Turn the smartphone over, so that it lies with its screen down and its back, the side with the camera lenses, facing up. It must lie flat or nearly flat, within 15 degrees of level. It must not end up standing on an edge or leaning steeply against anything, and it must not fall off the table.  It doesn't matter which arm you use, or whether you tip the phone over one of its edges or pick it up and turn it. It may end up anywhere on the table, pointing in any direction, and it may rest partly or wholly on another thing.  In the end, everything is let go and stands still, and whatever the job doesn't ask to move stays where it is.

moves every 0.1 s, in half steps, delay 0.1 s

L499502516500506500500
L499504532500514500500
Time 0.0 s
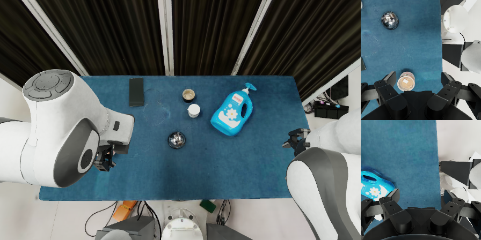C567 R577641277500600501488501401085e560557159 L451645288501600495489495401085e436556174

L495510561500522500500
L493516586500530500500
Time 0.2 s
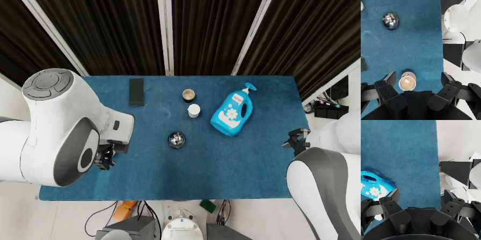C567 R577641277500600501488501401085e560557159 L451645288501600495488496401085e436556174

L492520580497526501500
L491524589496526502500
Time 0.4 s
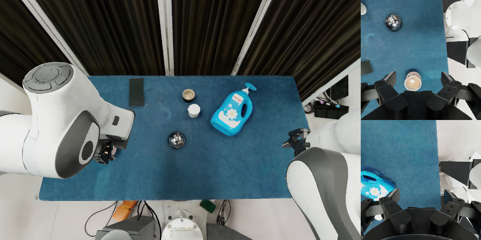C567 R577641277500600501488501401085e560557159 L451645294502600497481498402085e436554179

L493526595496526502500
L493524602496526502500
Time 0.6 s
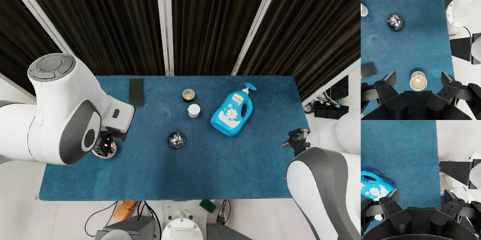C567 R577641277500600501488501401085e560557159 L451646299502600497476497403085e437552186

L493526609496528502500
L492528611496528502500
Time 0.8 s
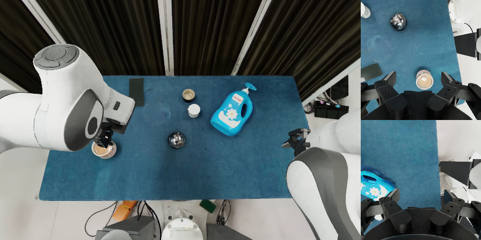C567 R577641277500600501488501401085e560557159 L450647306502600497470498405085e437550193

L492530611496528502500
L491532612498528503500
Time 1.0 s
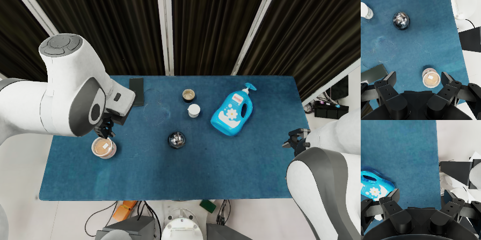C567 R577641277500600501488501401085e560557159 L450648313502600497465498406085e438549200

L491534612498528503500
L492534611498528503500
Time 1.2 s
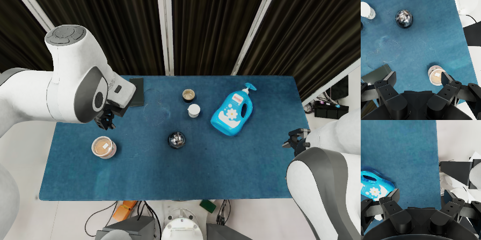C567 R577641277500600501488501401085e560557159 L449650320501600497459498409085e439549208

L492536611498528503500
L492538613499528502500
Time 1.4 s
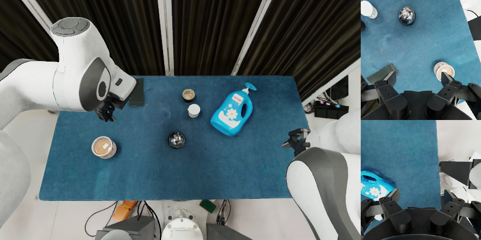C567 R577641277500600501488501401085e560557159 L449652327501600497454498411085e440549215

L492538611499528502500
L494540612499528502500
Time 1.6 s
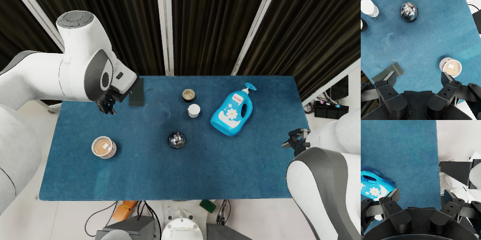C567 R577641277500600501488501401085e560557159 L448653333500600497448498414085e440550222

L495542610497528501500
L496544608498528499500
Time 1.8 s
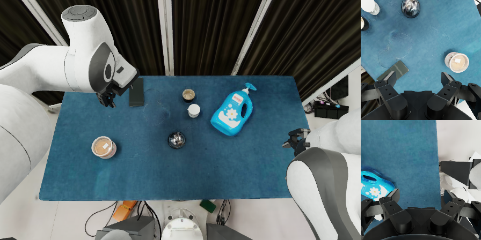C567 R577641277500600501488501401085e560557159 L448656340500600497443498418085e441552229

L497548609498526499500
L497552609499526497500
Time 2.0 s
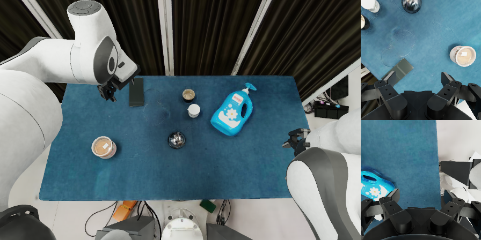C567 R577641277500600501488501401085e560557159 L447657345499600497439497421085e442553234

L496552608499526497500
L494558607499526497500
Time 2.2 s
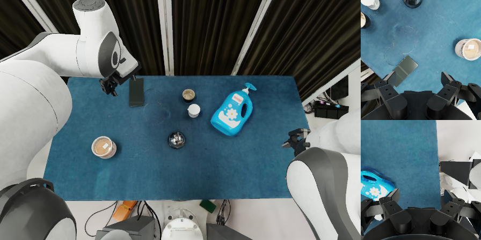C567 R577641277500600501488501401085e560557159 L447661353498600497433497426085e443556242

L495562606499526497500
L494562603499526497500
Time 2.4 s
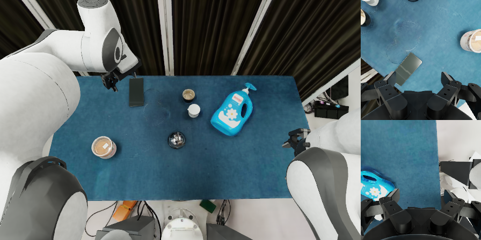C567 R577641277500600501488501401085e560557159 L446664360498600497429497430085e444560249

L498570598500526496500
L499576596500526496500
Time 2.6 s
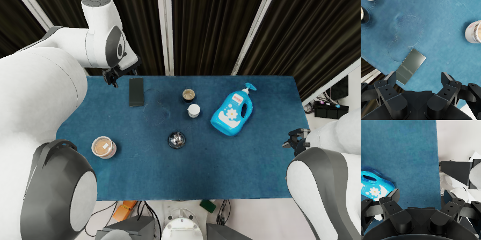C567 R577641277500600501488501401085e560557159 L446668366497600498425496434085e444563255

L502578591500526496500
L502586584500528496500
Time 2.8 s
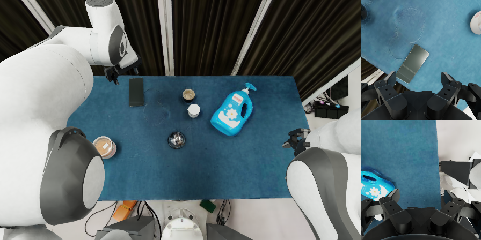C567 R577641277500600501488501401085e560557159 L445672371497600498421496439085e445568260

L503592578500530496500
L503578563500524496500
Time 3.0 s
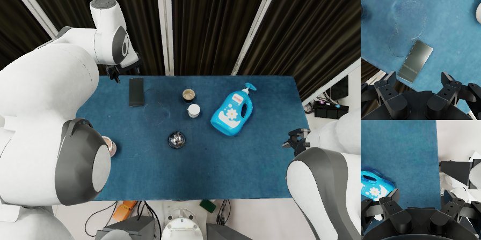C567 R577641277500600501488501401085e560557159 L445678376497600498417496444085e445572265

L502578553500528496500
L502578546502530494500
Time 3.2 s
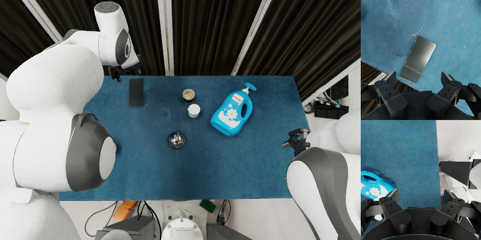C567 R577641277500600501488501401085e560557159 L445682379497600498414497448085e445576269

L502576539502534494500
L501576532500536496500
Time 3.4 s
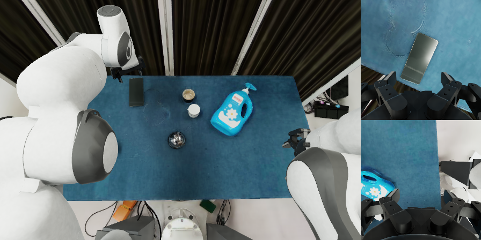C567 R577641277500600501488501401085e560557159 L445688382498600498410497456085e444580272

L500570526502538497500
L501564522502538497500
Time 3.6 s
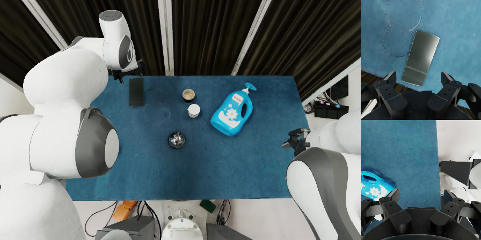C567 R577641277500600501488501401085e560557159 L445693383499600498407498463085e444583274

L500546519503528499500
L498540515503528499500
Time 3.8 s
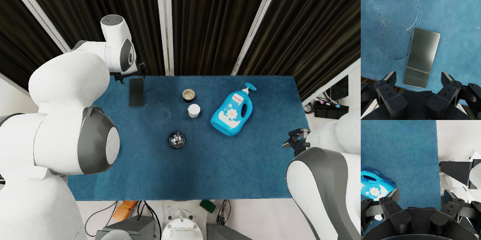C567 R577641277500600501488501401085e560557159 L446697384500600498405499470085e443585276

L498534515503528499500
L498532515503526499500
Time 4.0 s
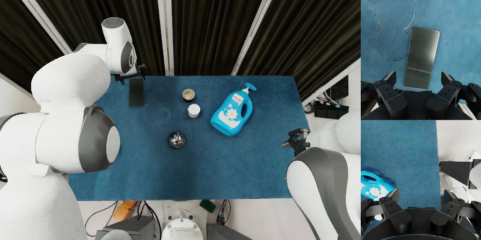C567 R577641277500600501488501401085e560557159 L446700384500600499403499477085e443586277

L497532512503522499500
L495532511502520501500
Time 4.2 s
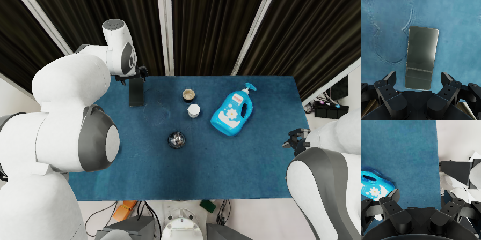C567 R577641277500600501488501401085e560557159 L446701384500600499402500482085e442587277

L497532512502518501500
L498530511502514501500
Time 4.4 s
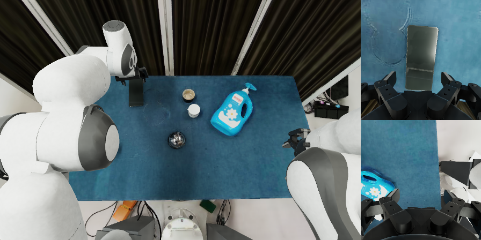C567 R577641277500600501488501401085e560557159 L445703384500600499401500486085e442587278

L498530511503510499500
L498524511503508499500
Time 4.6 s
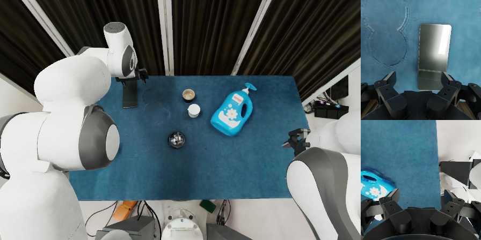C567 R577641277500600501488501401085e560557159 L446704384500600499401500488085e442588278

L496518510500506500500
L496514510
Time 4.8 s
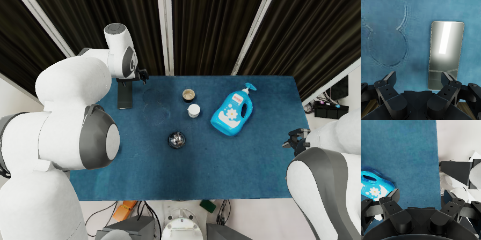C567 R577641277500600501488501401085e560557159 L446705384500600499401500489085e442589278

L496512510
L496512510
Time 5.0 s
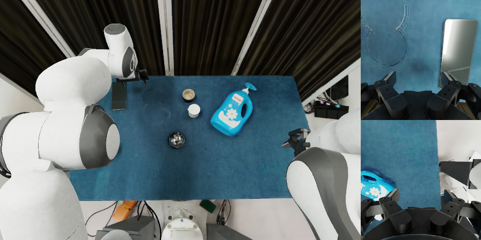C567 R577641277500600501488501401085e560557159 L446705385500600499401500489085e442589278

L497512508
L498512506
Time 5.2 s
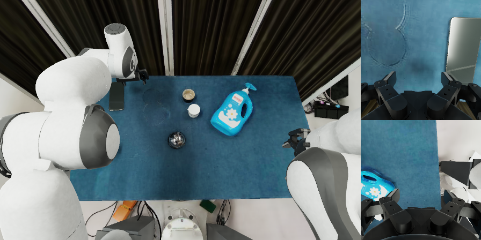C567 R577641277500600501488501401085e560557159 L445706385500600500401500490085e442589279

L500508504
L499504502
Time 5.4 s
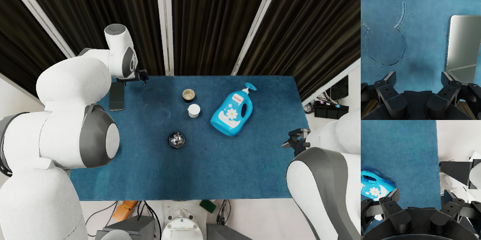C567 R577641277500600501488501401085e560557159 L445707386500600500400500491085e441590279

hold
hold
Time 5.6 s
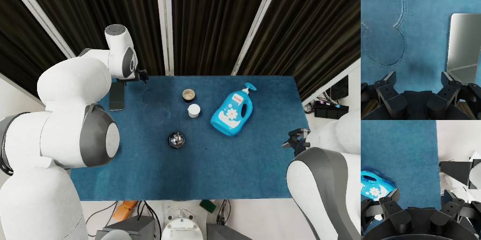C567 R577641277500600501488501401085e560557159 L445707386500600500400500491085e441591280

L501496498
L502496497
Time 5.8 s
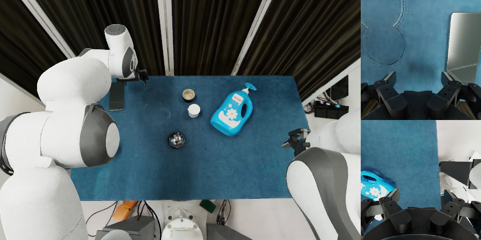C567 R577641277500600501488501401085e560557159 L445707386500600500400500491085e441591280

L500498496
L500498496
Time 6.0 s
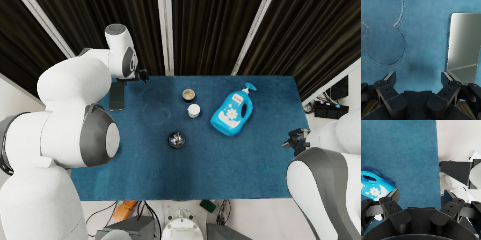C567 R577641277500600501488501401085e560557159 L445707386500600499400500491085e441591280

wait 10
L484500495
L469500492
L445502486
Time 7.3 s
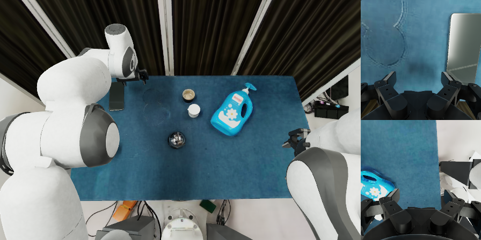C567 R577641277500600501488501401085e560557159 L445707386500600499400500491085e441591280

L425502481
L412504475
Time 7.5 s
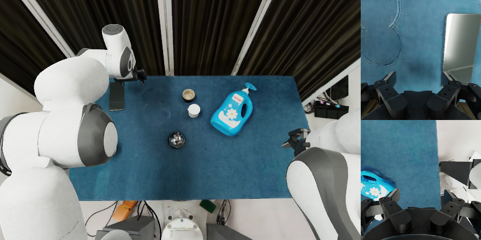C567 R577641277500600501488501401085e560557159 L443707386500600499400500491085e440591280

L413504476
L436504481
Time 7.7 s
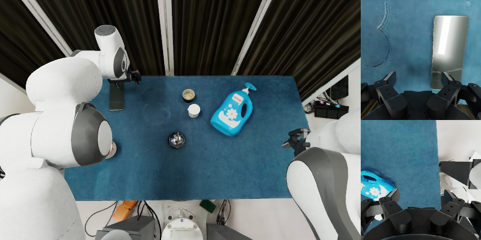C567 R577641277500600501488501401085e560557159 L435708384500600498400500491085e437590279

L449506487
L460506489
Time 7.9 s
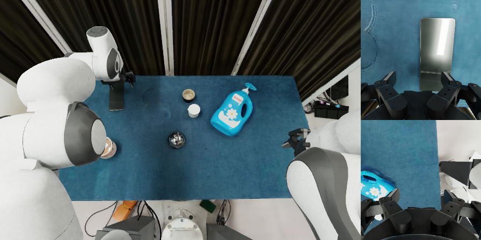C567 R577641277500600501488501401085e560557159 L429708382500600497400500490085e435589279

L465508492
L467510493
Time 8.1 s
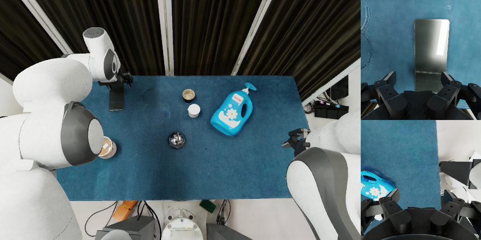C567 R577641277500600501488501401085e560557159 L427708381500600497400500491085e433589278

L468510494
L472508496
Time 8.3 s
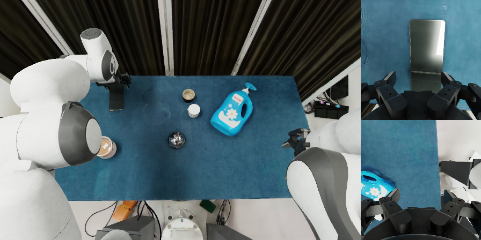C567 R577641277500600501488501401085e560557159 L424709381500600497400500491085e433589278

L476508497
L482506498
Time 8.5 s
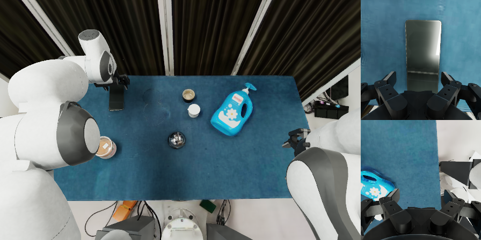C567 R577641277500600501488501401085e560557159 L423709380500600497400500491085e432589278

L486510500506500502500
L486514500
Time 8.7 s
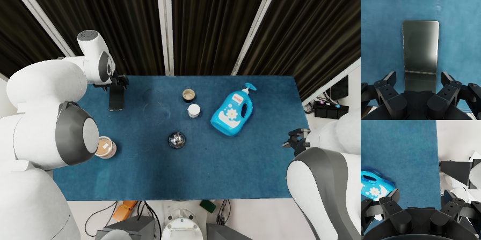C567 R577641277500600501488501401085e560557159 L422710380500600497400500491085e431589278

L486514500
L487512501
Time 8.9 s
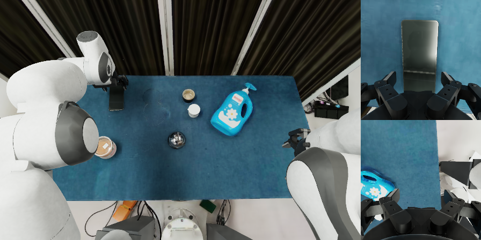C567 R577641277500600501488501401085e560557159 L421710380500600498400500490085e431589278

L489508503
L492506505
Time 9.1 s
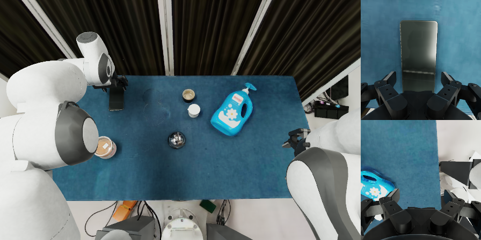C567 R577641277500600501488501401085e560557159 L421711379500600498400499490085e431589278

L492506505
L492506505
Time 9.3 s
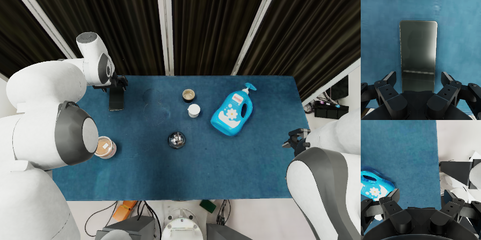C567 R577641277500600501488501401085e560557159 L420711379500600498400499490085e431589278

L493506503
L496504502
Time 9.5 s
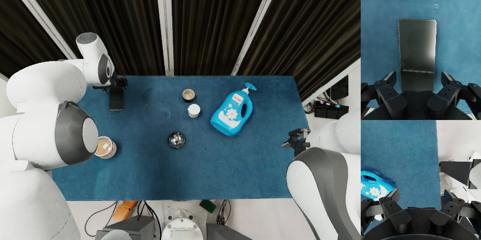C567 R577641277500600501488501401085e560557159 L420711380499600499400499490085e431589278

hold
hold
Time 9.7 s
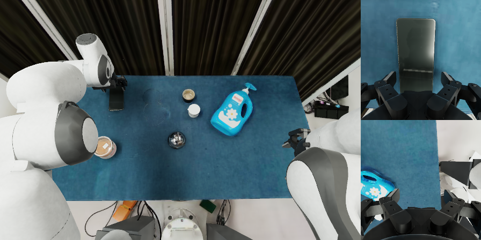C567 R577641277500600501488501401085e560557159 L419712380499600500400499491085e431589278

hold
hold
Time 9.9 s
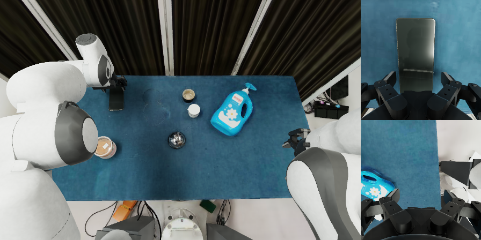C567 R577641277500600501488501401085e560557159 L419712380499600500400499491085e431589278

L507506500
L512510500
L512510500
L511514502
L508518503
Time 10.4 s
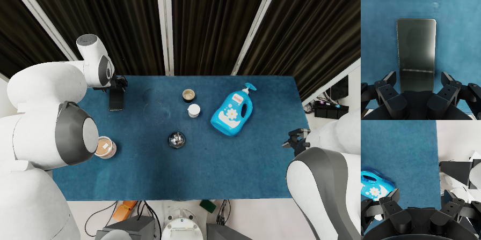C567 R577641277500600501488501401085e560557159 L420712379499600500400499491085e431589278

L508520503
L505522503
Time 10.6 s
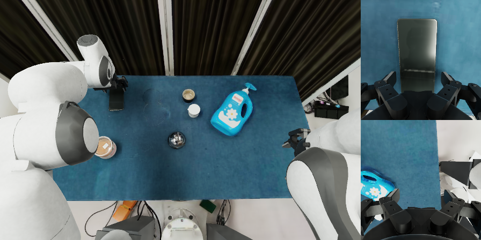C567 R577641277500600501488501401085e560557159 L420713379499600500400499491085e431589278

L504524505
L504518505
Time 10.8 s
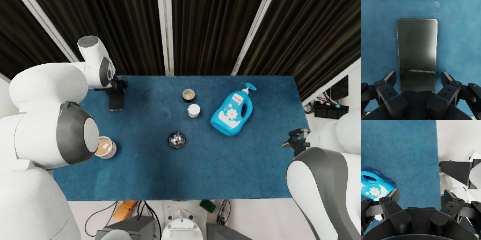C567 R577641277500600501488501401085e560557159 L420714379499600500400499491085e431590278

L504514505
L503510507
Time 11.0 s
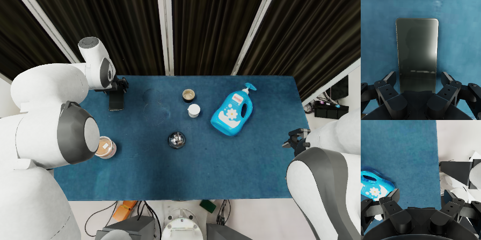C567 R577641277500600501488501401085e560557159 L420715379499600500400499491085e431590279

L503508507
L503506507
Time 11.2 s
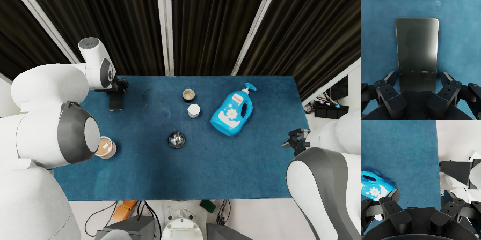C567 R577641277500600501488501401085e560557159 L420715379499600500400499491085e431590279

L503506507
L503506507
L503506507
L503504507
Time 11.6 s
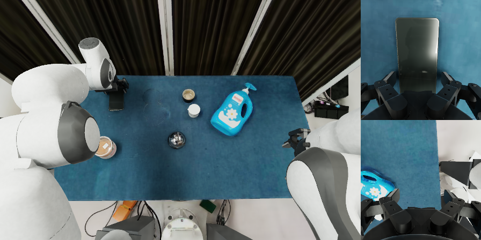C567 R577641277500600501488501401085e560557159 L420716379499600500400499491085e431590279

L503502507
L501500506
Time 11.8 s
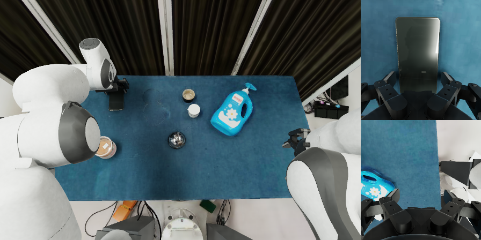C567 R577641277500600501488501401085e560557159 L421716379499600500400499491085e431591279

L500498504
hold
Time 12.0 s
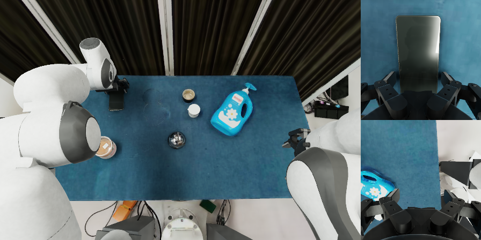C567 R577641277500600501488501401085e560557159 L421716380499600500400499492085e431591279

hold
hold
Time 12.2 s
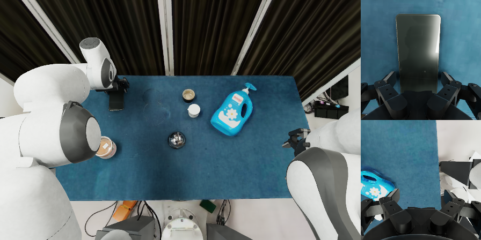C567 R577641277500600501488501401085e560557159 L421716380499600500400499491085e431591279

hold
hold
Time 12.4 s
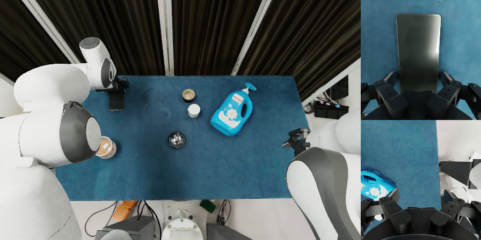C567 R577641277500600501488501401085e560557159 L421716380499600500400499491085e431591279

hold
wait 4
L501500498498500499460
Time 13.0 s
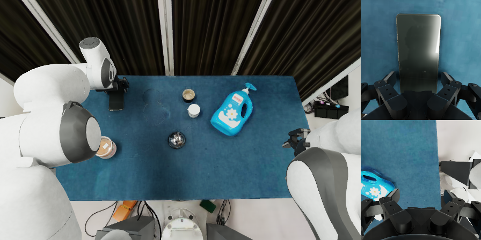C567 R577641277500600501488501401085e560557159 L421716380499600500400499490085e431591279

L501500498498500499460
L500498500500500500460
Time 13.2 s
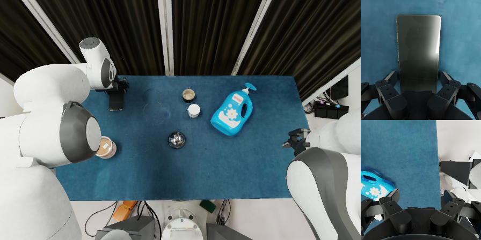C567 R577641277500600501488501401085e560557159 L421716380499600500400499490078e431591279

L500500500500500500460
L497502498500500500460
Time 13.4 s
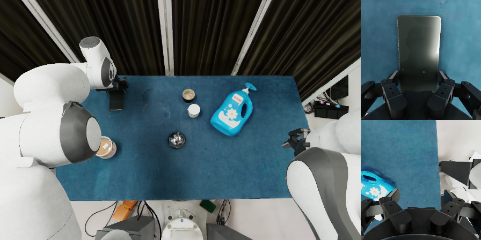C567 R577641277500600501488501401085e560557159 L421716380500600500400500490070e431591279

L497502498500500500460
L497502498500500500460
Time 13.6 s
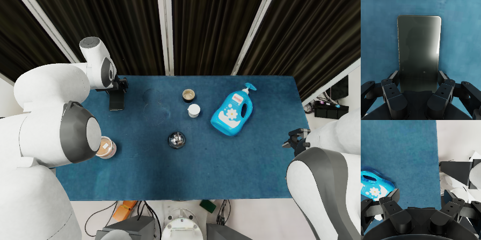C567 R577641277500600501488501401085e560557159 L421716380500600500400500490070e431591279

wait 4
R488502511502498508500 L498486499
R475502522504498517500 L499470497
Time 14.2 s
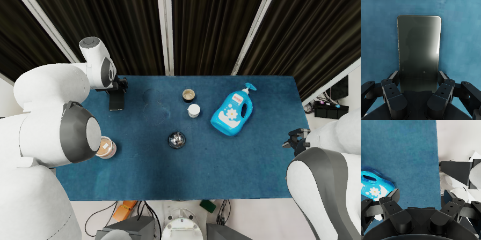C567 R577641277500600501488501401085e560557159 L421716380500600500401500490070e431591279

R458504537507496526500 L506440494497496493490
R445506550509494534500 L513412491491494487490
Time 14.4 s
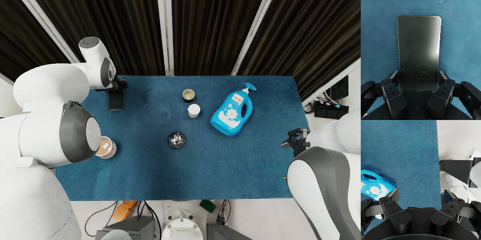C567 R575641278497600501488501401085e561557160 L420715380500600499401500490070e431591279

R452506546508492529500 L516406493492494486490
R457506546508492529500 L527394491490492482490
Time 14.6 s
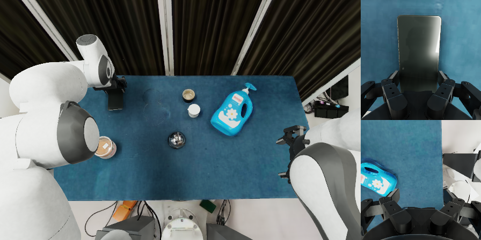C567 R572641280490599504489503401085e563556161 L420712379502600497401501488070e431590278

R458506544508494529500 L536392487488490478490
R454504547507494530500 L543388480485488474490
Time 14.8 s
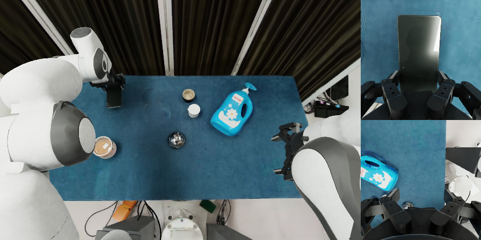C567 R569642283483598505490504401085e564555163 L421705378505600494401504485070e430587277

R467504538507494523500 L537412486489492479490
R466504540507494523500 L542414482489490479490
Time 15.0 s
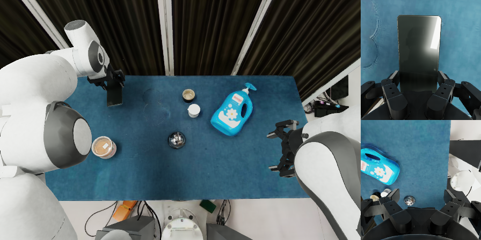C567 R566642285477597507491505401085e566554165 L423699377511599491402509482070e429585275

R462504542507494523500 L548414476488488478490
R455504545509494527500 L559406471484486476490
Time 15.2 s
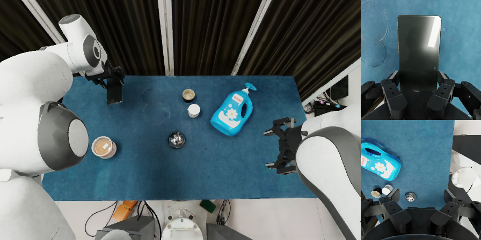C567 R564642287472596508491505401085e567554166 L425694376516598488403513479070e429584274

R465504537506496520500 L547420478488490481490
R467506538508494521500 L552418474488490481490
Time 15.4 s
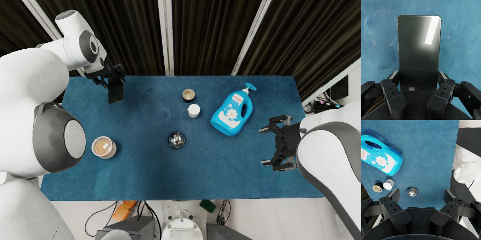C567 R561642289466594509492507401085e568553168 L428690374521597485405517476070e428582273

R463504540507494523500 L558420468487488480490
R458504544509494527500 L569414461484486476490
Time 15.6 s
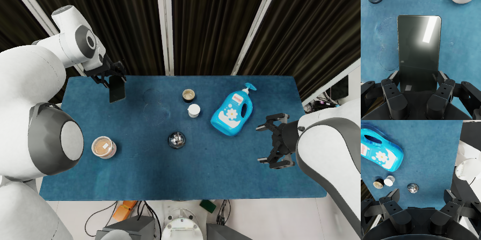C567 R558643291462592510493507401085e570553170 L431685372525595483406520473070e428581272

R467504538506496520500 L554428470490488482490
R467506538508496521500 L559428466490488482490
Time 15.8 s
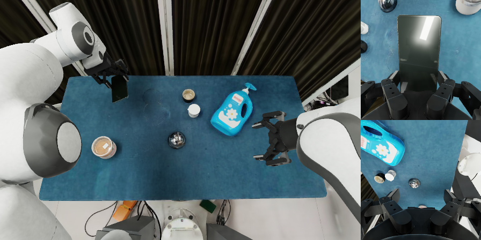C567 R556643293457590510493508401085e570552172 L434682370530593480407523470070e428580271

R463506540508496524500 L563430459487488480490
R458504544509494527500 L575426448484486476490
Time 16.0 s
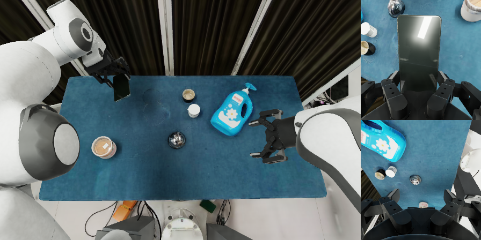C567 R553643295452587511493509401085e572552175 L438677369535591479410527466070e428578270

R469504537507496519500 L561440456487488483490
R468506539507496519500 L564442451487488483490
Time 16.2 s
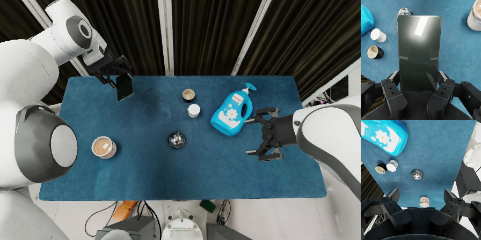C567 R551643297447584512494510401085e572551176 L442675367540589477412530463070e428577269

R463506543508496521500 L571442443486488482490
R457504546509494527500 L581438435483486478490
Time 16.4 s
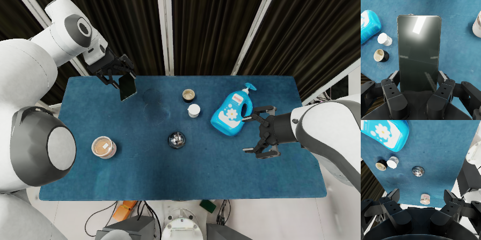C567 R548643299442581513494512401085e573551179 L447671364545586475415533459070e428576268

R468506539509496520500 L565446446487488483490
R468508539507496519500 L567448443487488483490
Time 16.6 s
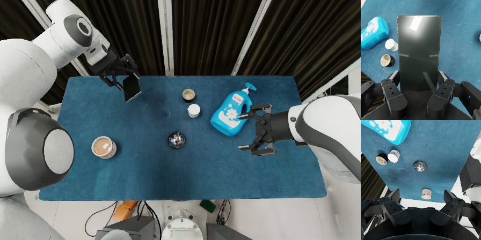C567 R545643301437577514494513401085e573550182 L452669361550582473418536455070e429574266

R466506540508496521500 L572450439486486482490
R459504543510496525500 L581448431483486478490
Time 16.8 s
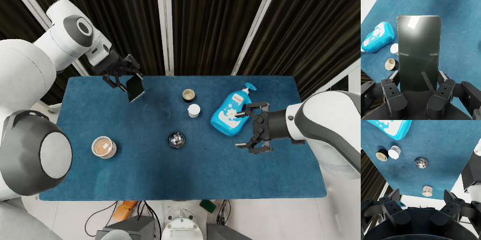C567 R542643303434573514495514401085e574550185 L456666359554579472421538452070e429572265

R469506535507496519500 L565456442487488483490
R466506535506494520500 L567458438487488483490
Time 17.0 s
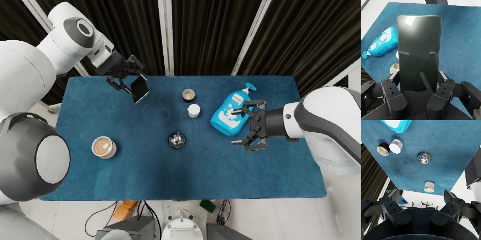C567 R540643306429569515494516401085e574550188 L461664356559575471424540448070e429571263

R462504535507494523500 L571458436486488482490
R454502540508494529500 L582456429482486479490
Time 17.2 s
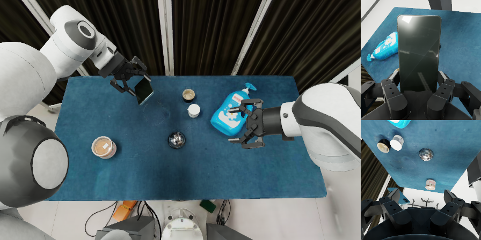C567 R537644307427566516494517402085e573549191 L466663353563572471427542445070e430569261

R466504531506494520500 L564462439486488484490
R459504536507494523500 L567464438484486480490
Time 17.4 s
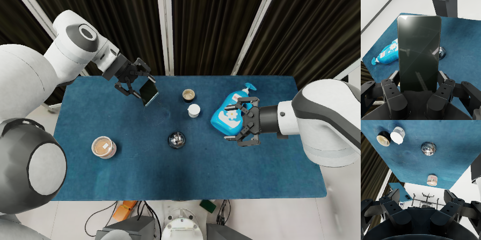C567 R534644309422561516494518402085e573549194 L471661350568567470431543441070e430568260

R451502540508492529500 L571464436482484477490
R453500537509494527500 L562468442482486479490
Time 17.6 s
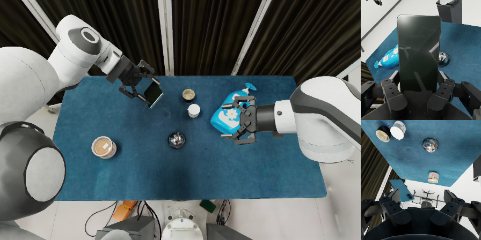C567 R532644311419557516494519402085e572549197 L475660347572563470435544438070e431567258

R447506542510492530500 L564470439480484476490
R441508545511492535500 L567470438478482472490
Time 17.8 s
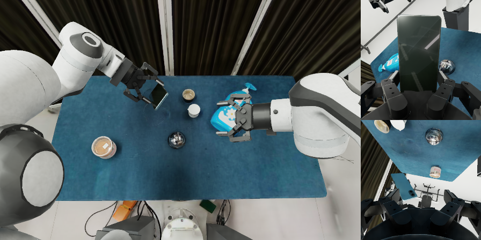C567 R528644313415550516493521402085e571549201 L480659344577557470440545433070e431566257

R431506549512492541500 L567470438475478468490
R427510553512492541500 L564472439474478467490
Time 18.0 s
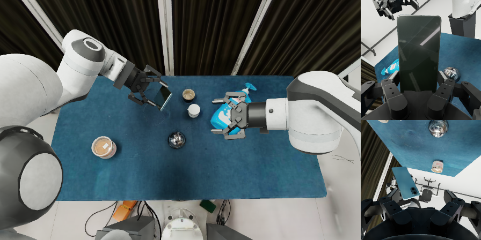C567 R523643315411542516493522403085e569550206 L485658341582549471447546429070e431565256

R430512551512492541500 L557474444472478466490
R435510547514490542500 L552474448472478466490
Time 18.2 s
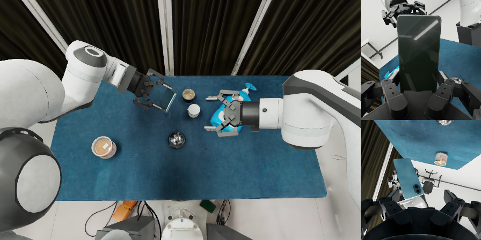C567 R518643318407532516492524403085e567551212 L489657338587540473455545423070e431565256

R443508542514492542500 L546474453472478466490
R449508536515492540500 L543474458472478466490
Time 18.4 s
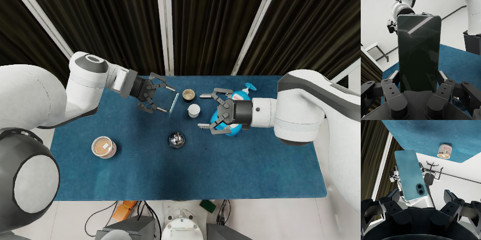C567 R513643320403522514492526404085e564553219 L492657336592531475463543417070e430565256

R465508530512494529500 L531478465479484473490
R471508524511496524500 L528480470481486474490
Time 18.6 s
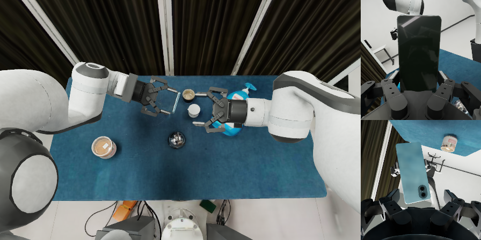C567 R509644322402512513491528404085e562555225 L495656334595522479472540413070e430565256

R475502522509498520500 L525480475483486475490
R477498518507498519500 L523480479483488475490
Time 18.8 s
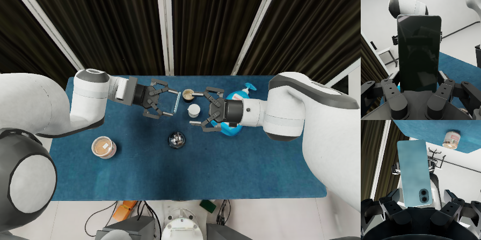C567 R507644323401507512491529405085e560557229 L497656332597516482477537410070e429565256

R479498515506498513500 L520482479486490477490
R482500514505500510500 L519484481487492480490
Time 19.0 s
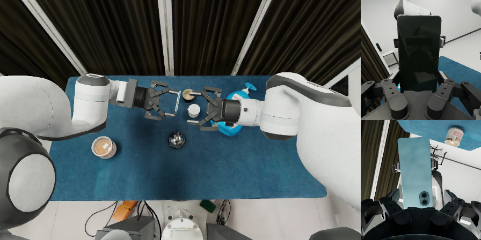C567 R505644324401504511490529405085e559558231 L498656331598510485482535408070e429565256

R482500514505500508500 L518484483488492481490
R483498513503500507500 L515484484492494486490
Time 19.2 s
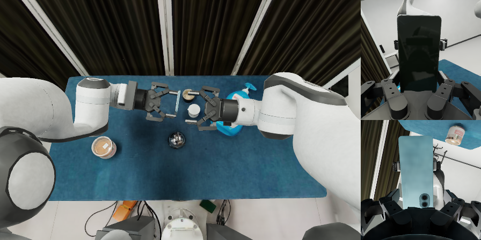C567 R504644324401503511490530405085e559558232 L498655331599506487486532406070e429565256

R484498511 L511484486495498490490
R486498510 L510484488498500492490
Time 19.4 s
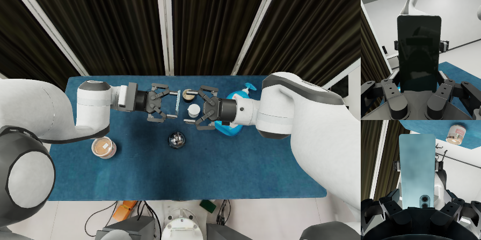C567 R502644324401502511490530405085e559558233 L499656330599503488488531406070e428566257

R492500509 L509484489500500493490
R495502508 L509484489
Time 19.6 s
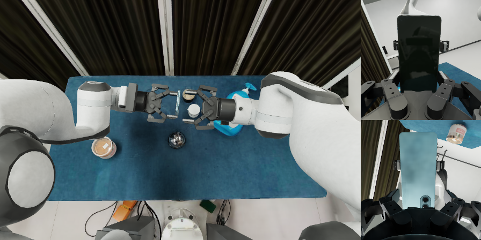C567 R502644325401502511490530405085e558559233 L499655330599502489488530405070e428566257

R496502510 L506488490
R496502510 L504492490
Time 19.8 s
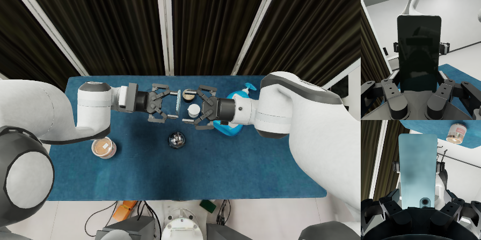C567 R502644325401502511490530405085e558559233 L500654330599500489489530405070e428566256

R497502508 L502496494
R500502504
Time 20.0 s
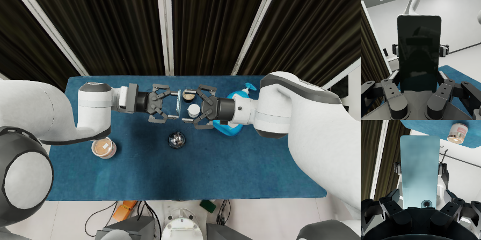C567 R501644325401501511490530405085e558559233 L500654329599499488489530405070e428566256

hold
hold
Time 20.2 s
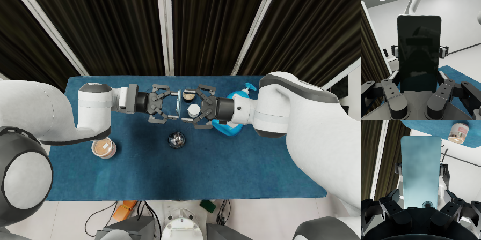C567 R501644326401500511490530405085e558559234 L500654329599499489489530405070e428566256

hold
hold
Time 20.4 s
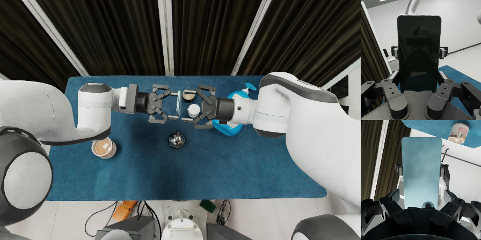C567 R501645326401500511489531405085e558560234 L500654329599499489489530405070e428566256

hold
hold
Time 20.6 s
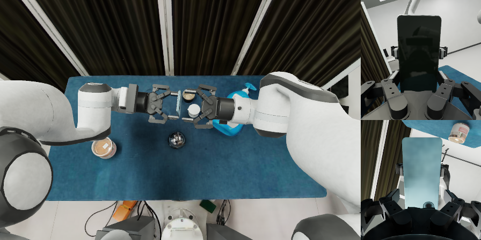C567 R501644326401500511489531405085e558560235 L500654329599499489489531405070e428565256

hold
hold
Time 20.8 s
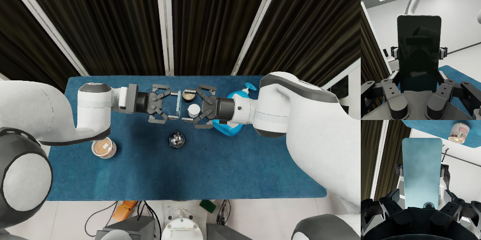C567 R501644326401500511489531405085e558560235 L500653329599499488489531405070e428565256

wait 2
R493498500
R487500501
R482500503
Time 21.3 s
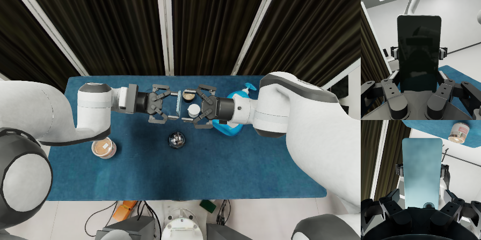C567 R501644326401500511489531405085e558560235 L500653329599499488489531405070e428565256

R482500505
R481502507502502497500
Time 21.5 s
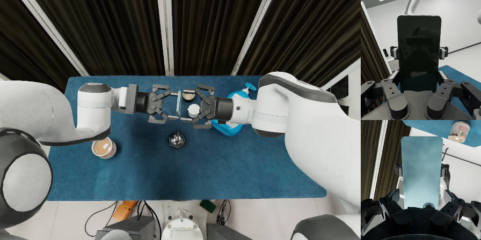C567 R500644326401499511490531405085e558560235 L500653329599499488489531405070e428565256

R480504506
R481506507
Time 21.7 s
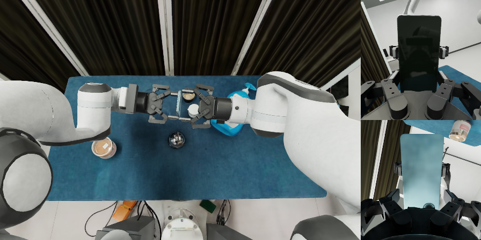C567 R499643326401498510490531406085e558560235 L500653329599499488489531405070e428565256

R487508506500502496500
R491508506499502494500
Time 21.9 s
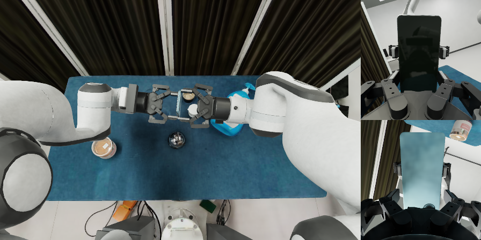C567 R498643326401498510490531406085e557560235 L500653329599499488489531405070e428565256

R493510507499502494500
R494510506499504494500
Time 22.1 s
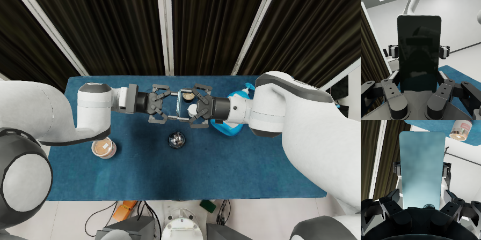C567 R497643326401498510490531406085e557560235 L500653329599499488489531405070e428565256

R494510506499504494500
R494506506
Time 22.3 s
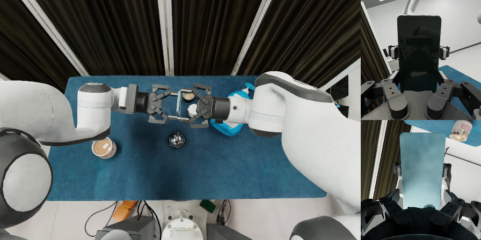C567 R497644326401499511489531406085e557560234 L500653329599499489489531405070e428565256

R496504502
hold
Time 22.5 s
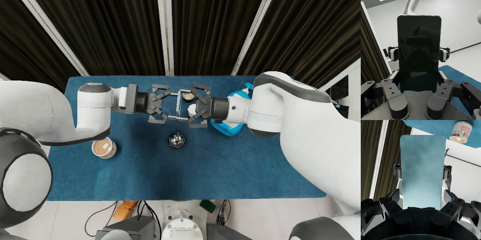C567 R497645326401500511489531406085e557560234 L500653329599499489489531405070e428565256

hold
R504496500
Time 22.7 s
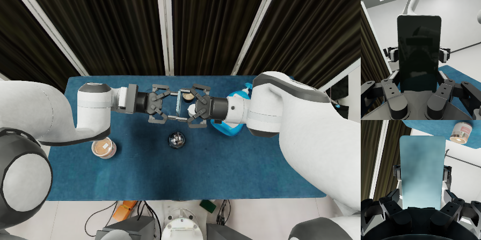C567 R496645327401500512489531406085e557560234 L500653329599499489489531405070e428565256

R503496499
R503496499
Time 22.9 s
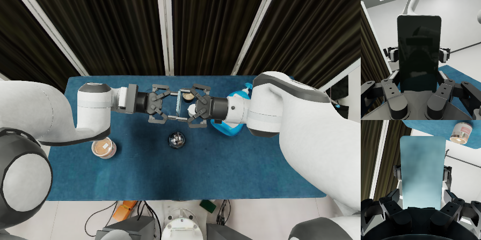C567 R497645327401500512489531406085e557560234 L500653329599500489489531405070e428565256

R501496498
R499496497
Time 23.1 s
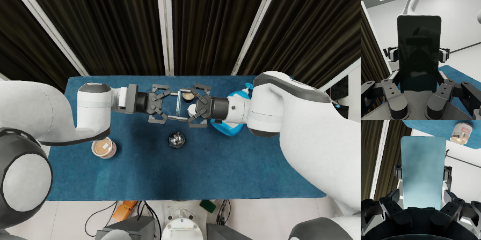C567 R497645327401500512489532406085e557560234 L500654329599500489489531405070e428565256

hold
hold
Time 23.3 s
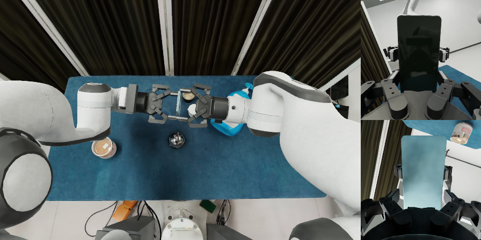C567 R497645327401500512489532406085e557560234 L500654329599500489489531405070e428565256

hold
hold
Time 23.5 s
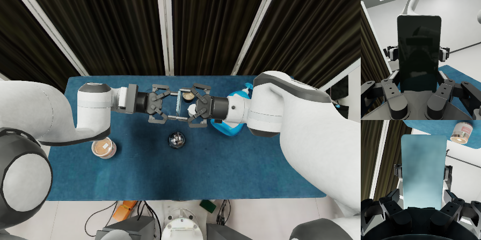C567 R497644327401500512489532406085e557559234 L500654329599500489489531405070e428565256

hold
R501502498500500500460
R501502498500500500460
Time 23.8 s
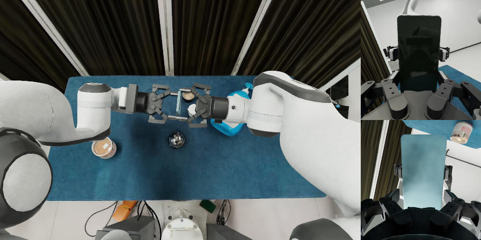C567 R497644327401500512489531406084e557559234 L500654329599500489489531405070e428565256

R501502498500500500460
R501500498500500500460
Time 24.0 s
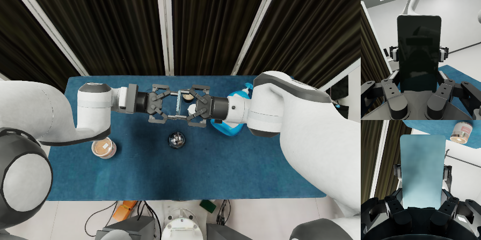C567 R497644327401500512489531406072e557559234 L500654329599500489490531405070e428565256

R500500500500498500460
R500500500500498500460
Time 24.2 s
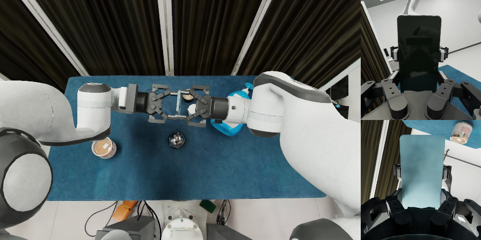C567 R497644327401500512489531406070e557559234 L500654329599500489490531405070e428565256

R500500500500498500460
hold
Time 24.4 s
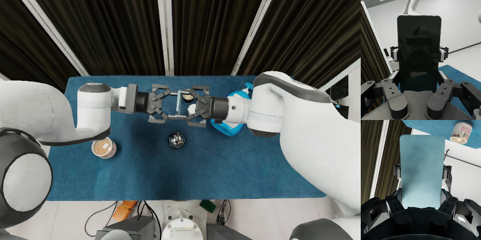C567 R497644327401500512489531406070e557559234 L500654329599500489490531405070e428565256

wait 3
L498500499500502500515
L498500499500502500515
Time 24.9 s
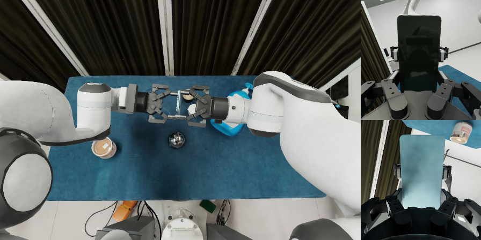C567 R497644327401500512489531406070e557559234 L500654329599500489490531405070e428565256

L496500500500502500515
L493500500500500500510
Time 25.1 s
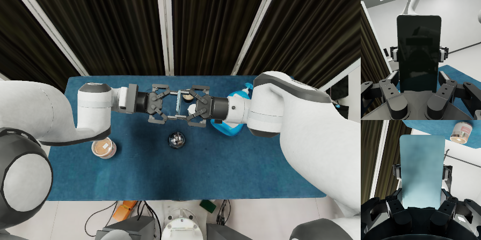C567 R497644327401500512489531406070e557559234 L500654329599500489490531405075e428565256

R509500496 L483500501
R520500494 L475500503
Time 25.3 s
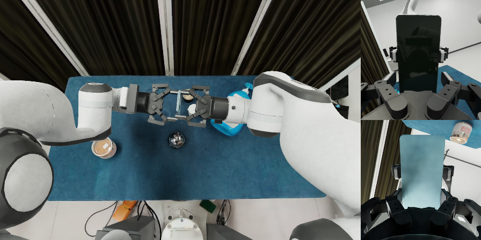C567 R497645327401501512489531406070e557559234 L501654329599500489489531405085e428565256

R537504486499500490490 L469500504
R550506477496502481490 L465500504
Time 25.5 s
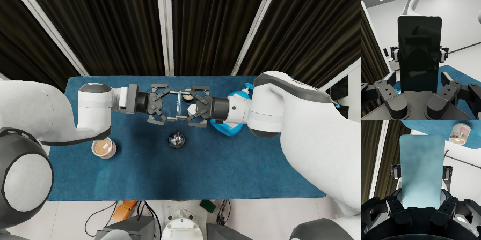C567 R498645326401502511490531406070e557559234 L500654329599500489490531405085e428565256

R563512459494504468490 L463498503
R568514444492508457490 L461498502
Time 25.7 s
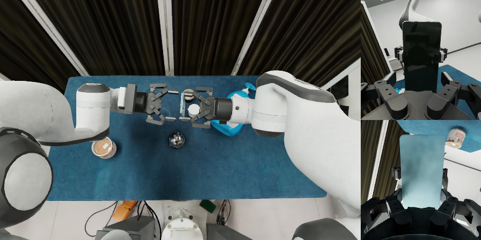C567 R501647325401507510492530405070e558559233 L499654329599500490490530405085e428565256

R569516428492508452490 L461498502
R564518417491508450490 L458498502
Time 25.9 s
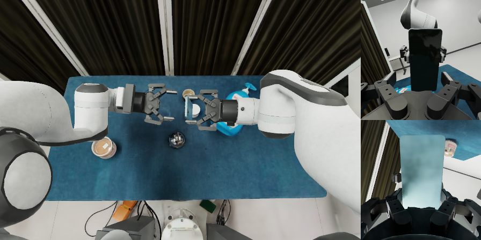C567 R507650323402519511495529404070e560556228 L497654330599500490491530405085e427565256

R558526411491508450490 L458498502
R552534410491508450490 L458498502
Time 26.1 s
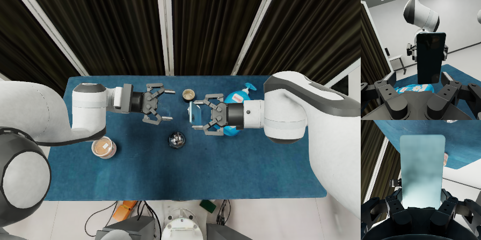C567 R512652318406532511498527404070e563553221 L496654330600500490491531405085e427565256

R545544410491508450490 L458498502
R541550412491508450490 L460498503
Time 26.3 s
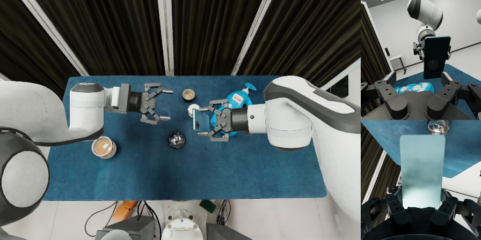C567 R516656313411545512500524403070e565551214 L494654330600500490491531405085e426565256

R536558416493508448490 L460500503
R536562421493508448490 L460500503
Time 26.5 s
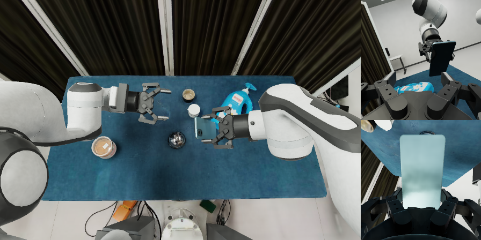C567 R520660308418556511501521402070e567550208 L492654330600500490491531405085e426565255

R531568428493506448490 L460500503
R531572432493506448490 L460500503
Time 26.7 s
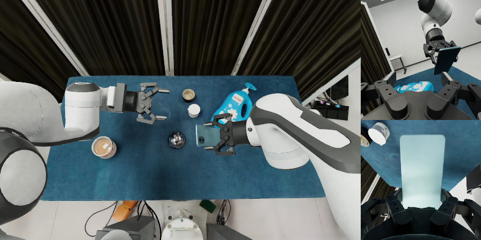C567 R523666303427567511503518402070e568549204 L490653330600500490491531406085e426565255

R528578440494506446490 L460502503
R525584445494506446490 L459502505
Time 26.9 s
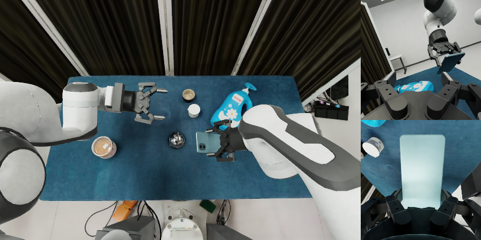C567 R525671299436576509504515401070e567549202 L489653330600500490491532406085e425565255

R523588453492506445490 L460502503
R521592459492506445490 L462502504
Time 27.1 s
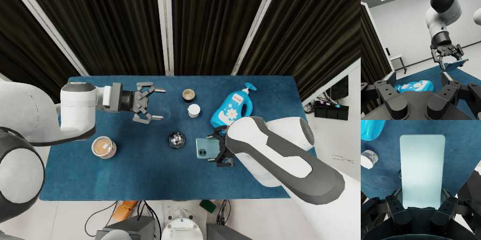C567 R527678295447585508504512401070e566549201 L487653331600500490491532406085e425566255

R519598470492506445490 L470502502
R517604477492506445490 L476502501
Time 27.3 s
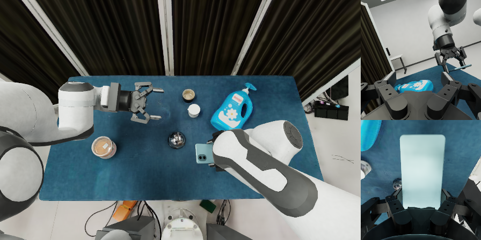C567 R528684292459591506505509400070e564549203 L486653331600500490491532406085e424566255

R515604484492506445490 L480502502
R512600489492504445490 L481500500
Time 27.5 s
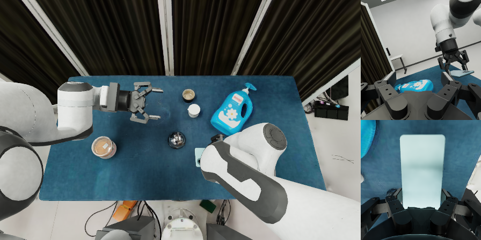C567 R529689290469595505504506400070e562550206 L485653331600500490491532406085e424566255

R510590495494504454490 L483500501
R506582502496504462490 L485500502
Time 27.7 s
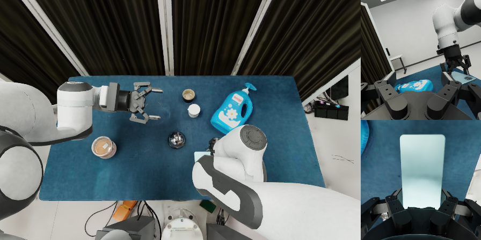C567 R531697288487599501505502400070e558551212 L484653331599500490490532406085e423566256

R502570508499504478490 L489500503
R497562512502504489490 L494500501
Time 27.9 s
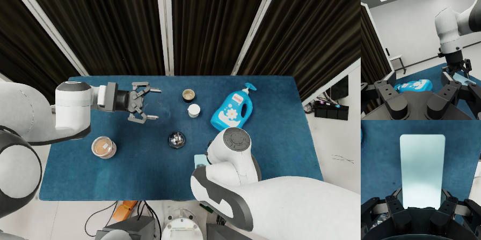C567 R531702287495600499504500400070e556552217 L483653331599500489490531406085e423566256

R495546511
R496540510 L504500500
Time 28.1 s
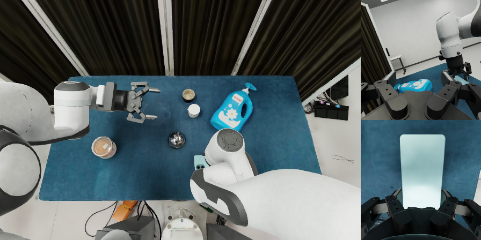C567 R532707287500600499503499400070e554554222 L482654331599500489490531405085e422567256

R495534508 L506498499
R495530508 L504498500
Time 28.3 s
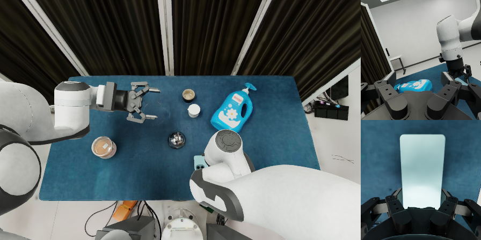C567 R532710288500600499502499400070e553555225 L482654331599499489490531405085e422567256

R493528507 L503500499
R494526506
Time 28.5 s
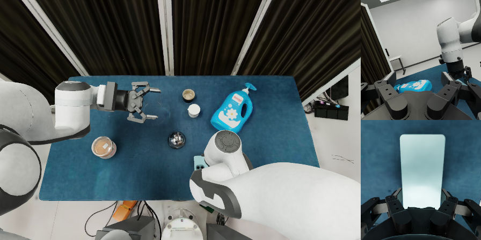C567 R532711288500600499502499400070e552556226 L483653331599499489489531405085e422567256

R494526506
R492520505
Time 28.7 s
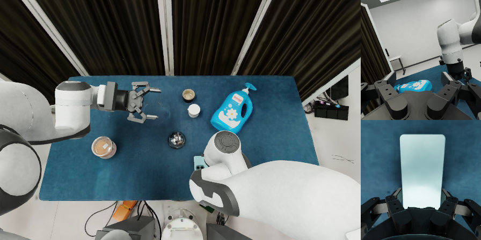C567 R532712288500600499502499400070e552557228 L483653331599499489489531405085e422567256

R492520505
R492520505
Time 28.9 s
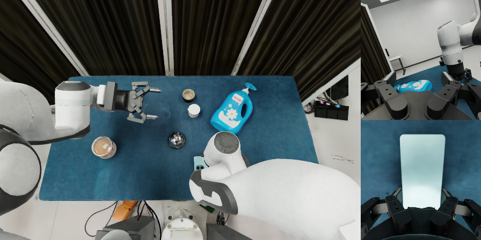C567 R532714288500600499502499400070e551558229 L483653331599499489489531405085e422567256

R492516505
R492512505
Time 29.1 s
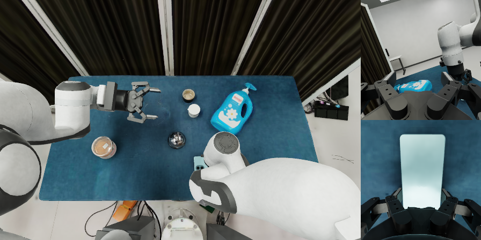C567 R532715288501600499502499400070e551558230 L483653331599499489489531405085e422567256

R492508505
R491506504
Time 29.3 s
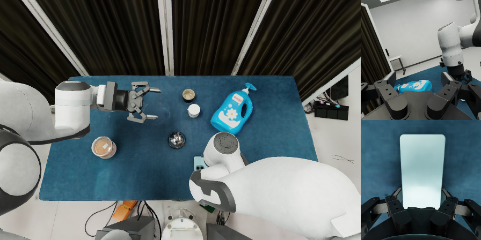C567 R532716288501600499502499400070e551559231 L483653331599499489489531405085e422567256

R493504503
R496502502
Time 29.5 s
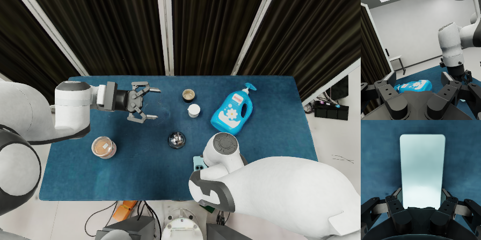C567 R532716288500600500502500400070e550559231 L483653331599499489489531405085e422567256

R497502501
R497502501
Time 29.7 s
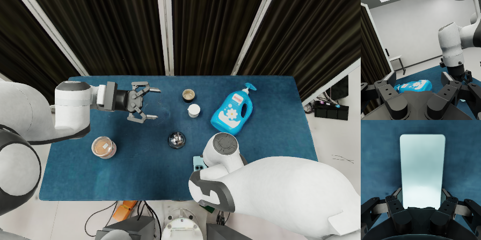C567 R532716288500600500502500400070e550559231 L483653331599499489489531405085e422567256

hold
hold
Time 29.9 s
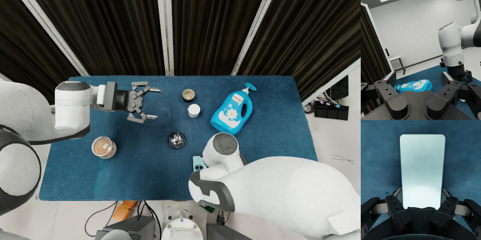C567 R531716289500600500502500400070e550559231 L483654331599499489490531405085e422567256

hold
hold
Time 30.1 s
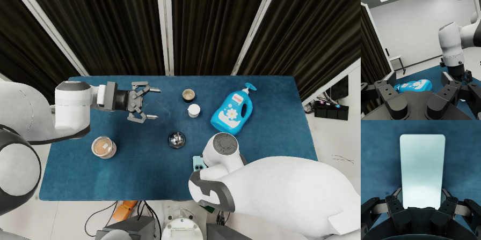C567 R531716289500600500502500400070e550559231 L483654331599500489490531405085e422567256

hold
R498504499500500500515
R498506499500500500515
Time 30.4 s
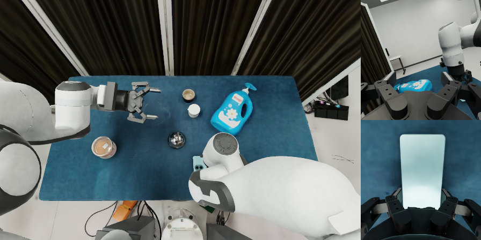C567 R531716289500600500502500400070e550559231 L483654331599500489490531405085e422567256

R498504499500500500515
R501502498498500499509
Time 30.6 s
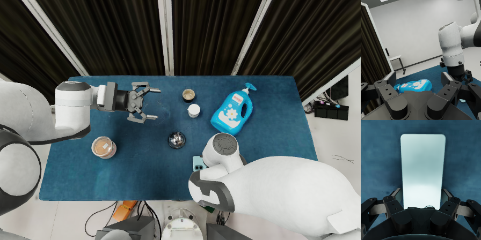C567 R531716289500600501503501400080e550559232 L483654331599500489490531405085e422567256

R506480499
R507460500
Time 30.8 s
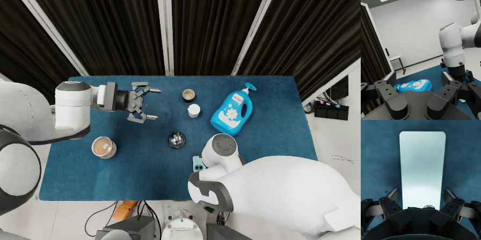C567 R530717289500600501503501400085e550559232 L483654331599500489490531405085e422567256

R507424500
R509390494
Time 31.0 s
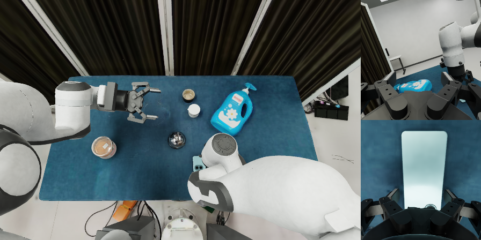C567 R530716289499600501502501400085e550559232 L483654331599500489490531405085e422567256

R511366490
R513354487
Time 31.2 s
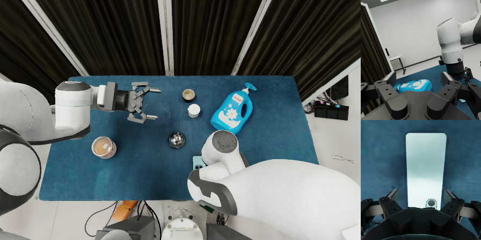C567 R529710290499600501502501400085e552556226 L483654331599500489490531405085e422567256

R516386482
R518426478
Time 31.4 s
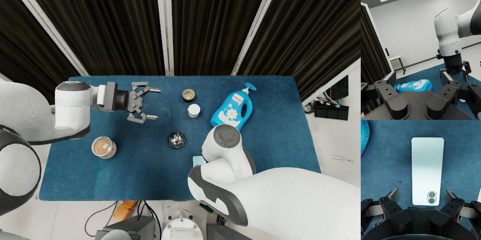C567 R529701292499600502502502400085e555553219 L483654331599500489489531405085e422567256

R520462475
R521486471495500497500
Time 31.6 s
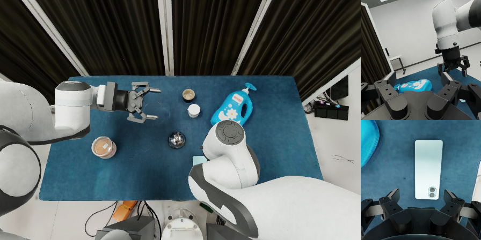C567 R529695292499600503502503400085e557551213 L483654331599500489489531405085e422567256

R520494472493500496500
R519494477495500497500
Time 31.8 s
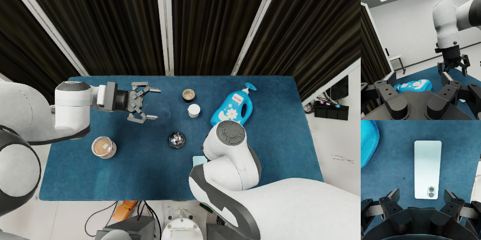C567 R529695291499600502502502400085e558551212 L483654331599500489489531405085e422567256

R514490481
R507488488
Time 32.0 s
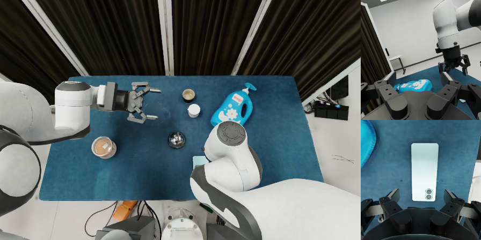C567 R530695290500600501502501400085e558551212 L483654331599500489489531405085e422567256

R501490491
R498494496
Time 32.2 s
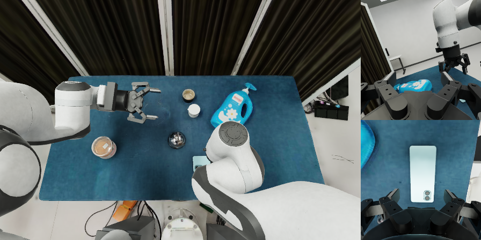C567 R532694289500600500502500400085e559551211 L483654331599500489489531405085e422567256

hold
hold
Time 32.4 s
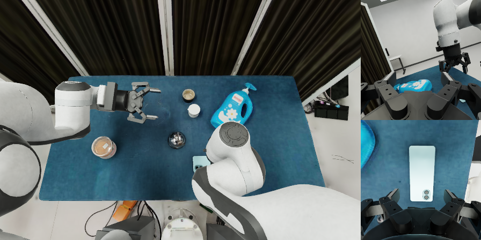C567 R531693288500600500502500400085e559550209 L483654331599500489489531405085e422567256

R499504502
R499504502
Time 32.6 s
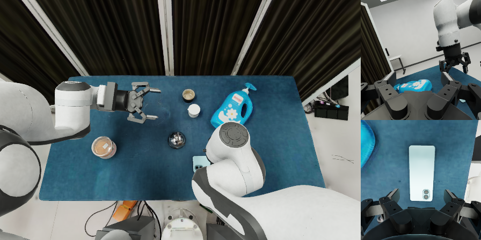C567 R531693288500600500502500400085e559550209 L483654331599500489490531405085e422567256

R499504502
R499504502
R499504502
R499504502
R499504502
R498504503
R498504503
R500502504
R498500506
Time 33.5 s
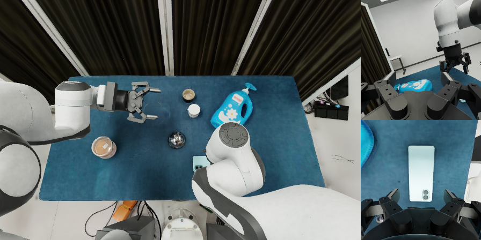C567 R531694288500600500502500400085e559550209 L483654331599500489490531405085e422567256

R498500506
R498498506
R498500506
R500500504
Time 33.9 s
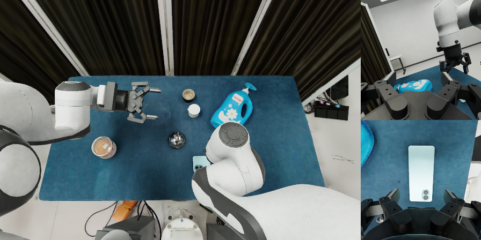C567 R531694288500600500502500400085e559550210 L483654331599500489490531405085e422567256

hold
hold
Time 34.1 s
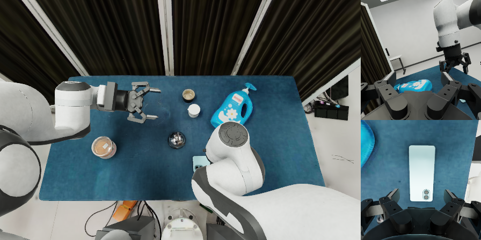C567 R531694288500600500502500400085e559550210 L483654331599500489490531405085e422567256

hold
hold
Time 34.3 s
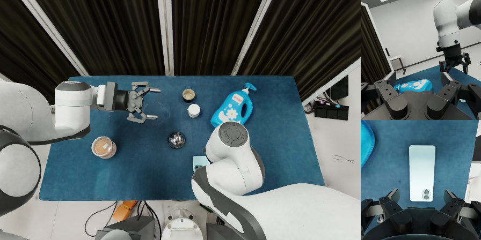C567 R531694288500600500502500400085e559550210 L483654331599500489490531405085e422567256

hold
hold
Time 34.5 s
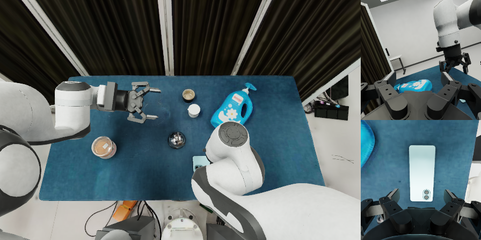C567 R531694289500600500502500400085e559550210 L483654331599500489490531405085e422567256

hold
hold
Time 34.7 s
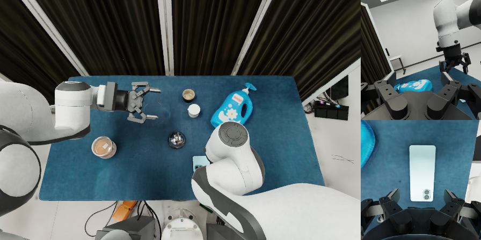C567 R531694289500600500502500400085e559550210 L483654331599500489490531405085e422567256

done
